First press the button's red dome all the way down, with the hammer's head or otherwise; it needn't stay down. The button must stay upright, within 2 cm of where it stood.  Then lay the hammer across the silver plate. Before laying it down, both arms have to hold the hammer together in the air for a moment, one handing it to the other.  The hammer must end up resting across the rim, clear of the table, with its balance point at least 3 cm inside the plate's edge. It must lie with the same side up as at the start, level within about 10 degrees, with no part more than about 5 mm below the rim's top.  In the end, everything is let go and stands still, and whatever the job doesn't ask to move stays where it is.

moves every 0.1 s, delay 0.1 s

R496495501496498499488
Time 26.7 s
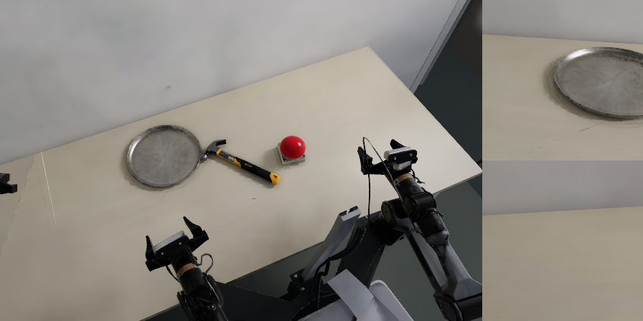C557 R605731413480525595598505520100 L454737347455528585588500547100

R492490503491496498488
R486484507486494496481
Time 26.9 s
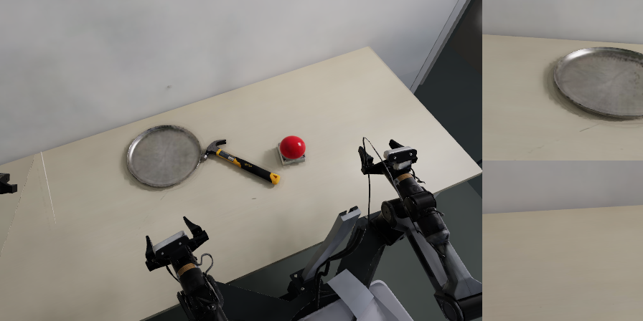C557 R604730414478528593598504521088 L454737347455528585588500547100

R482481510482492494486
R478482514481491493481
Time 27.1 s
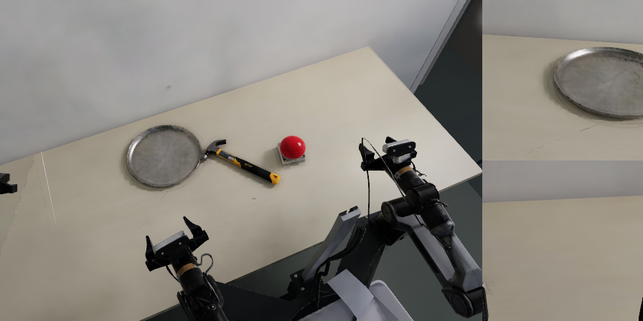C557 R602726415476537589597504525075 L454737347455528585588500547100

R475484516480491492487
R472489519480490492482
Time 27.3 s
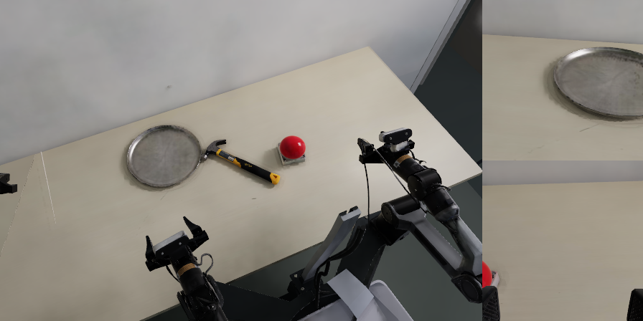C557 R598722418473548583595503530063 L454737347455528585588500547100

R470492521480491491487
R467497523480490491482
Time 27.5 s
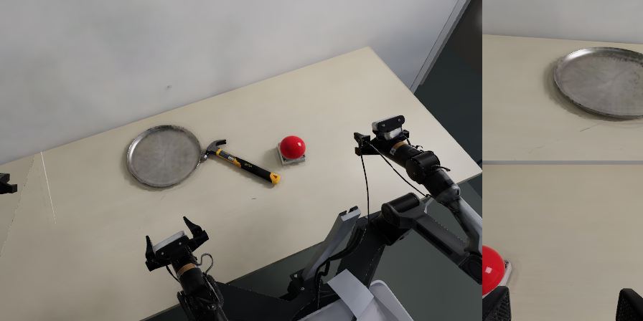C557 R593720422471559576594502535051 L454737347455528585588500547100

R465500523481491490487
R476502516487494493494
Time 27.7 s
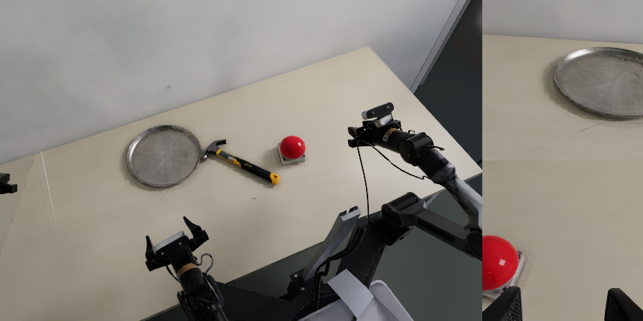C557 R587720426471568567592501539039 L454737347455528585588500547100

R475506514488494493487
R472509517487493492487
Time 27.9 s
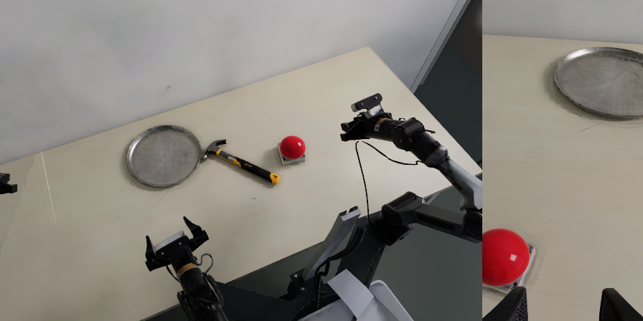C557 R583720428471573562591500543032 L454737347455528585588500547100

R475508515488494493494
R473511515488494493487
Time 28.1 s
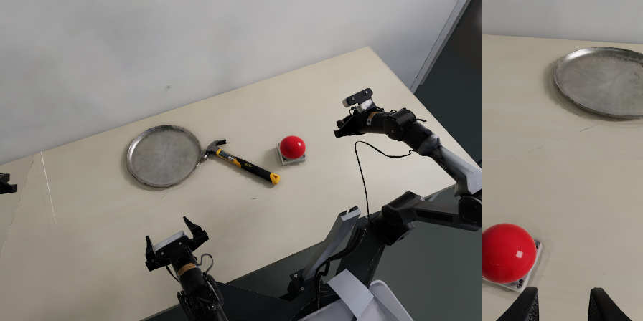C557 R578722432473579555589499546026 L454737347455528585588500547100

R470515515487494492487
R471514513489494492494
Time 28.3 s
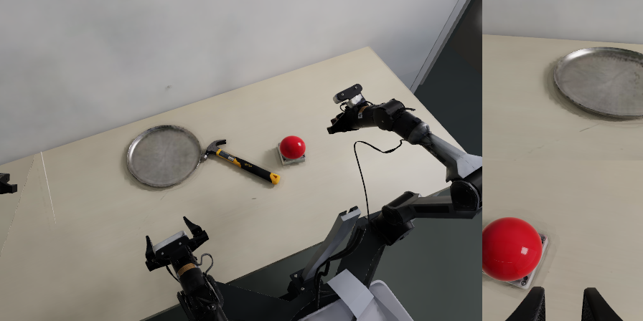C557 R574724435474584548587499548014 L454737347455528585588500547100

R470518512489494492487
R469521511488493491487
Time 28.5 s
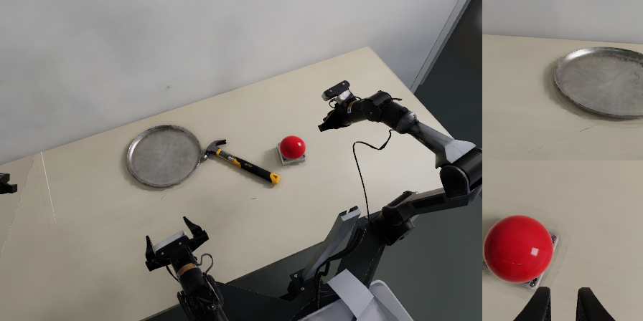C557 R569726437476587542585498552002 L454737347455528585588500547100

R470522511488494491500
R470525509489494491500
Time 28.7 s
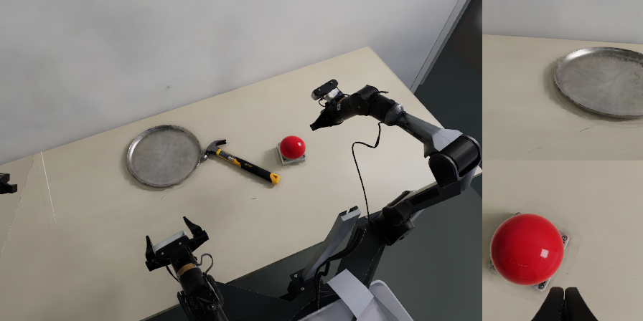C557 R563730439479591535583498555000 L454737347455528585588500547100

R470527507489494491500
R471527505489494491500
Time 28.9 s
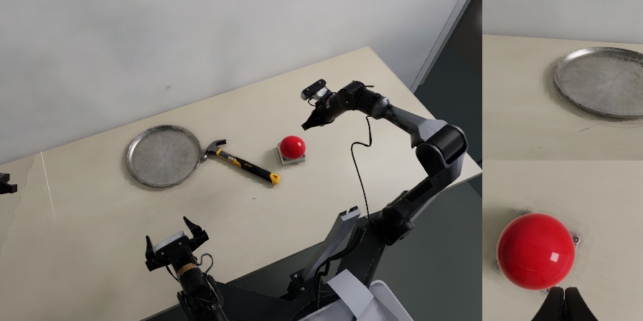C557 R558734441482594529581497558000 L454737347455528585588500547100

R481520503492496494500
R485518501494497495500
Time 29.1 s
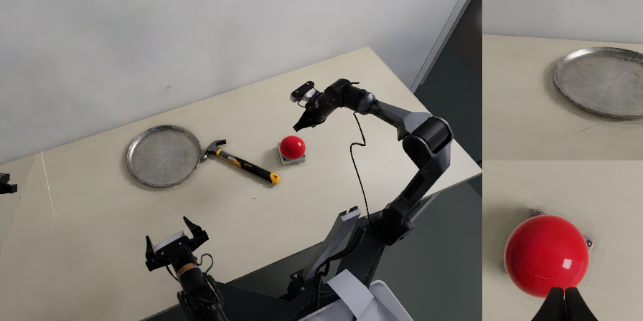C557 R554738442486596524580497560000 L454737347455528585588500547100

R487516500495497495500
R486516500495497495500
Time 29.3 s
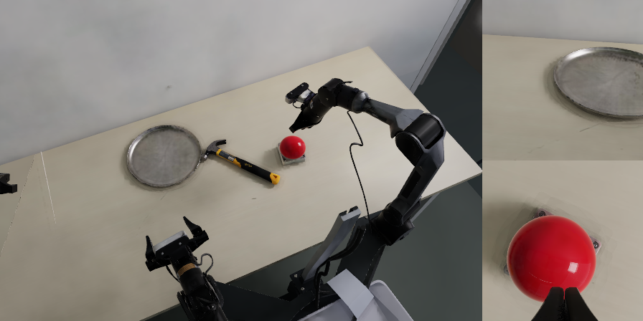C557 R551741442487597521579497562000 L454737347455528585588500547100

R488514500495497496500
R491512500496498496500
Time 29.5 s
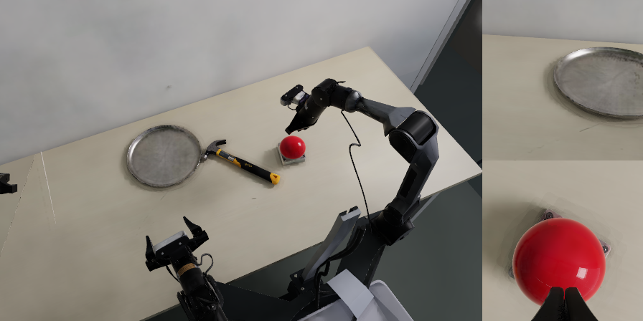C557 R549743442489598519578496563000 L454737347455528585588500547100

R493510499497498497500
R494508499497498497500
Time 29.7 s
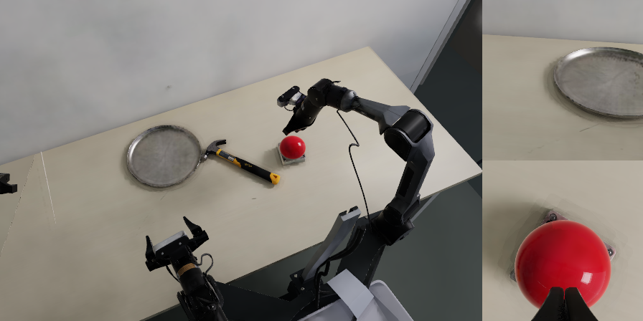C557 R548745442491598517577496564000 L454737347455528585588500547100

R494508499497499497500
R494508500497499497500
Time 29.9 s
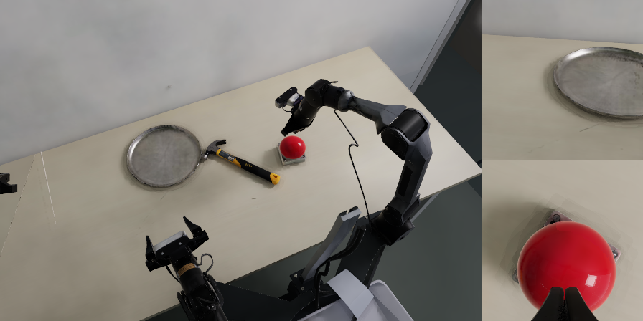C557 R547746442492598516576496564000 L454737347455528585588500547100

R494508499497499497500
R497506499498499498500
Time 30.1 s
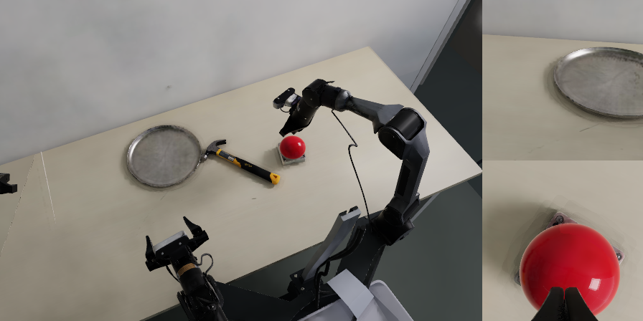C557 R546747442493599515576496565000 L454737347455528585588500547100

R499503499
hold
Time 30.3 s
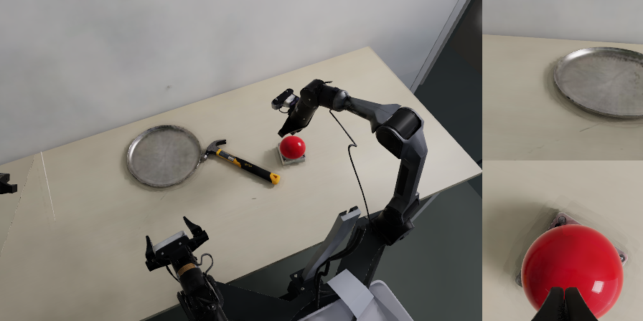C557 R546747442493599514576496565000 L454737347455528585588500547100

hold
hold
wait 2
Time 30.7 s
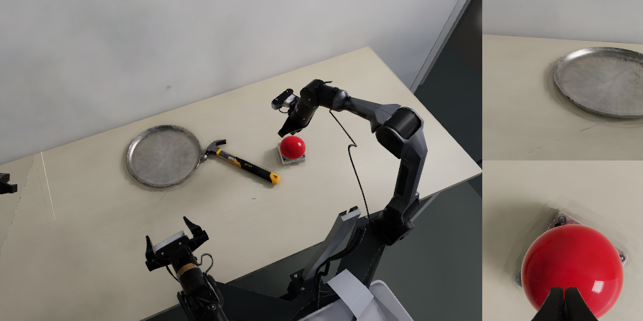C557 R546748442493599514576496565000 L454737347455528585588500547100

hold
hold
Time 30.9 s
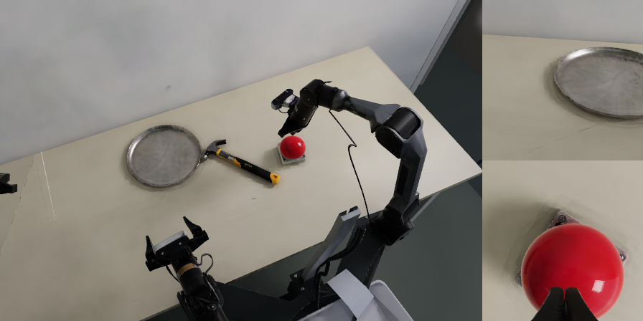C557 R546748442494599514576496565000 L454737347455528585588500547100

hold
R503507499
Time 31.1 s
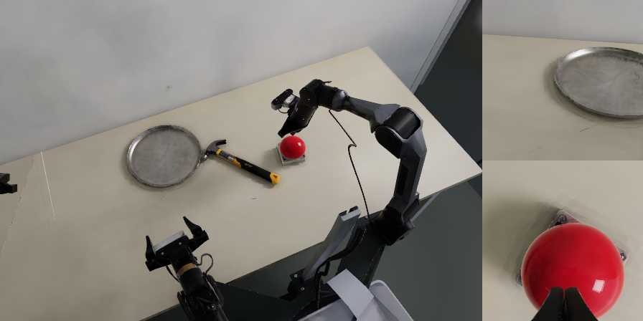C557 R546748442494599514576496565000 L454737347455528585588500547100

R507514498499501500500
R511525497
R512532497500502500500
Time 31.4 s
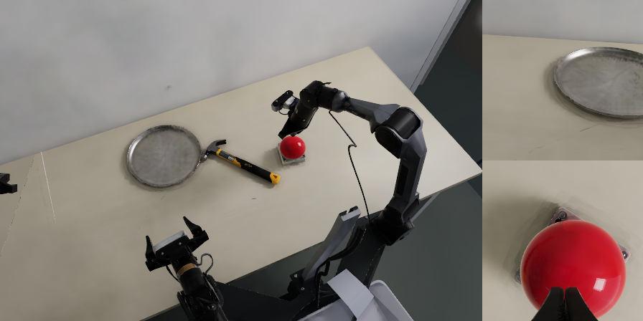C557 R547751441494599513576496565000 L454737347455528585588500547100

R509530499
R506527501
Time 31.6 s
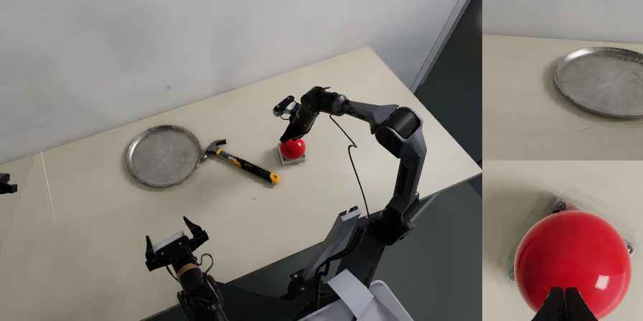C557 R548756440495599513576496565000 L454737347455528585588500547100

R506524500
R508525497
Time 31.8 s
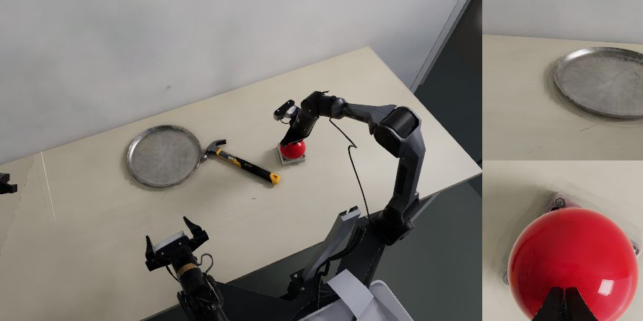C557 R548760440494599513576496565000 L454737347455528585588500547100

R510524496
R511525494
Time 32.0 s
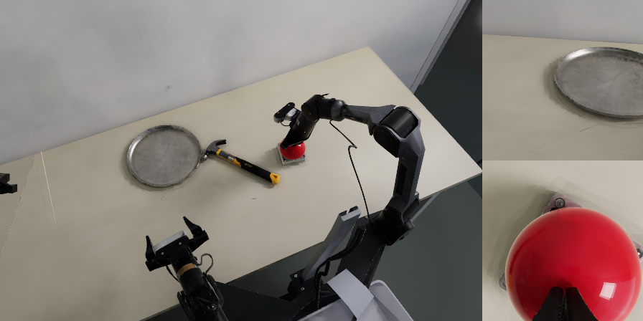C557 R548761440493599515576496565000 L454737347455528585588500547100

R512525493
R512525493497501498500
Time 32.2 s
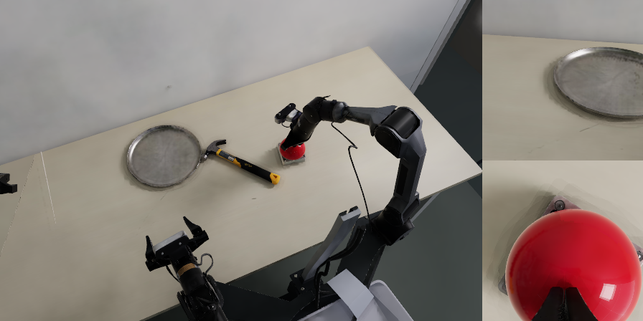C557 R549761440491598517576496565000 L454737347455528585588500547100

R513528492496501497500
R514530491496501496500
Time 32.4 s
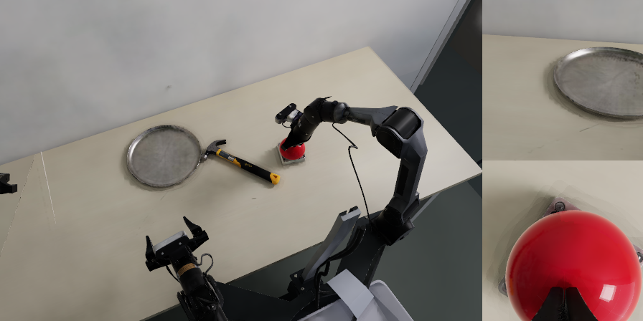C557 R548761440490598517576496565000 L454737347455528585588500547100

R515532490496501496500
R516535489495501496500
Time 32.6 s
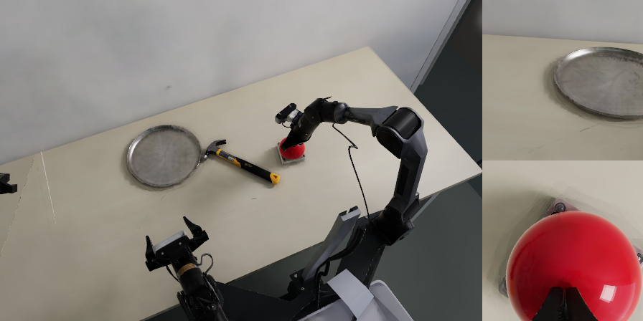C557 R548761440489598519576496565000 L454737347455528585588500547100

R517537487494501495500
R518538486493501494500
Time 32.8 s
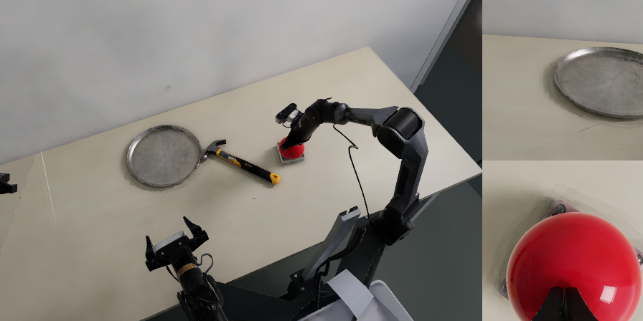C557 R548761441487597520576497565000 L454737347455528585588500547100

R519537486493501493500
R519536486493501493500
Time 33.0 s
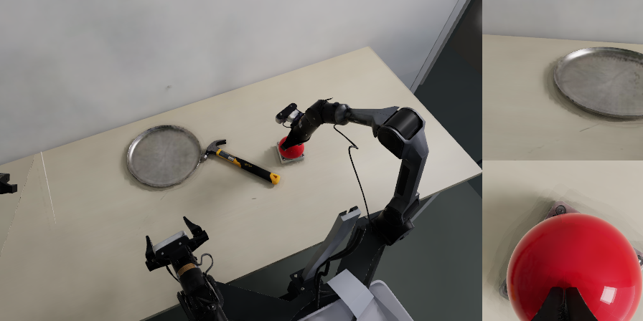C557 R548761441487597521576497565000 L454737347455528585588500547100

R519535485492501493500
R519535485492501493500
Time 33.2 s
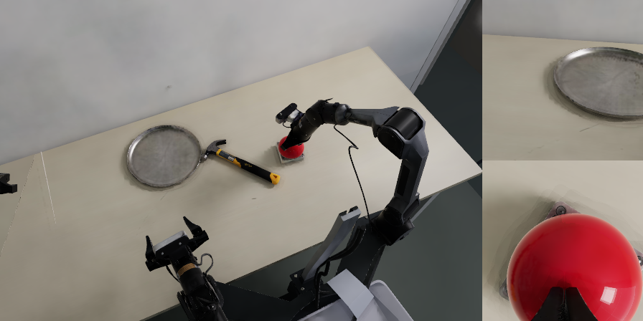C557 R548761441486597521576497565000 L454737347455528585588500547100

R519535485492501493500
R519534485492501493500
R519534485492501493500
R519535485492501493500
R515521489492501493500
R512507493493500493500
R508490496493497494514
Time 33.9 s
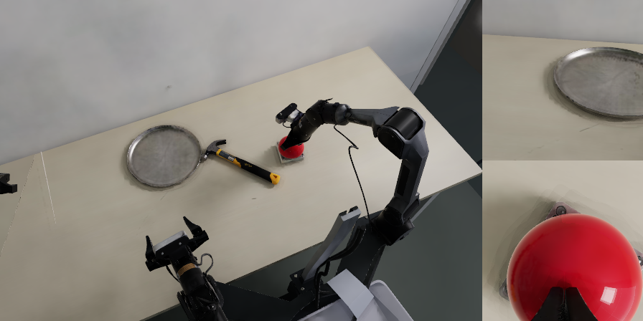C557 R547761441487597520576497565000 L454737347455528585588500547100

R504471500496494497507
R489473497498492499518
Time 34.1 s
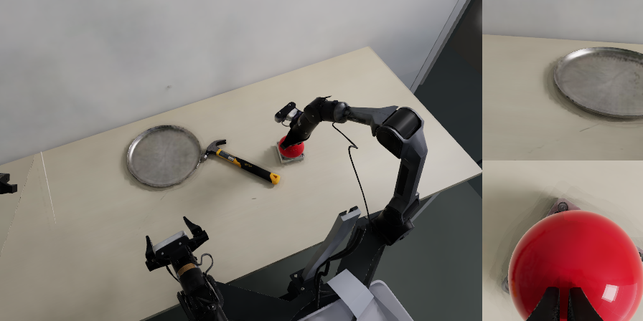C557 R548759440490598516574496567008 L454737347455528585588500547100

R475479496501493502514
R463483496503494504508
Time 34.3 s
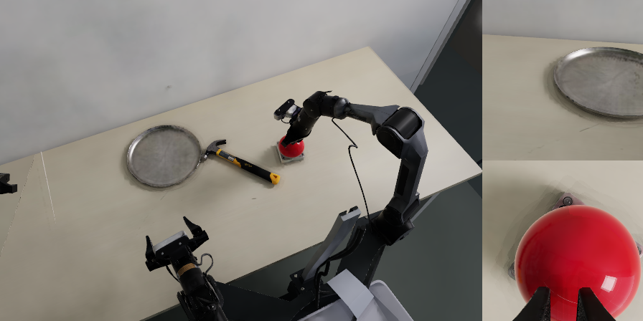C557 R545754441489598516572496570021 L454737347455528585588500547100

R457491492503494504518
R457497491502494504518
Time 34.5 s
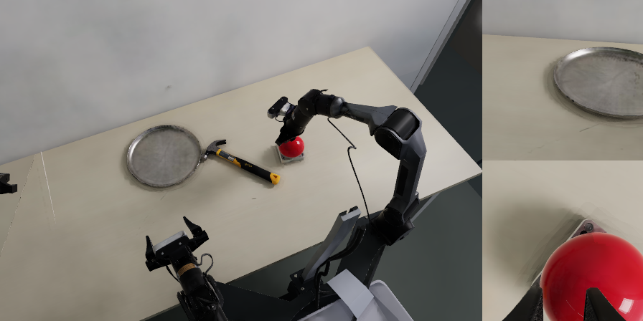C557 R538752439486597517568497573031 L454737347455528585588500547100

R458500492502494504509
R472500496502497503500
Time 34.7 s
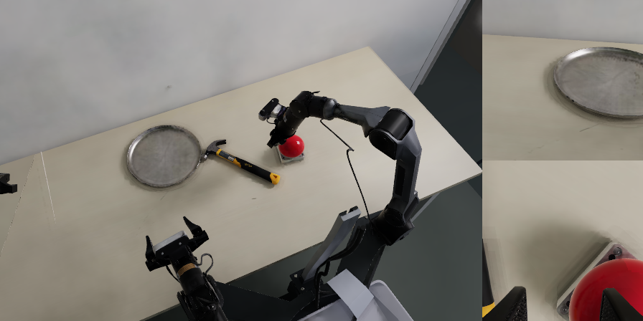C557 R531753437484597517565497576039 L454737347455528585588500547100

R471500497502497503518
R465499497503496504518
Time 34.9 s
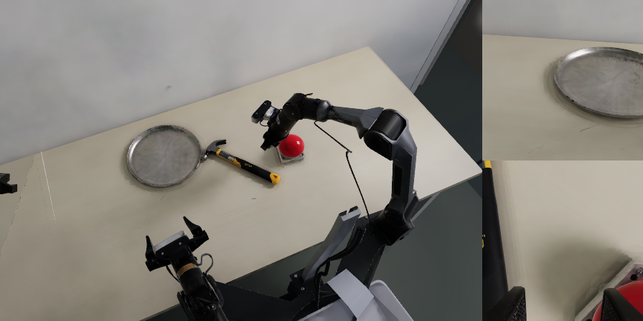C557 R526753436483597517564498577049 L454737347455528585588500547100

R457499496503495505508
R470499497503496503500
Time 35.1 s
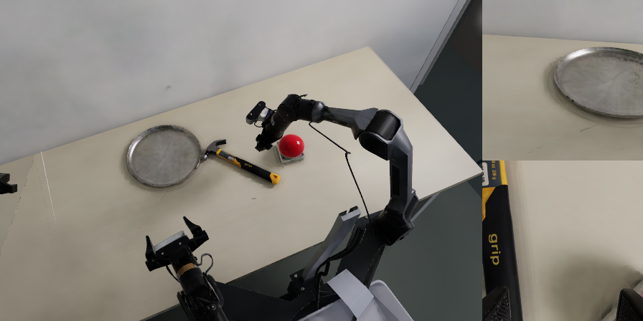C557 R520753435480596518561498579057 L454737347455528585588500547100

R471504497503496503511
R468508497503496504511
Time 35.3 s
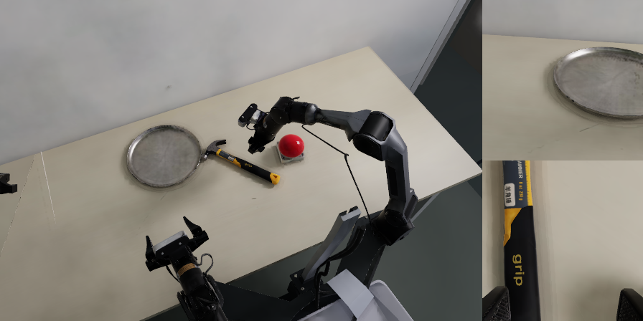C557 R515754434479596518559498581062 L454737347455528585588500547100

R464511498504495505505
R471508499503496504500
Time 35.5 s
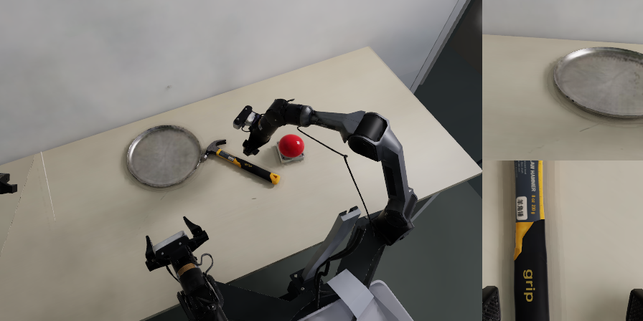C557 R510756433477596518557498582067 L454737347455528585588500547100

R481511500503497503500
R488513502503498503500
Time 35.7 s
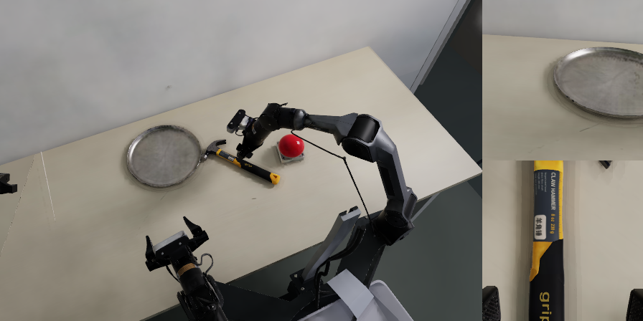C557 R506758432475595518555498583067 L454737347455528585588500547100

R490515503503498503500
R493515502502498502500
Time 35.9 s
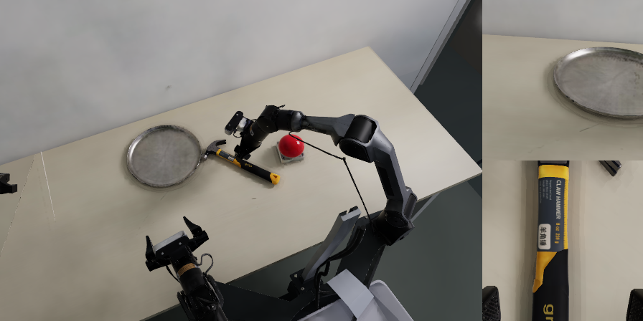C557 R504760433473594519555498583067 L454737347455528585588500547100

R496514501
R497512500502498501500
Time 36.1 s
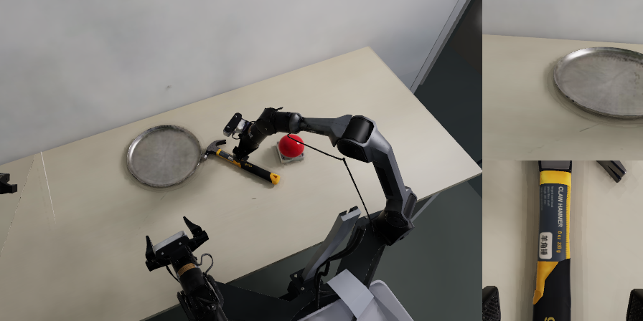C557 R504763433473594519555498584067 L454737347455528585588500547100

R497511500
R497510499
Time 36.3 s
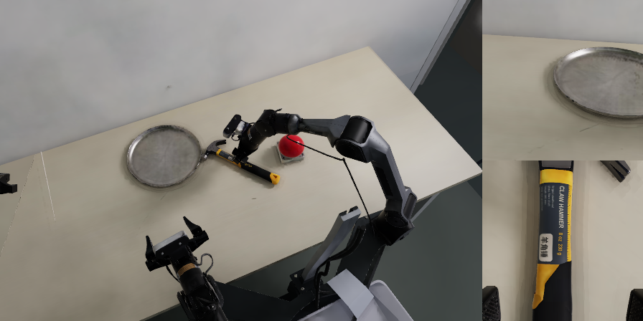C557 R503764433473594520554498584067 L454737347455528585588500547100

R498510500
R498510500501498501500
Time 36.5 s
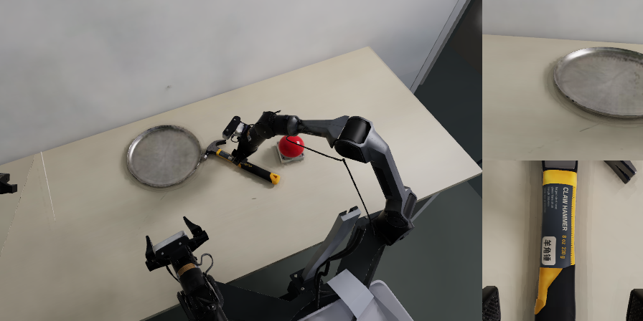C557 R503765432472594520554498584067 L454737347455528585588500547100

R499507501
R500504501
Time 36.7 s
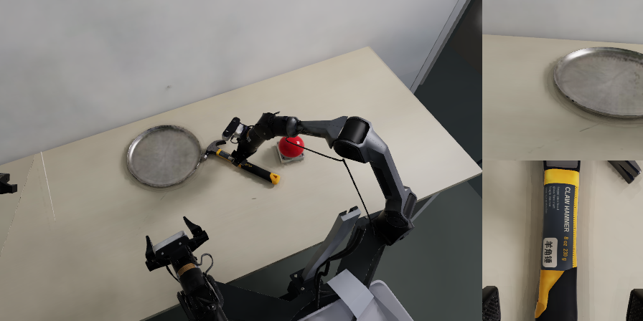C557 R502767433472594520553498585067 L454737347455528585588500547100

R501502501
R501502501
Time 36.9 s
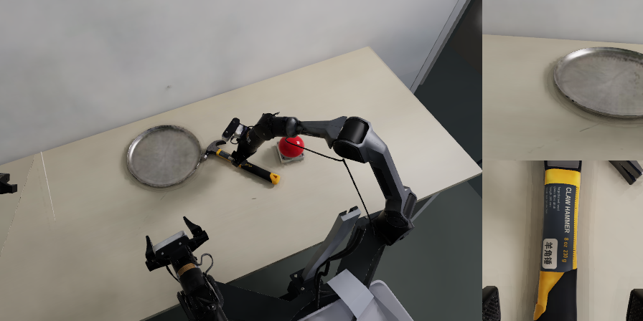C557 R502767433472594520553498585067 L454737347455528585588500547100

R501502501
hold
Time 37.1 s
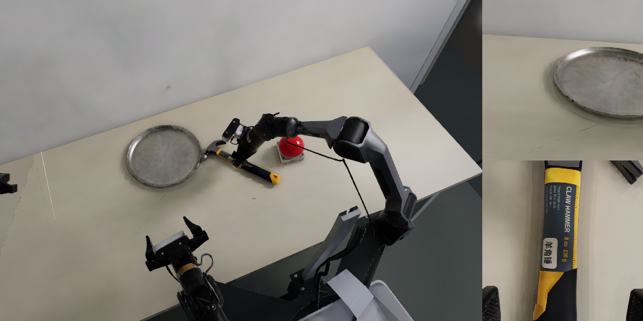C557 R502767432472594520552498585067 L454738347455528585588500547100

hold
hold
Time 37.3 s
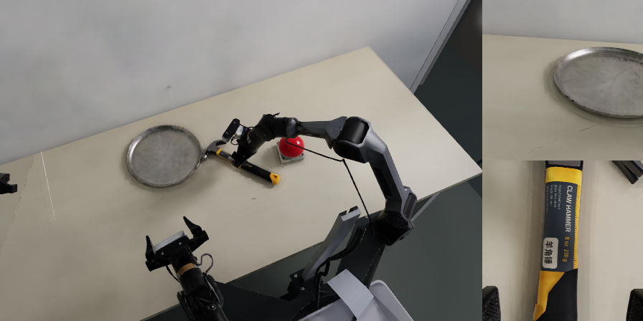C557 R502768432471594520552498585067 L454738347455528585588500547100

hold
hold
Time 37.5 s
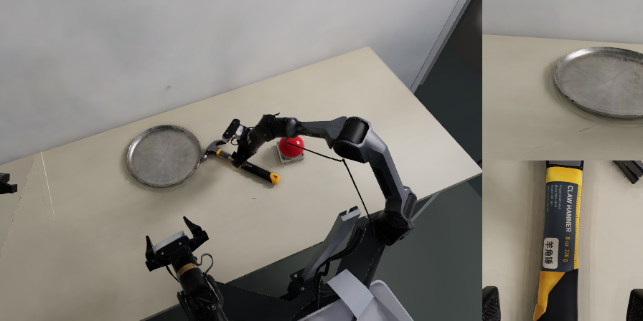C557 R502768432471594520552498585067 L454738347455528585588500547100

R500488500
R500476500
R500461500501501501500
R499447502
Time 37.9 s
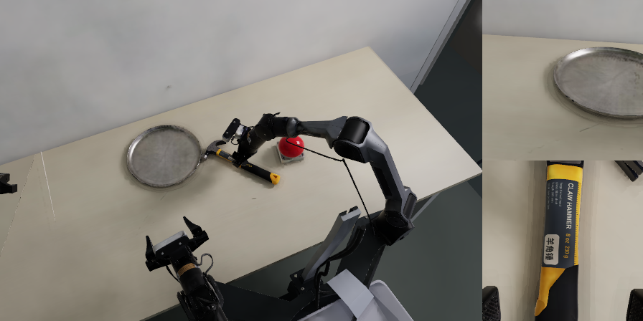C557 R503764432472594520552498585067 L454738347455528585588500547100

R499457502
R500474502
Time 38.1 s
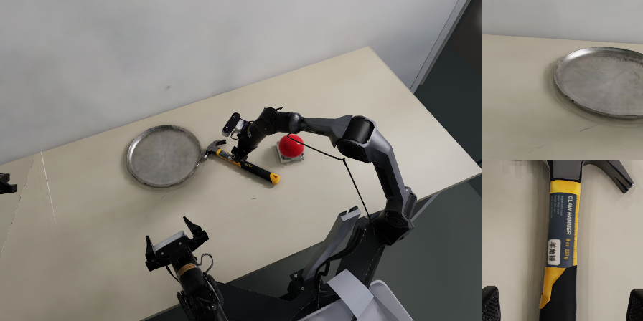C557 R502756432470593520552498585067 L454738347455528585588500547100

R501489501
R501494501
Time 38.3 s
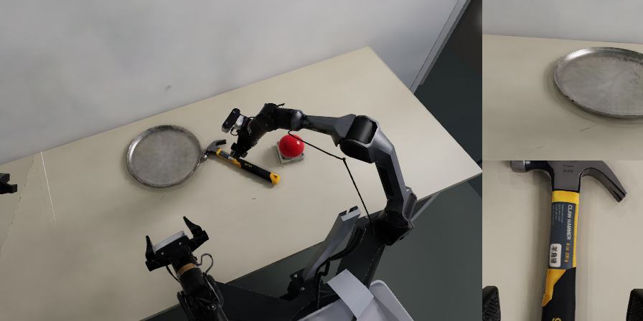C557 R502755432470593520552498585067 L454738347455528585588500547100

R500493502
R501493502
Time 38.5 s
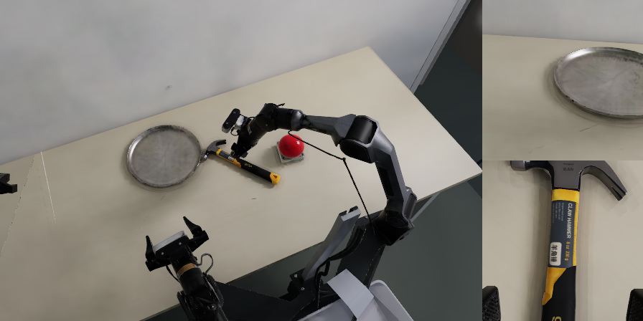C557 R502755432471593520552498585067 L454738347455528585588500547100

R500494502
R500496502
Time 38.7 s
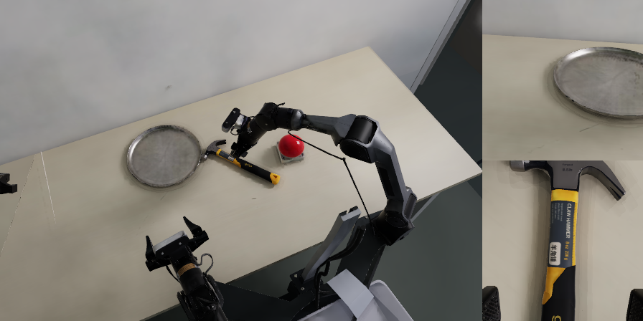C557 R502754432471593520553498585067 L454738347455528585588500547100

R500496501
R500498500
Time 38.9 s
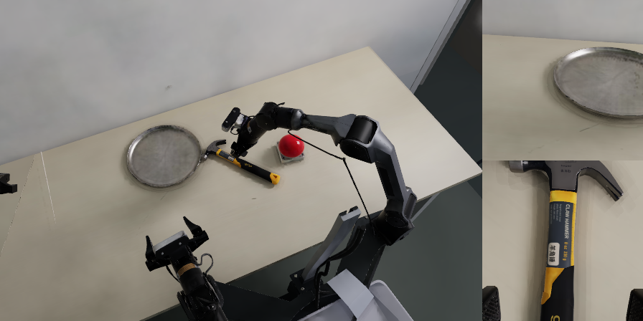C557 R502754433471593521553498585067 L454738347455528585588500547100

hold
hold
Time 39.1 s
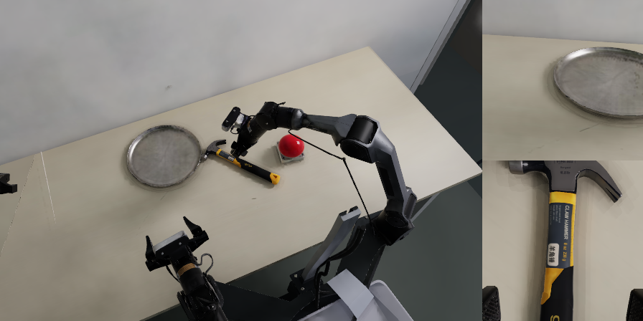C557 R502753433471593521553498585067 L454738347455528585588500547100

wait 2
R507511495
R515522489500501500500
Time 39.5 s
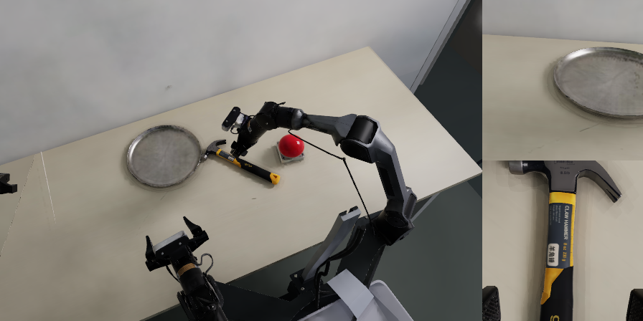C557 R503754432471593521553498585067 L454738347455528585588500547100

R519533486
R518537486501502500500
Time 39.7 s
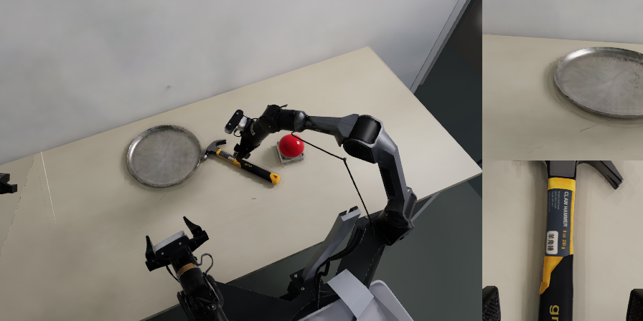C557 R507758430472594521554497584067 L454738347455528585588500547100

R515534487
R510524490
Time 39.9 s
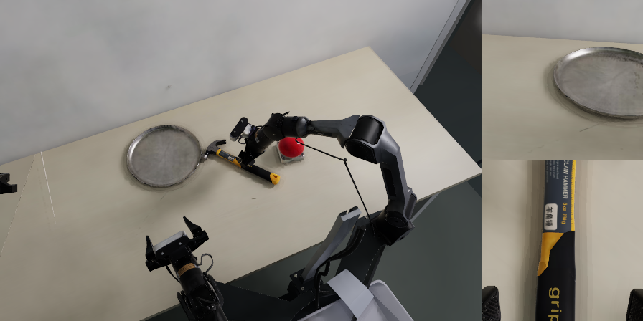C557 R510764428472594522555497584067 L454738347455528585588500547100

R505520494
R502519496
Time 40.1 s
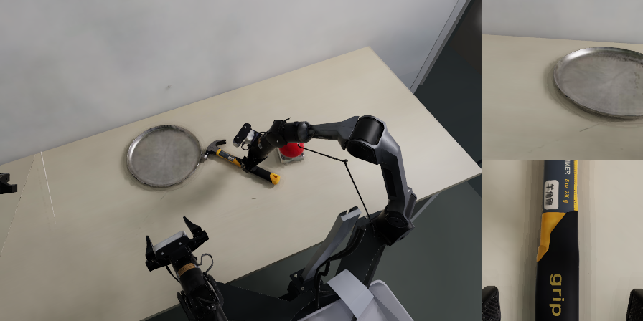C557 R511767427472593522555497583067 L454738347455528585588500547100

R501519497
R502521497
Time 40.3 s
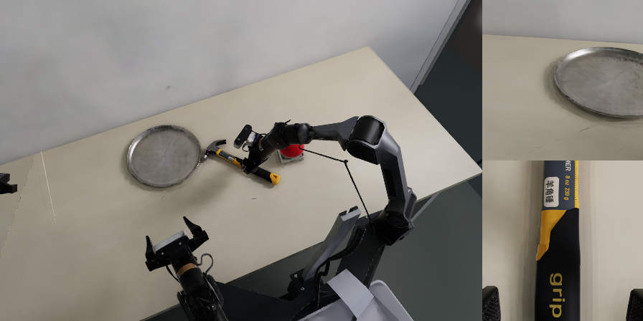C557 R511768427470593523555497583067 L454738347455528585588500547100

R503521497
R503521496
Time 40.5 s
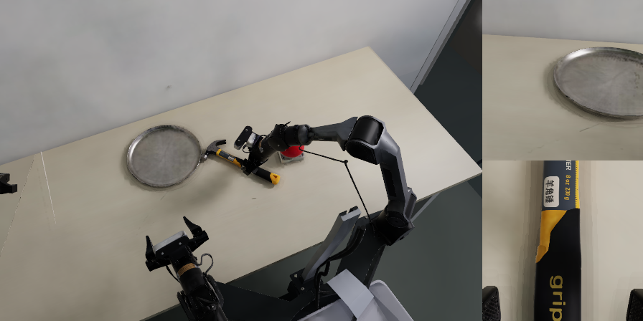C557 R511770427470593523555497583067 L454738347455528585588500547100

R503520497
R502520497
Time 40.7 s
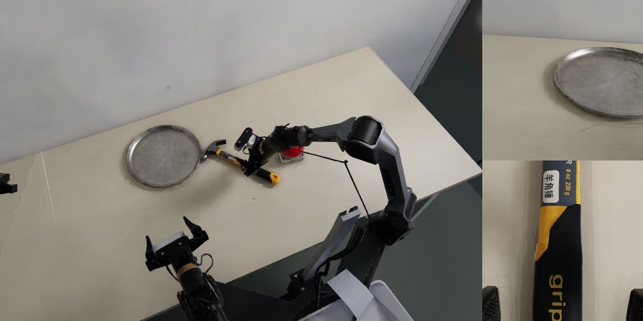C557 R511772427470593523555497583067 L454738347455528585588500547100

R502519497
R503518497
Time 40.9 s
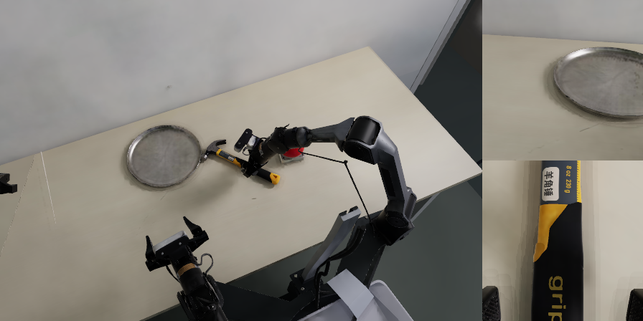C557 R511773427470593523555497583067 L454738347455528585588500547100

R503515497
R503513497
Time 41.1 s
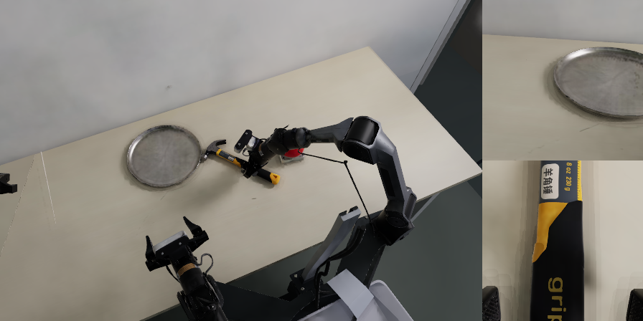C557 R511774427470593523555497583067 L454738347455528585588500547100

R503511497
R503511497
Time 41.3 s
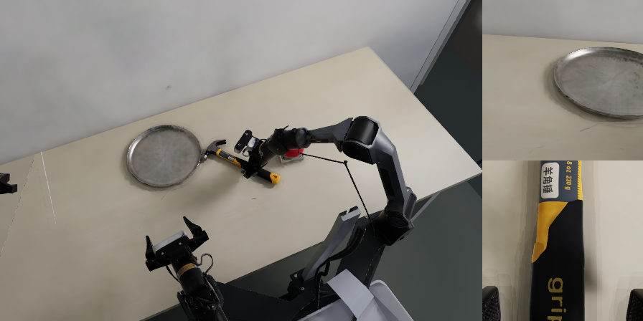C557 R511774427470592523555497583067 L454738347455528585588500547100

R503511497
R503509497
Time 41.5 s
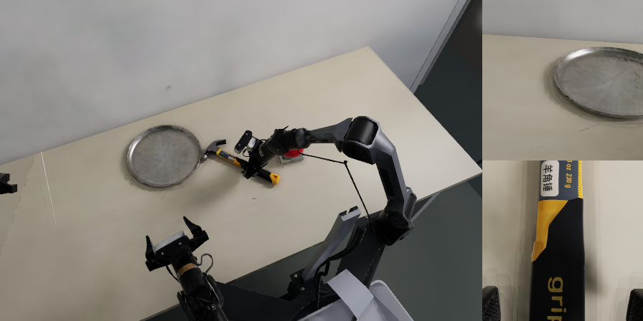C557 R511776427471593523555497583067 L454738347455528585588500547100

R501505498
R500502499
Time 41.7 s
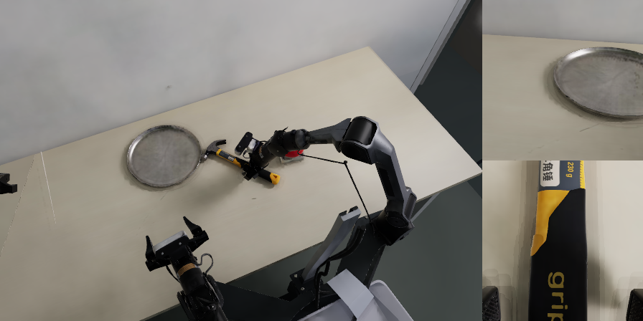C557 R512777426471593523555497583067 L454738347455528585588500547100

hold
hold
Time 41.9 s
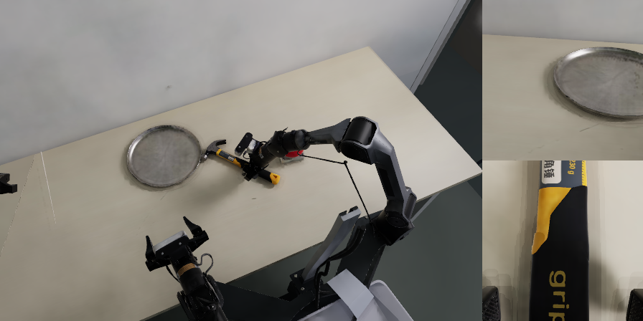C557 R512777426471593523555497584067 L454738347455528585588500547100

hold
R500500500500501500460 L503498503496503501500
R500500500500501500460 L505496505491506501500
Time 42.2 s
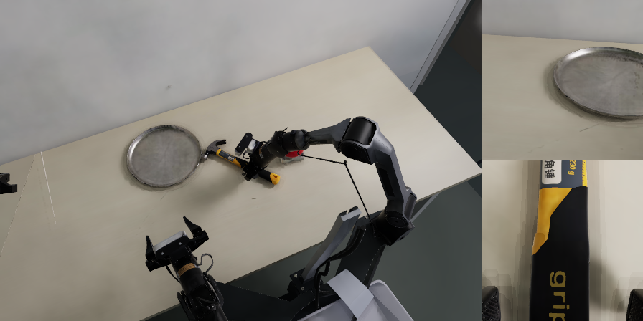C557 R512777426471593523555497583053 L454738347455528585588501547100

R500500500500501500460 L508493509486510503500
R500500500500500500467 L511492512483512503500
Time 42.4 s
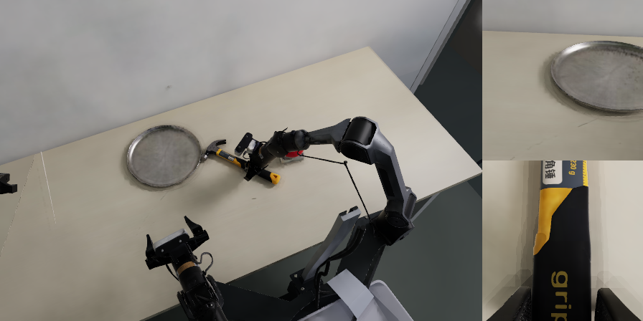C557 R512777426471593523555497583030 L455736348459533585590504542100

R501500500500500500471 L511492514481514505500
R501500500500500500471 L511493515480515505500
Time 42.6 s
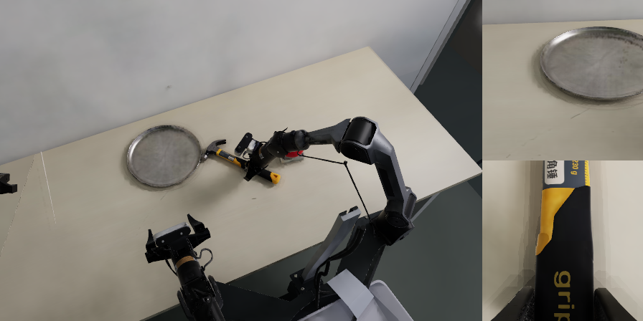C557 R512777426471593523555497583030 L457735350464541584593510535100

R500500500500500500471 L512494517481517505500
L512495518481517504500
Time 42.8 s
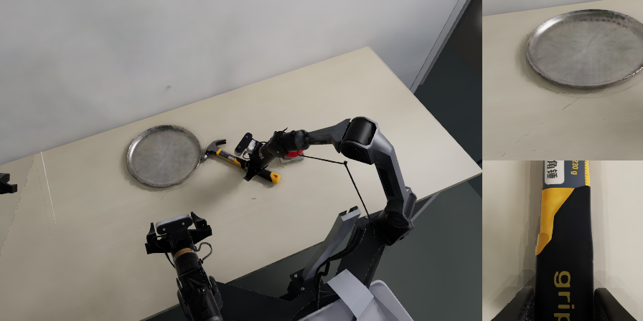C557 R512777426471593523555497583030 L458733353471550582596515525100

R501492500 L513496520482518504500
R501483500 L514497521483519503500
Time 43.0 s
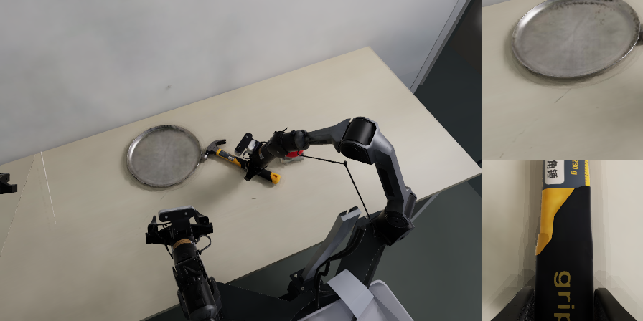C557 R512777426471593523555497583030 L459732356476558578597521514100

R502475497500496500490 L515499522484520502491
R502467494500491500490 L516500523485520502491
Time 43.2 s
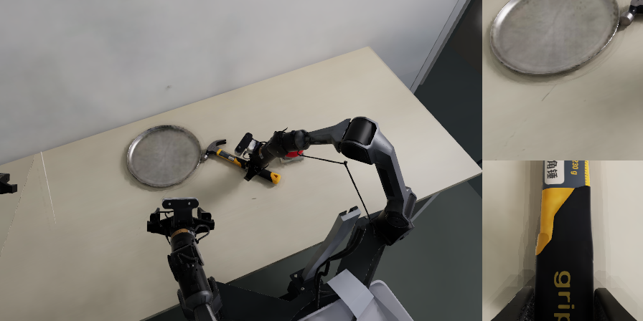C557 R513776425473594522555496584030 L462731359484565575597523500096

R499466492500485501490 L516501523486520502491
R495465493501481504490 L517502524486520502495
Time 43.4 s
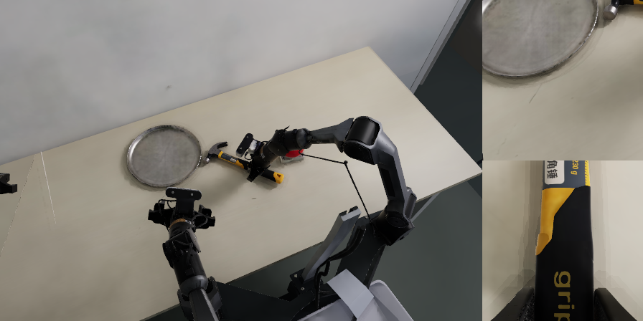C557 R514774423475595518548496588030 L463731363490570570596524489089

R494466495502480506490 L519503524486521502492
R494467495502480506490 L520505524486521501494
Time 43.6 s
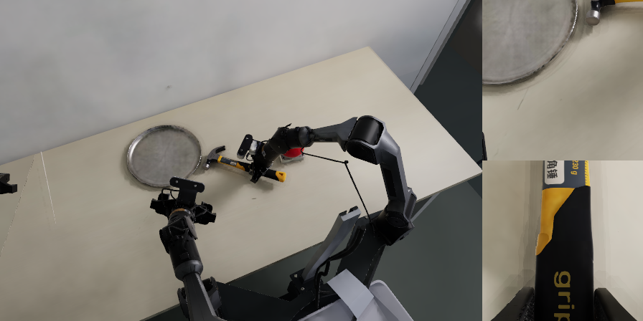C557 R514772421473595514537497593030 L465731367497576565594525475084

R495469493502480506490 L520507524487522500492
R496471492501479506490 L522508524488522500495
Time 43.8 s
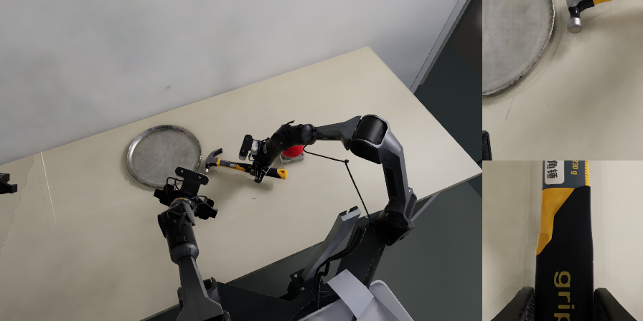C557 R515770419471595510526498597030 L467732371503581559590523463079

R497473491501479506490 L523510524488523500493
R497475490501479506490 L524511524489523499495
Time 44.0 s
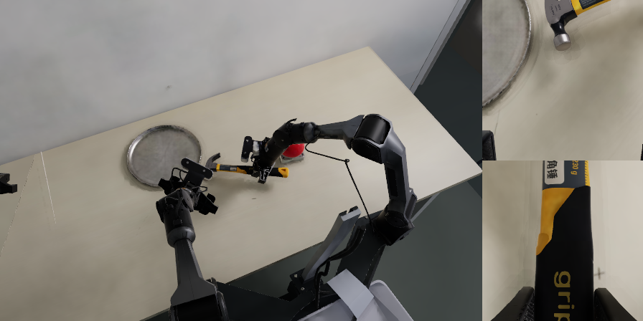C557 R515769417469595505514499599030 L469734376510585552584520451075

R497477489502480505490 L525513524489523498492
R498478488501480505490 L526514523490523498494
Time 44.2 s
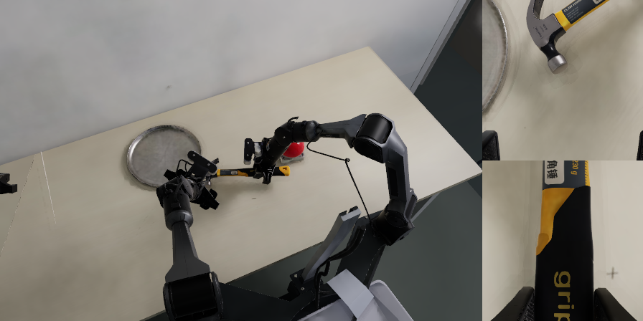C557 R516768415469595501502499600030 L472736380516588545578517439070

R498479488501480505490 L528516522490523498492
R498480487501479506490 L529518521490524497495
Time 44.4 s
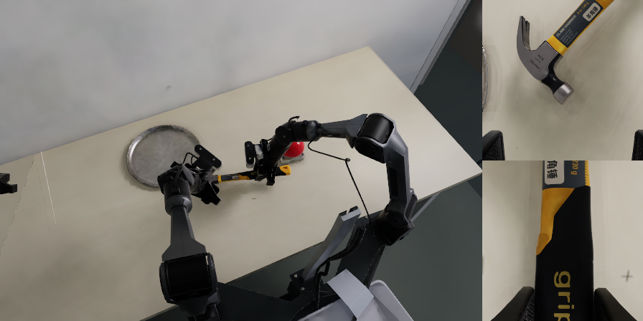C557 R516767412469595497490500600030 L475739385522590538569513429065

R498480488501481506490 L528518518491523497495
R498481489500483505490 L526517514492520496500
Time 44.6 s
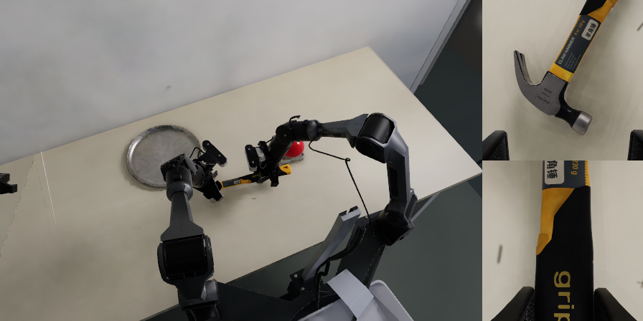C557 R517767410469595493478500598030 L479742389527591531560509420062

R497481491500486505490 L523514511494517496500
R496481496500492505490 L520512508495514496500
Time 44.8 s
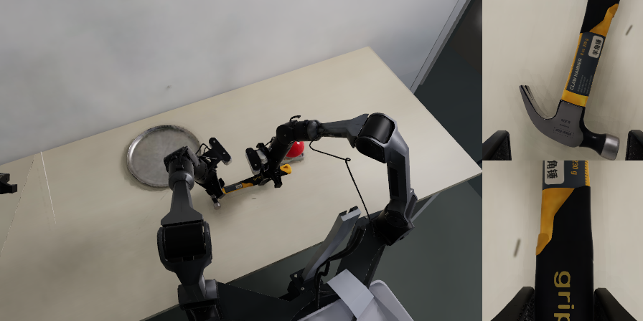C557 R518767408470595490470501595030 L481745392530592525552506415061

R494481500500497505490 L517509506496511497500
R493481502500500505490 L515507504496509497500
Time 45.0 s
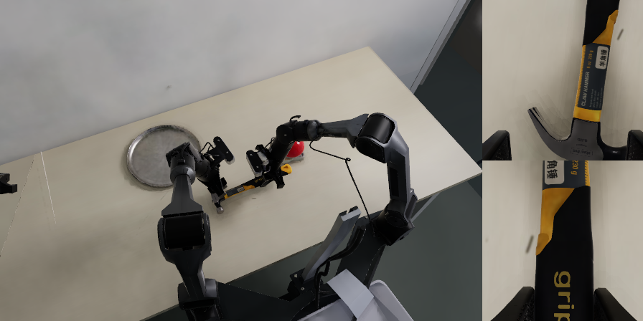C557 R518767407470595489466501594030 L483747394533592521547504412061

R492481503500500505490 L513506503496508497500
R492481503501501506490 L512505502497507497500
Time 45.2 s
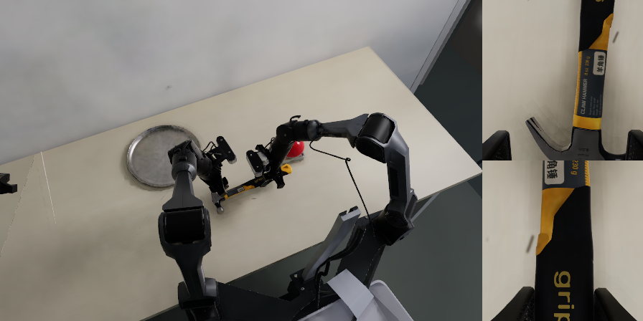C557 R518767407470595489466501594030 L485748395534592518543502410061

R492481504501501506490 L512505502497506497500
R493484503500501505490 L512505502497506497500
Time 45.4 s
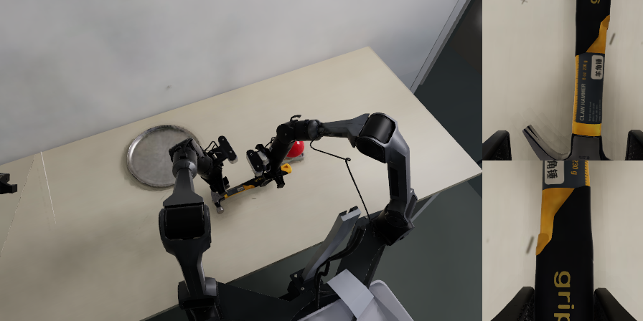C557 R517765407468594489467500594030 L485749395535592516541501409061

R495490502 L511504502497506497500
R497494501 L509502500498504497500
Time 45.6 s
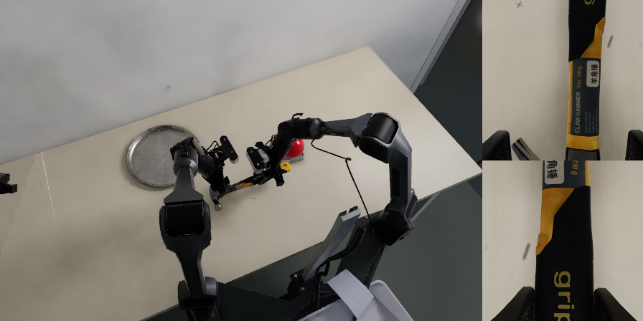C557 R517763408466593489467499595030 L486750396536592514538500408061

R498497500 L508500499498503498500
L507499498499502498500
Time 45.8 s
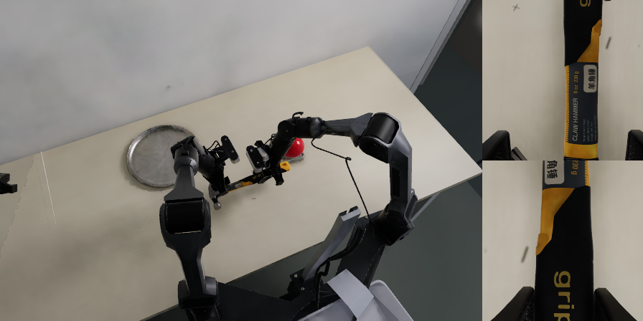C557 R516763408465593489467499594030 L487750396536592514537500407061

L506499498499502498500
L506500498
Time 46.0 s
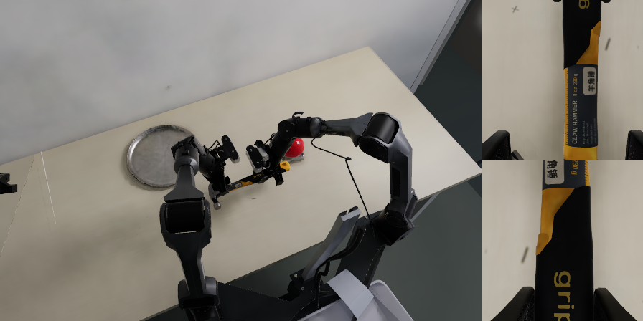C557 R516762408465593489467499594030 L487750396536592514537500407061

L506500498
L505500498
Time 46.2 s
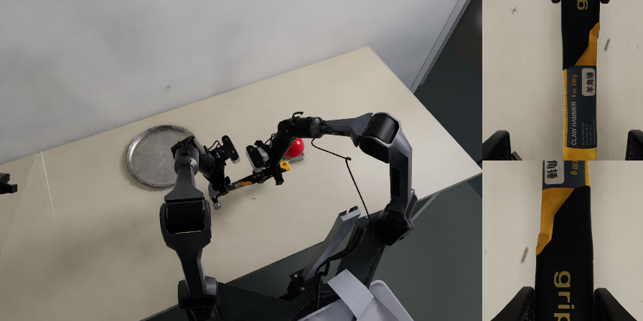C557 R516762408465593489467499594030 L488750396537592514536499407061

L503500499
hold
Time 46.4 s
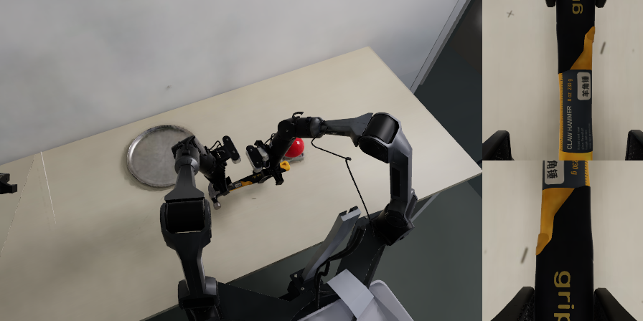C557 R516762408465593489467499594030 L488750396538592513536498407061

hold
hold
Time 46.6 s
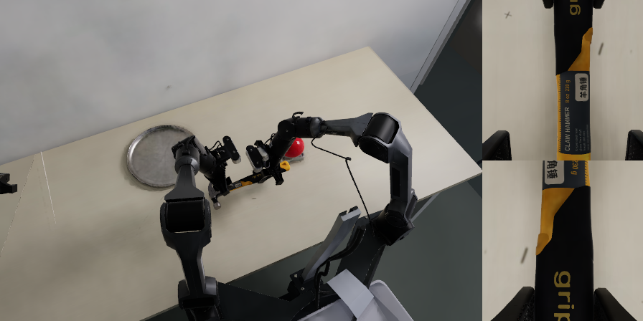C557 R516762408465593489467499594030 L488750396538592513535498407061

hold
L503510499
L506520498499499500500
L508526499
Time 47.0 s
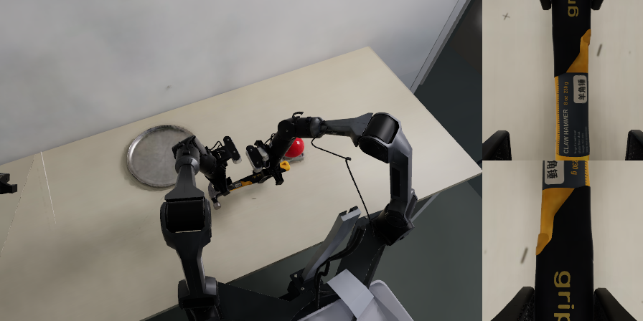C557 R516762408465593489467499594030 L490752395539592511534496406061

L506526501
L505522502
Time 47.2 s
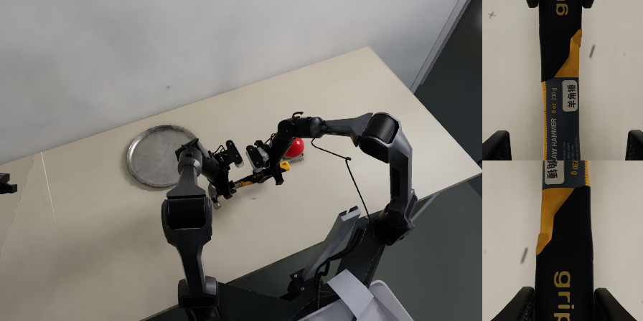C557 R516762408465593489467499594030 L491756395539592510535495406061

L503518502
L502515502
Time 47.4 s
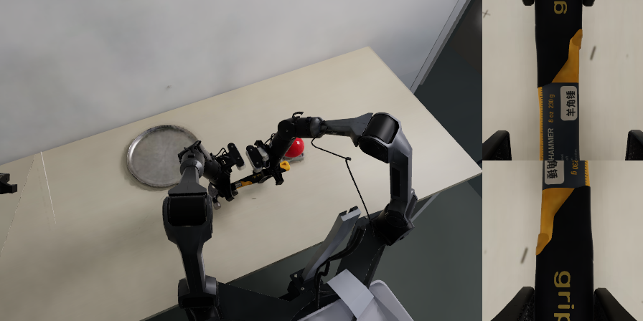C557 R516762408465593489467499594030 L492759395539592510535495406061

L502513502501498501494
L501511502501498501494
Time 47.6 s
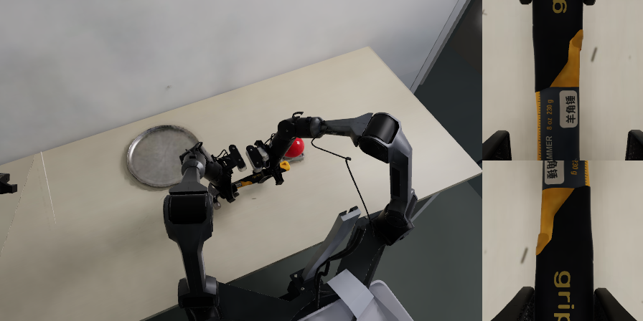C557 R516762408465593489467499594030 L493761395539592510535496406058

L501511502
L501511502
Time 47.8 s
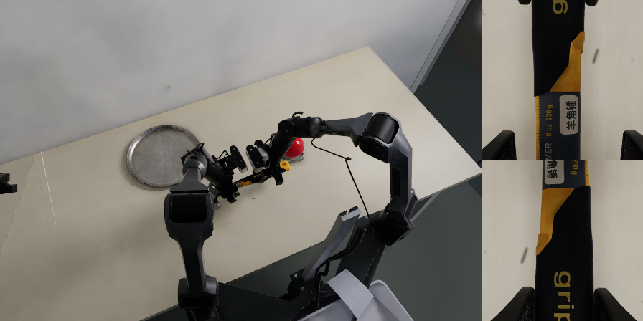C557 R516762408465593489467499594030 L493762395539592511536496407055

L501510502
L500507501501499501490
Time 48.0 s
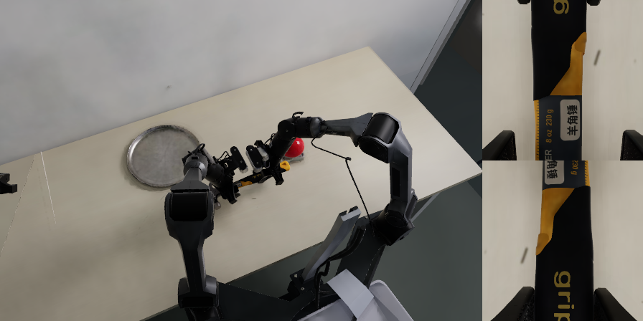C557 R516762408465593489467499594030 L494764395539592511536496407055

L499505501501499501490
L498504501501499501494
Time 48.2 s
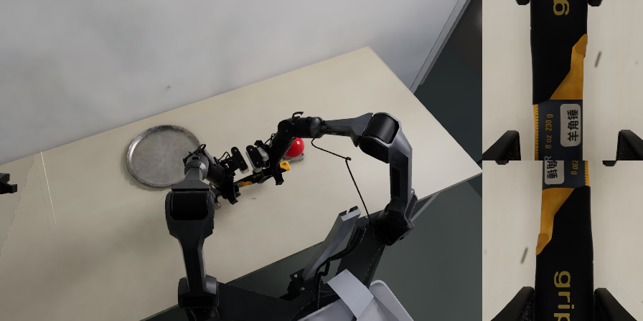C557 R516762408465593489467499594030 L494764396539592511536496407046

L498503500
L498503500
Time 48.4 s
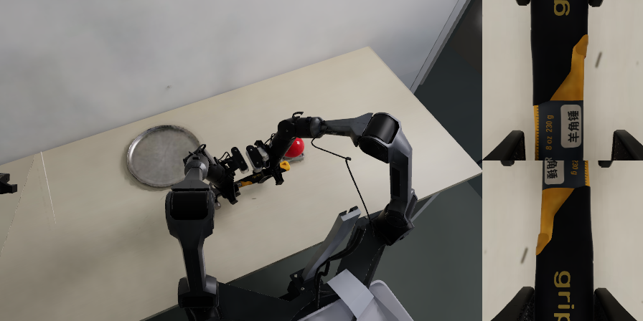C557 R516762408465593489467499594030 L494764396539592511536496407045

L498503500
L498502500501500500460
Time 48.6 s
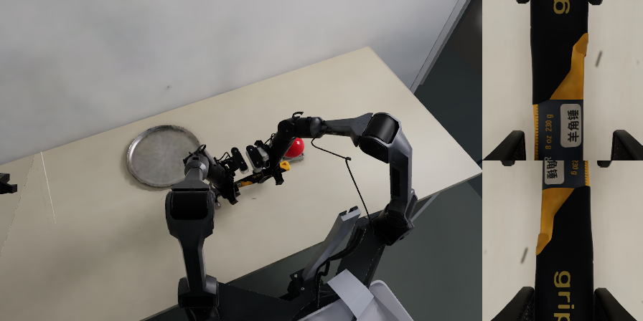C557 R516762408465593489467499594030 L494765396538592511536496407045

L499501500500500500460
L500500499500500500470
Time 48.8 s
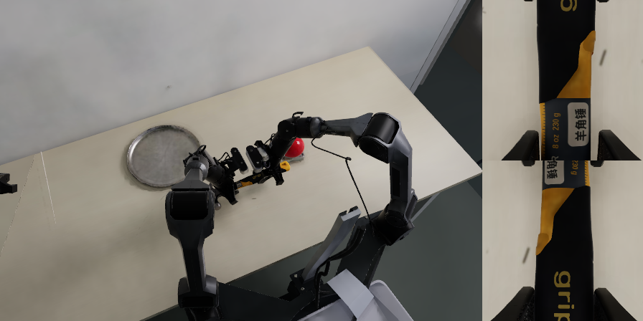C557 R516762408466593488467499594030 L494765396538592513536498407026

L499500500500500500474
L499500500500500500474
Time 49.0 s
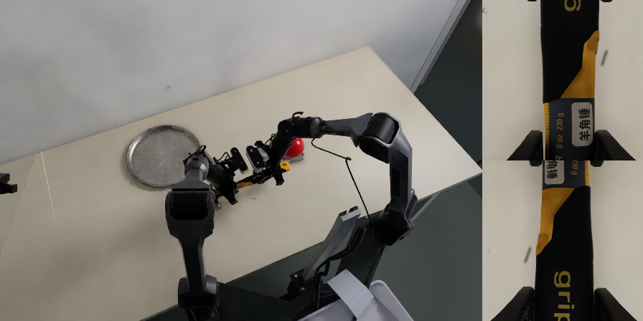C557 R516762408466593488467499594030 L494765396538592513536498407026

L499500499500500500474
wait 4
R500500501501500500508
hold
hold
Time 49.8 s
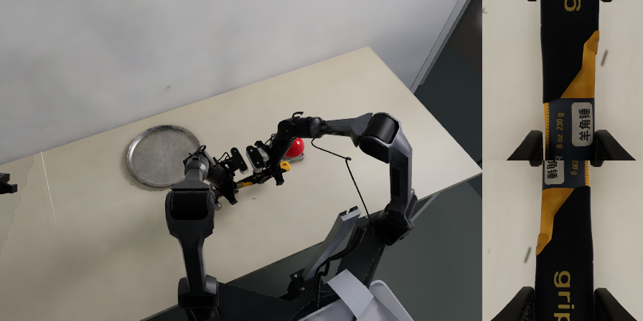C557 R516762408466593488467499594030 L494765396538592513537498407026

hold
hold
R500500501501500500532
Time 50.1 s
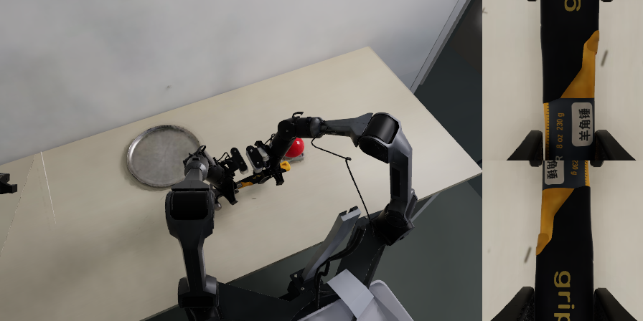C557 R516762408466593488467499594030 L494765396538592513537498407026

R500500501501500500532
R502503499499500499519 L500498502
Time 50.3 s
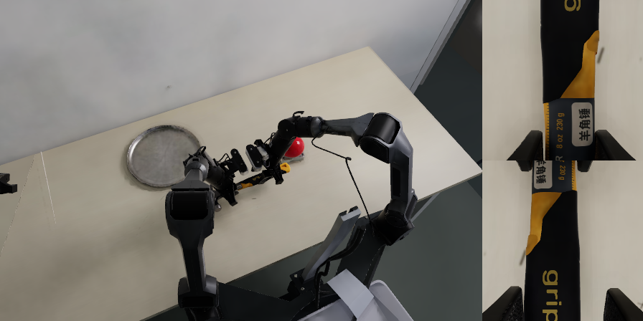C557 R515760409463592491467496594059 L494767394538592511536496407026

R506509497498499497500 L501495506
R506509496498499497500 L501495506
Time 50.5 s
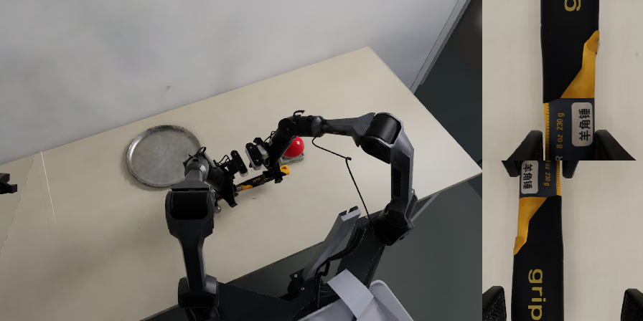C557 R515760409462592491467496594062 L494767394538592511536496407026

R505509495498499497500 L501495506
R505508496498499497500 L501496505
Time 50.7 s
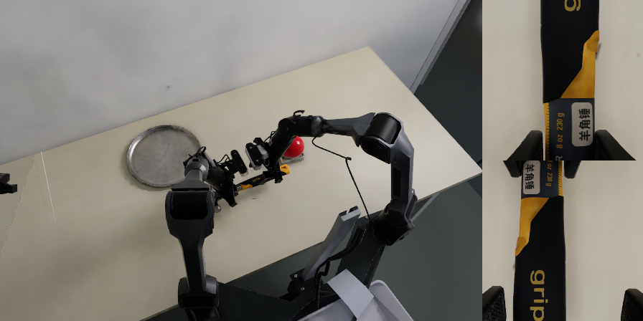C557 R515760409463592491467496594062 L494766395538592511536497407026

R509498498498499497500 L500497503
R512488501 L500498501
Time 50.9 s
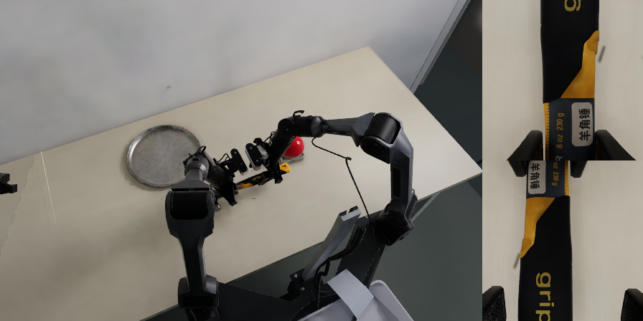C557 R515761408464593490467497594062 L494766396538592512536497407026

R520476503 L493499504500497500490
R525466507 L485499507500495500490
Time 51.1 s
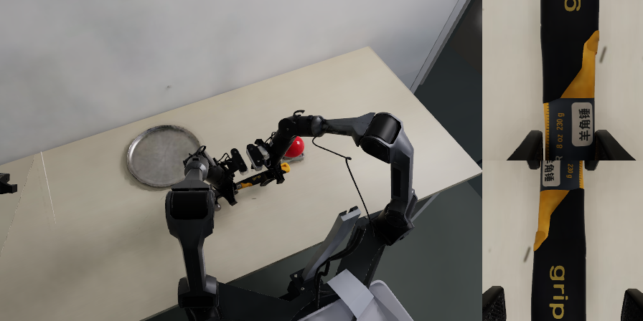C557 R518759408465593488466499594062 L493766396538592512536498407026

R520472506 L487500506500495500490
R523481503 L477501508499492500490
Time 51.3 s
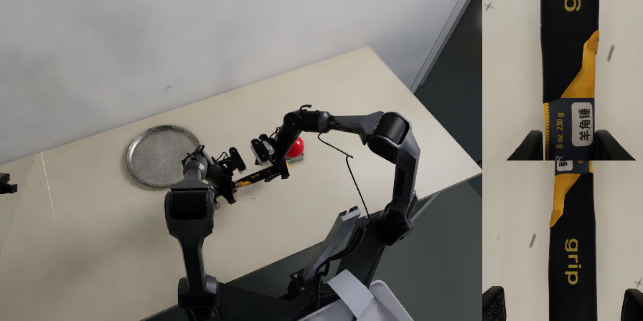C557 R521753409465593489466499594062 L491765397537592514539499408026

R527488500 L468503511498489500490
R530489500 L462503514498487500490
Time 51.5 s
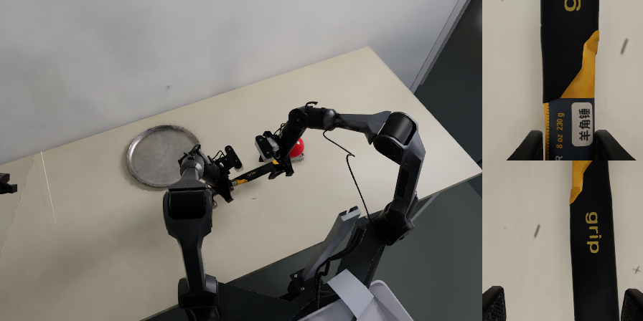C557 R525751409465593489467499595062 L487765399537592516543498410026

R531488500 L459503515499486500490
R532488500 L459503514499486499490
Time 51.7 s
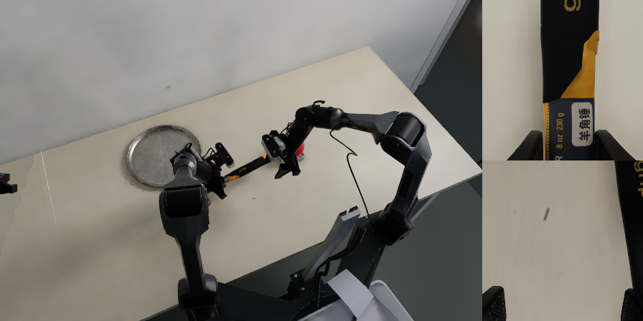C557 R530750409465593489468499595062 L480765402535592519550499414026

R531489499 L461503513498487499490
R521492500 L460503513498486499490
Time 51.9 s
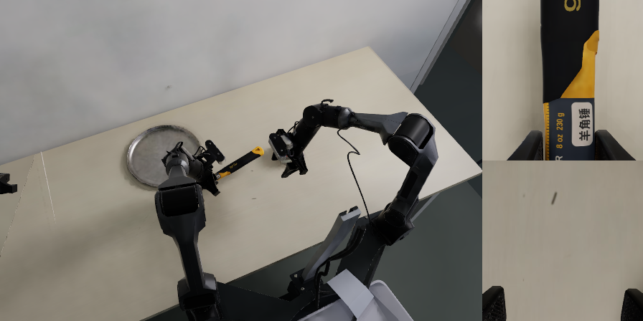C557 R535749409465593489468499595062 L474766404534592522557499418026

R510494500 L460503514498486500490
R504496500 L461503513498487500490
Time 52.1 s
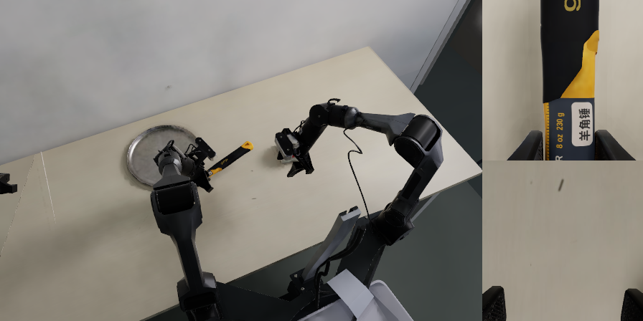C557 R537748409465593489467499595062 L467766406532592524563498422026

R502496500 L460503513499487500490
R502496500 L460503513499486499490
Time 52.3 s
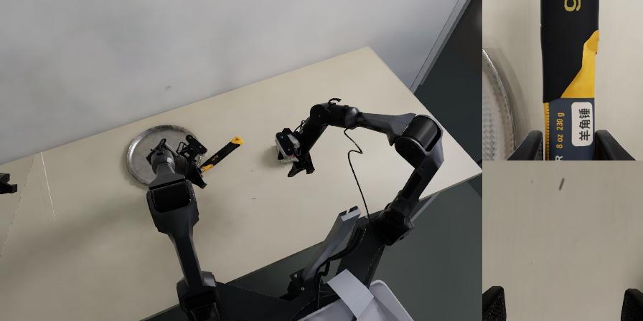C557 R537748409465593489467499595062 L461766409530592526568498427026

R502496501 L461503513499486499490
R502497501 L460502514499486500490
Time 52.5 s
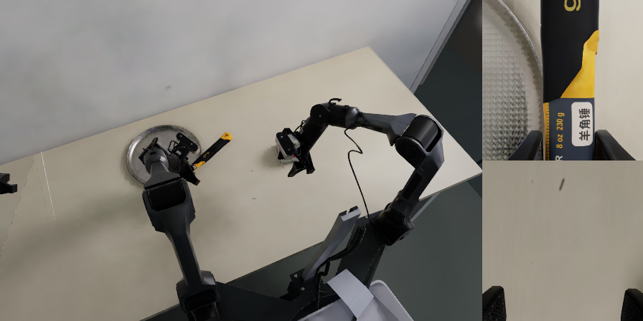C557 R537747409465593489467499594062 L454767411528592528574498433026

L459502514499486500490
L460502514499487500490
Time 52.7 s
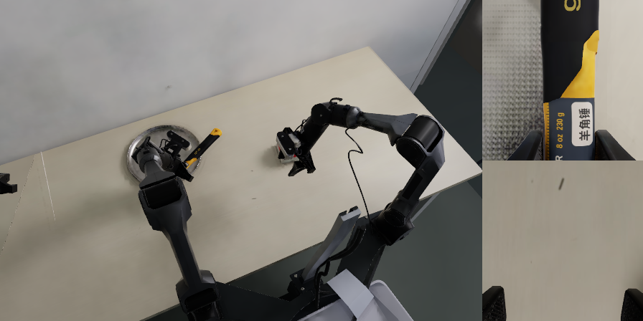C557 R537747409465593489467498594062 L448767414526592530579498439026

L459502514499486500490
L460501514499486500490
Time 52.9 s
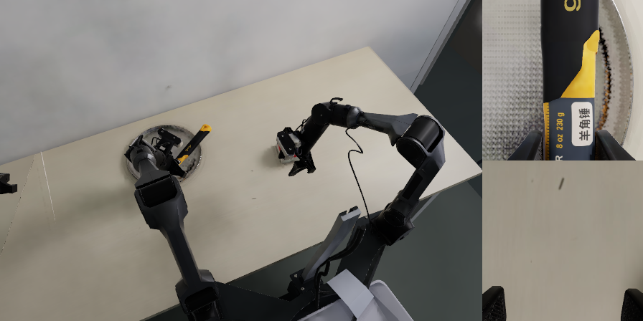C557 R538747409465593489467498594062 L442768416524592532583498445026

L462501513499487500490
L473500509499490500490
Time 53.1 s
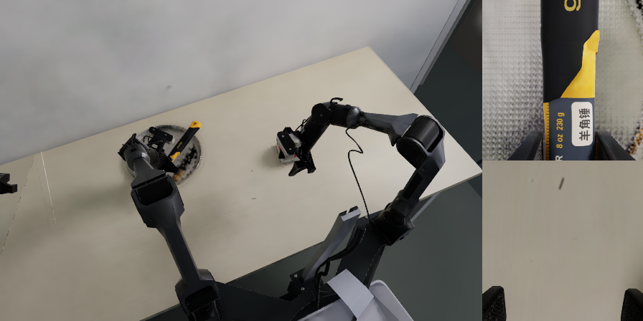C557 R538747409465593489467498594062 L436768418521592533587498451026

L477500507499494500490
L480500506500496500490
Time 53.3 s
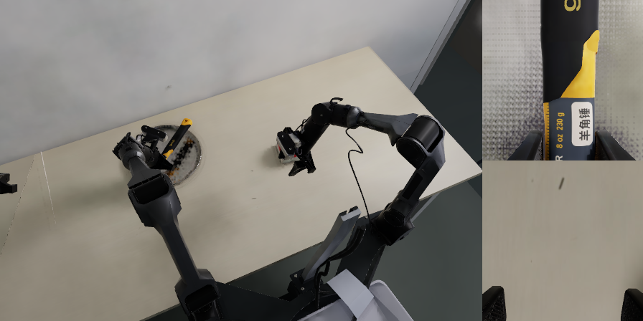C557 R538747409465593489467498594062 L432768420520592533589497455026

L481500506
L482500505
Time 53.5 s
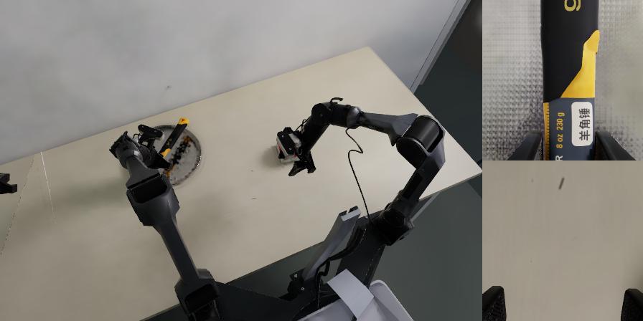C557 R538747409465593489467498594062 L430769420520592533589496455026

L484499505
L486499504500498500490
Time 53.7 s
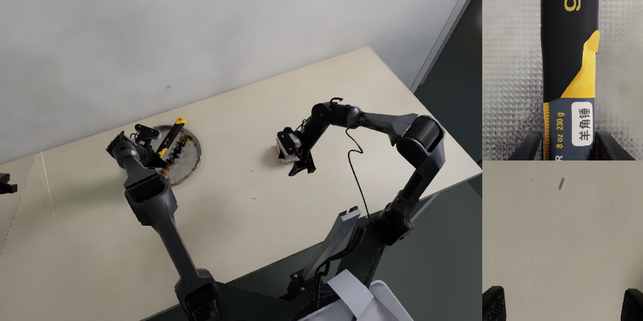C557 R538747409465593489467498594062 L427769421520592534590497456026

L488499503
L488498503
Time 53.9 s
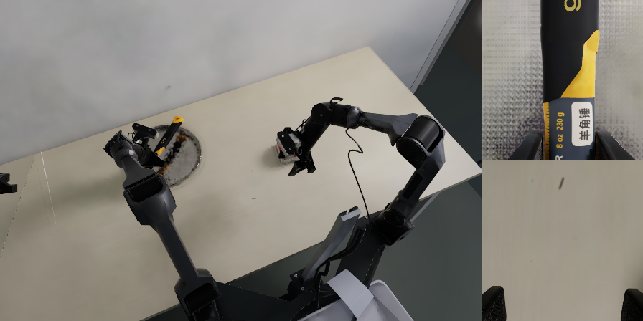C557 R538747409465593489467498594062 L426769422520592534590497456026

L489498503
L489498503
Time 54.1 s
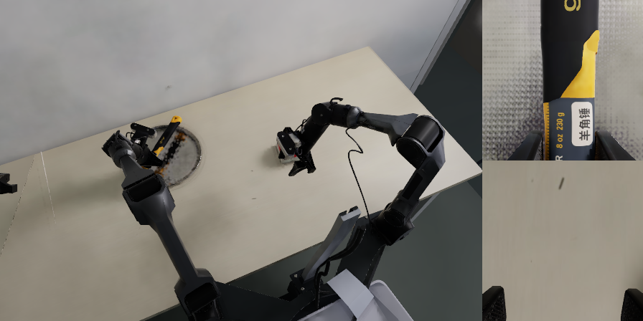C557 R538747409465593489467498594062 L424770423520592534590496456026

L492498501
L495498500
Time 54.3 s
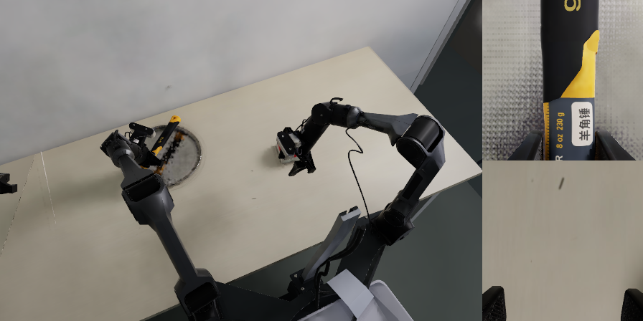C557 R538747409465593489467498594062 L424770423521592533590496456026

L496498500
L496498500
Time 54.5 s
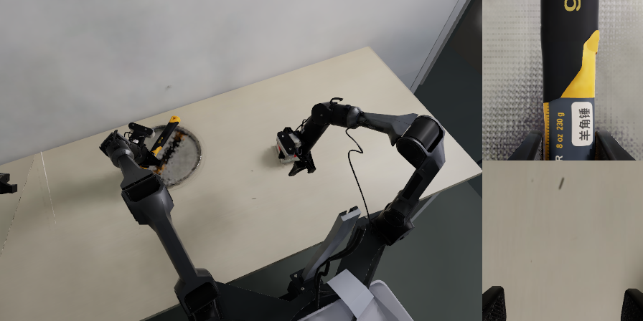C557 R538747409465593489467498594062 L423770423521592533590496456026

L497498500
L497498500
L498498500
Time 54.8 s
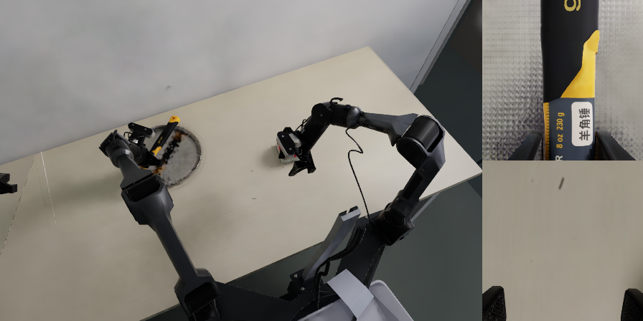C557 R538747409465593489467498594062 L423770423520592533590496457026

L498498501
L499498501
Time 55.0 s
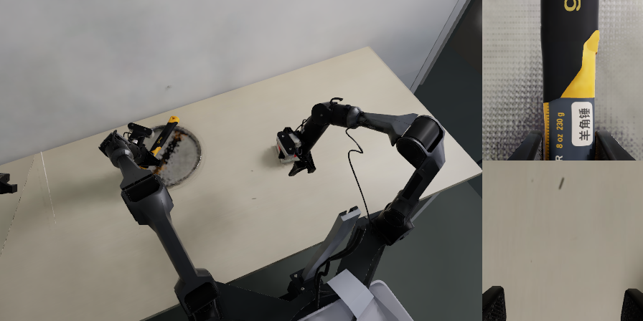C557 R538747409465593489467498594062 L423770423520592533590496457026

hold
hold
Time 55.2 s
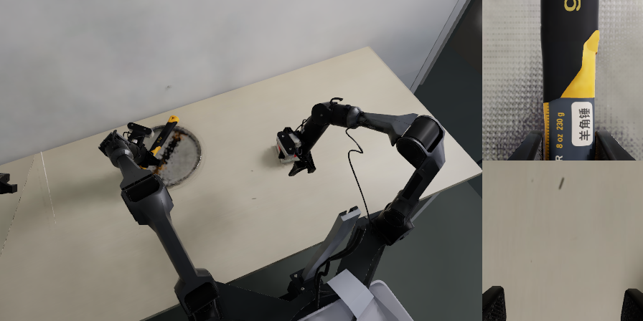C557 R538747409465593489467498594062 L423769423520592533590496457026

hold
L500502501
L499505501
L499508502
L499510502
L499512502
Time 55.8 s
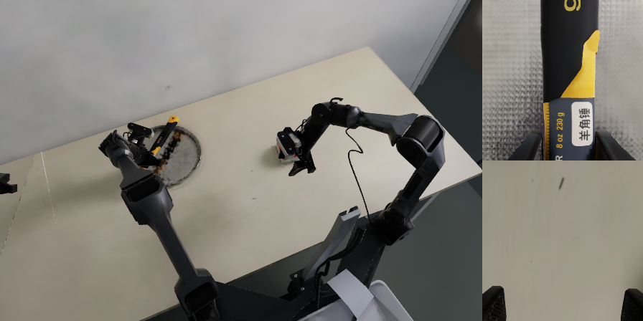C557 R538747409465593489467498594062 L423771422520592533590495457026

L499512502
L500512502
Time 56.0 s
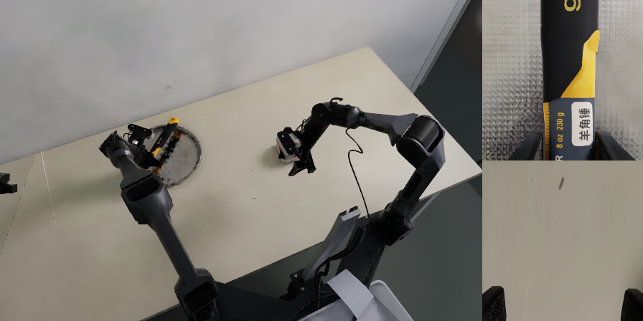C557 R538747409465593489467498594062 L422772423520592533590496457026

L500513501
L501511501
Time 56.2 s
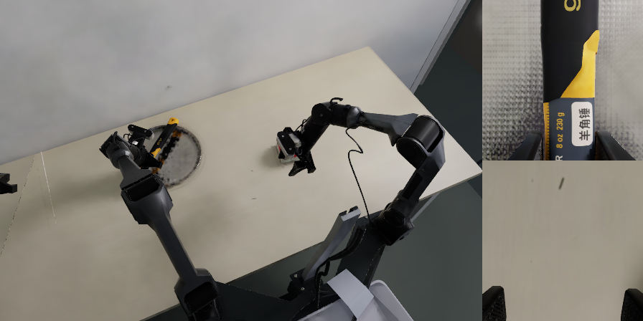C557 R538747409465593489467498594062 L422773423519592533590496457026

L502511500
L502511500
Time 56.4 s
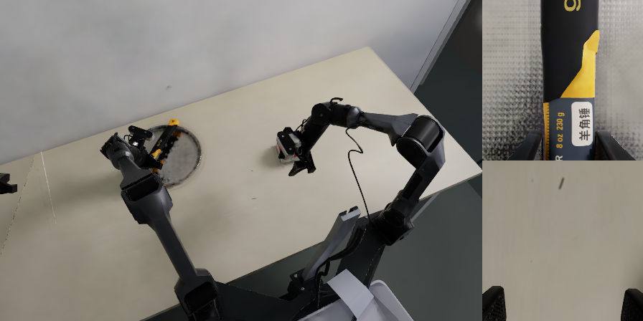C557 R538747409465593489467498594062 L422774422519593533590496457026

L503512499
L502513499
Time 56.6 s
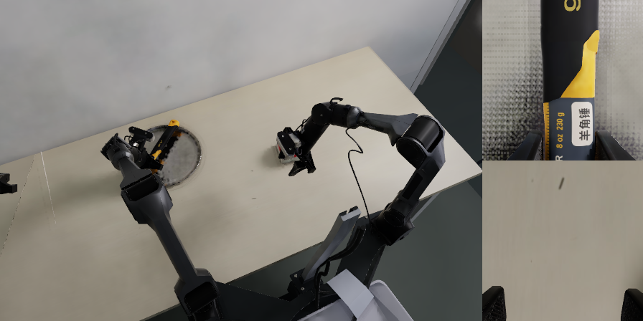C557 R538747409465593489467498594062 L422775423519592533590497457026

L503514498
L503516496
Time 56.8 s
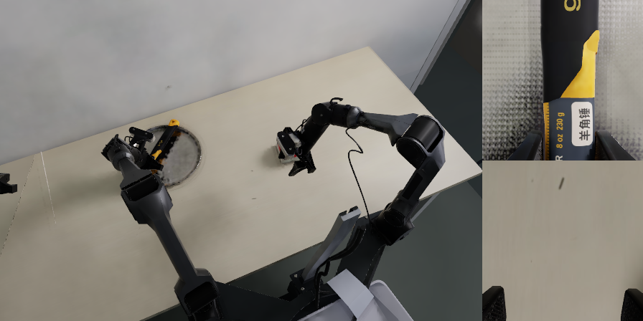C557 R538747409465593489467498594062 L422775423519592534590497457026

L503518495
L504520494
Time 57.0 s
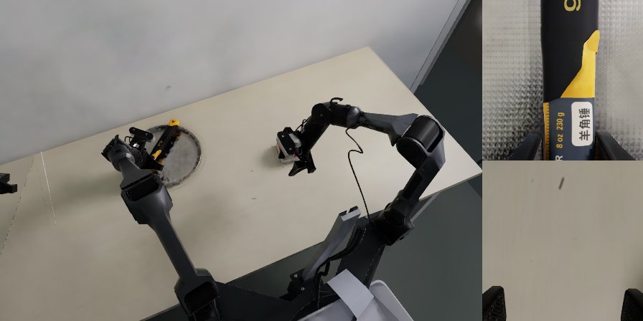C557 R538747409465593489467498594062 L422775423518592535590499457026

L505522493
L505524492497499498490
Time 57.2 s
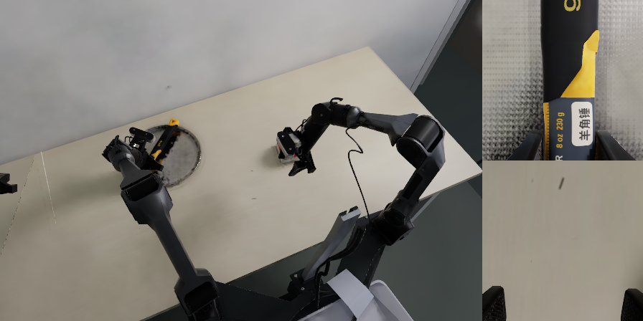C557 R538747409465593489467498594062 L422776423518591536590500457026

L505524491497499498490
L500500500500500500490
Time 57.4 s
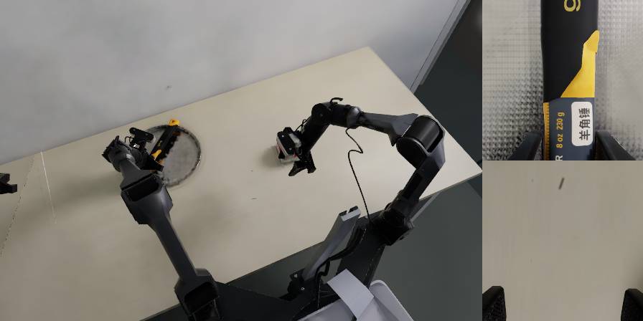C557 R538747409465593489467498594062 L422776423518591537590500457026

hold
L501503499
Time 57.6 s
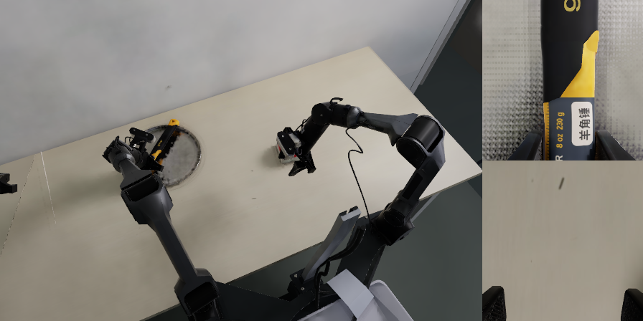C557 R538747409465593489467498594062 L422776423517591537590500457026

L501503499
L501503499
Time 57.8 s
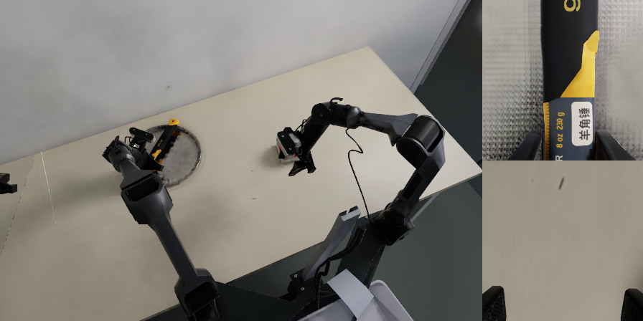C557 R538747409465593489467498594062 L422776423517591537590500457026

L501503499499500500508
L501503499
L501503499
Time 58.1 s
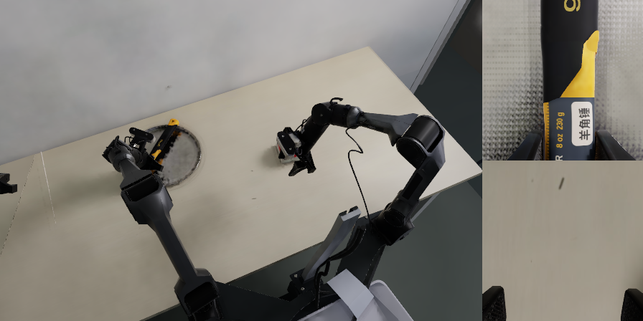C557 R538747409465593489467498594062 L422776423517591537590500457026

L501503499
L501503499
L501503499500500500529
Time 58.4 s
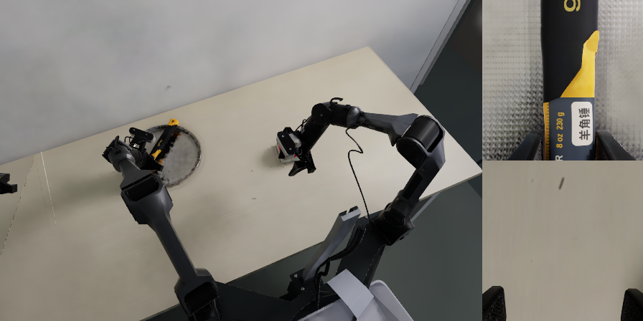C557 R538747409465593489467498594062 L422776423517591537590500457026

L501502499500500500529
L501503499500500499518
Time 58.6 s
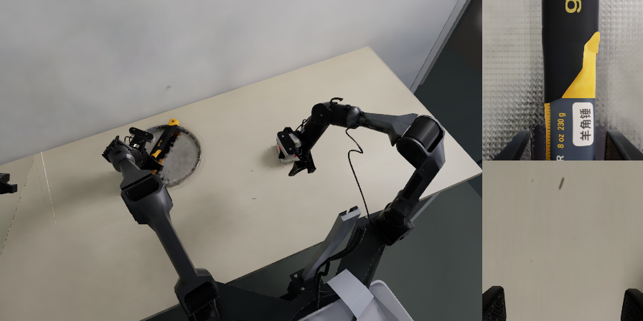C557 R538747409465593489467498594062 L422775424517591537590500457053

L501503499
L501503499
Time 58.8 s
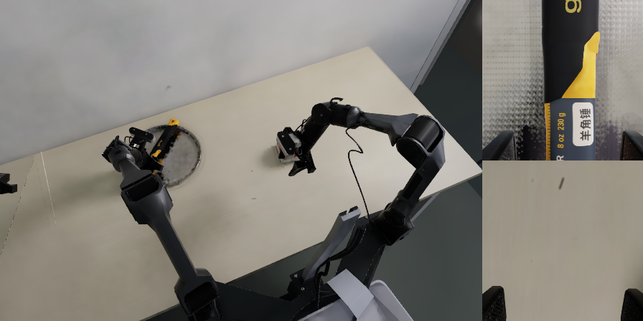C557 R538747409465593489467498594062 L422775424517591537590500457055

L501503499
L501503498
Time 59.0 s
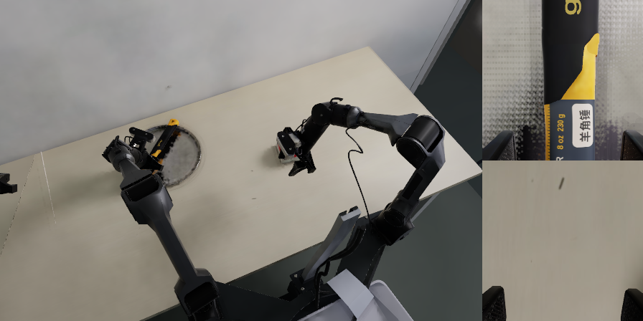C557 R538747409465593489467498594062 L422775424518591537590500457055

L500492496
L498481495
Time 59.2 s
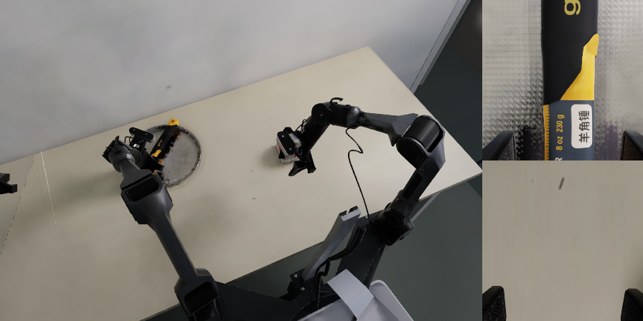C557 R538747409465593489467498594062 L422776423518591537590500457055

L496467491
L494458486
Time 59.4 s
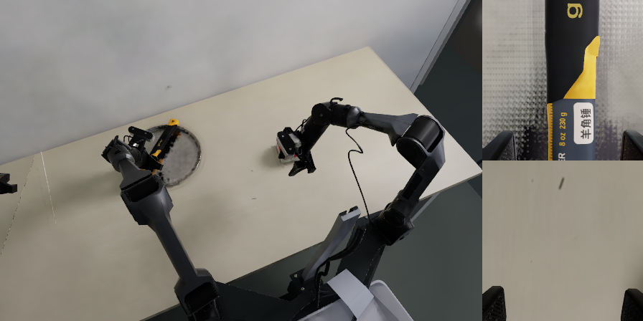C557 R538747409465593489467498594062 L421771423517591539591501458055

L492454481
L490454479
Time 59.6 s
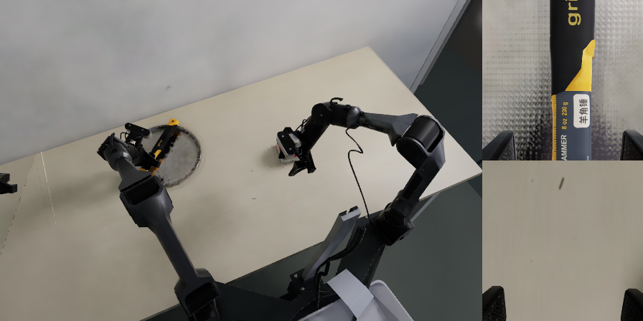C557 R538747409465593489467498594062 L420764421517590539591501458055

L493469484
L497485490
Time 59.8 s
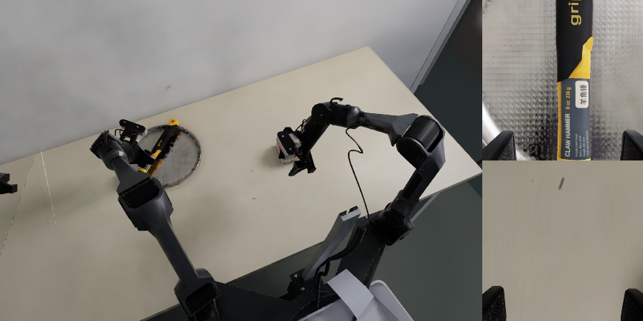C557 R538747409465593489467498594062 L418757419517590540591501458055

L500496494
L501499496
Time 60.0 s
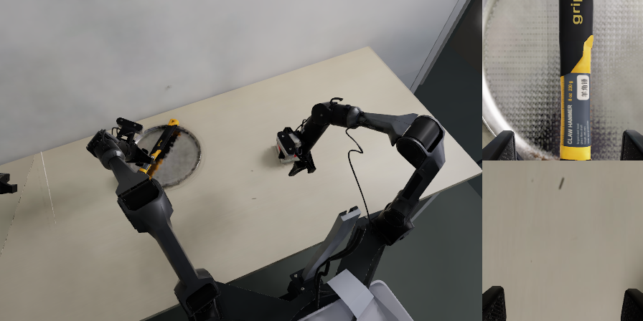C557 R538747409465593489467498594062 L418756418517590540591501458055

L500499496
L500499496
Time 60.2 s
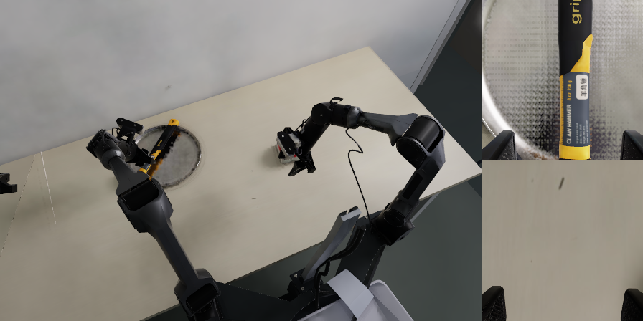C557 R538747409465593489467498594062 L418756418517590539591501458055

L500499497
hold
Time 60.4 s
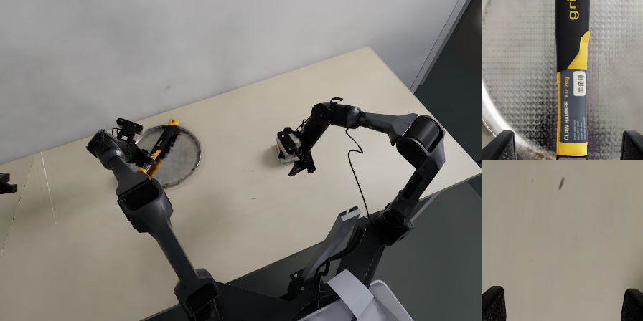C557 R538747409465593489467498594062 L419756417518591538591500457055

hold
hold
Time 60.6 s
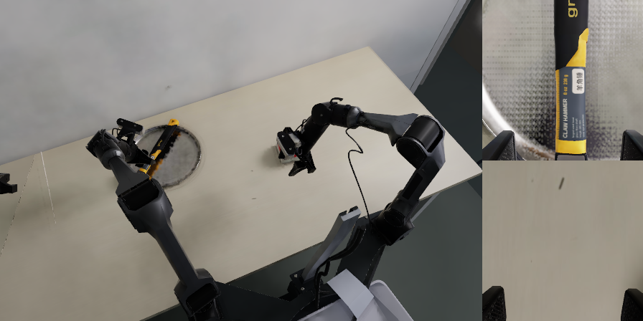C557 R538747409465593489467498594062 L419756417518591538590500457055

hold
hold
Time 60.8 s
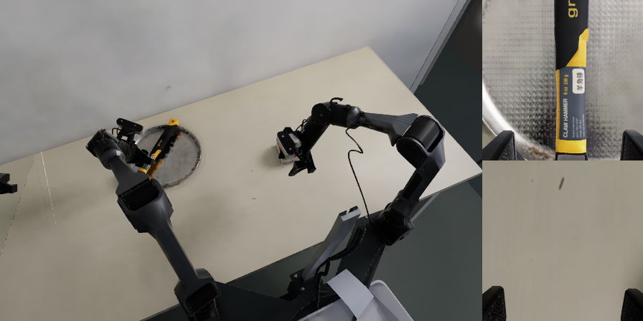C557 R538747409465593489467498594062 L418756417518591538590500457055

hold
hold
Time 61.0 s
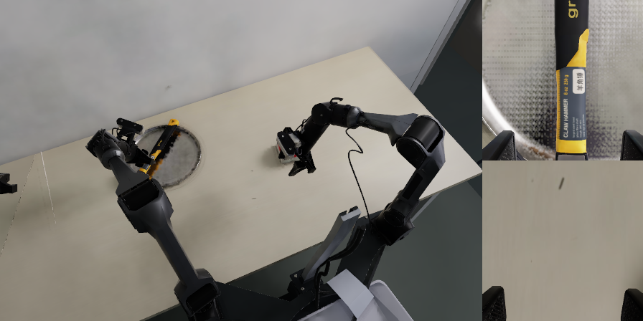C557 R538747409465593489467498594062 L418756417518591538590500457055

hold
hold
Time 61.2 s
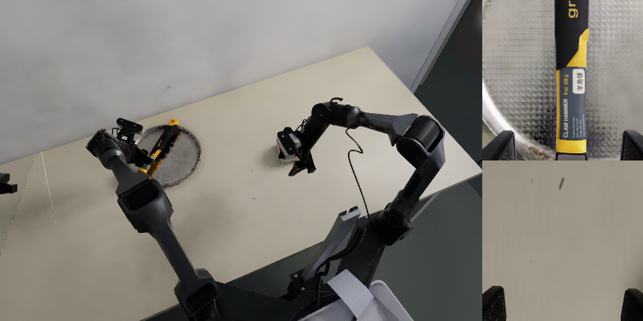C557 R538747409465593489467498594062 L418756417518591538590500457055

hold
hold
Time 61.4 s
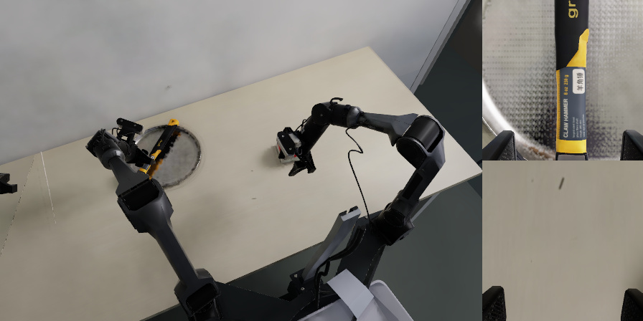C557 R538747409465593489467498594062 L418756417518591538590500457055

hold
hold
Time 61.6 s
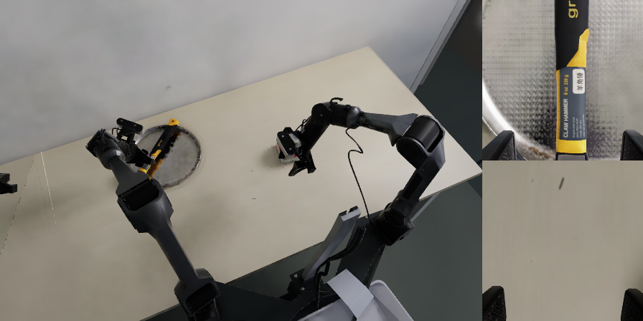C557 R538747409465593489467498594062 L418756417518591538590500457055

hold
hold
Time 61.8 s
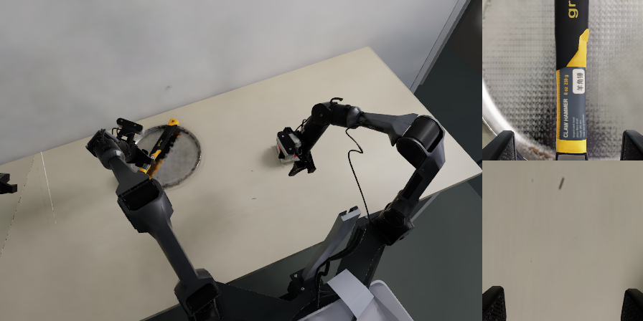C557 R538747409465593489467498594062 L418756417518591538590500457055

hold
hold
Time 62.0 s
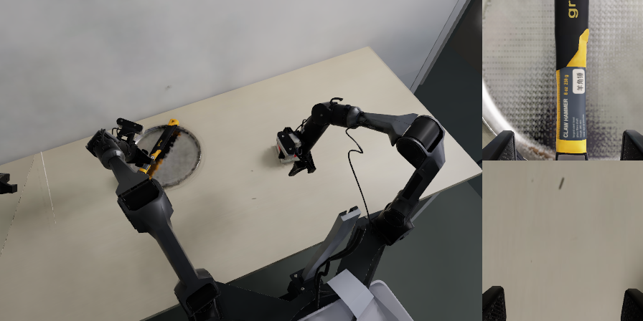C557 R538747409465593489467498594062 L418756417518591538590500457055

done
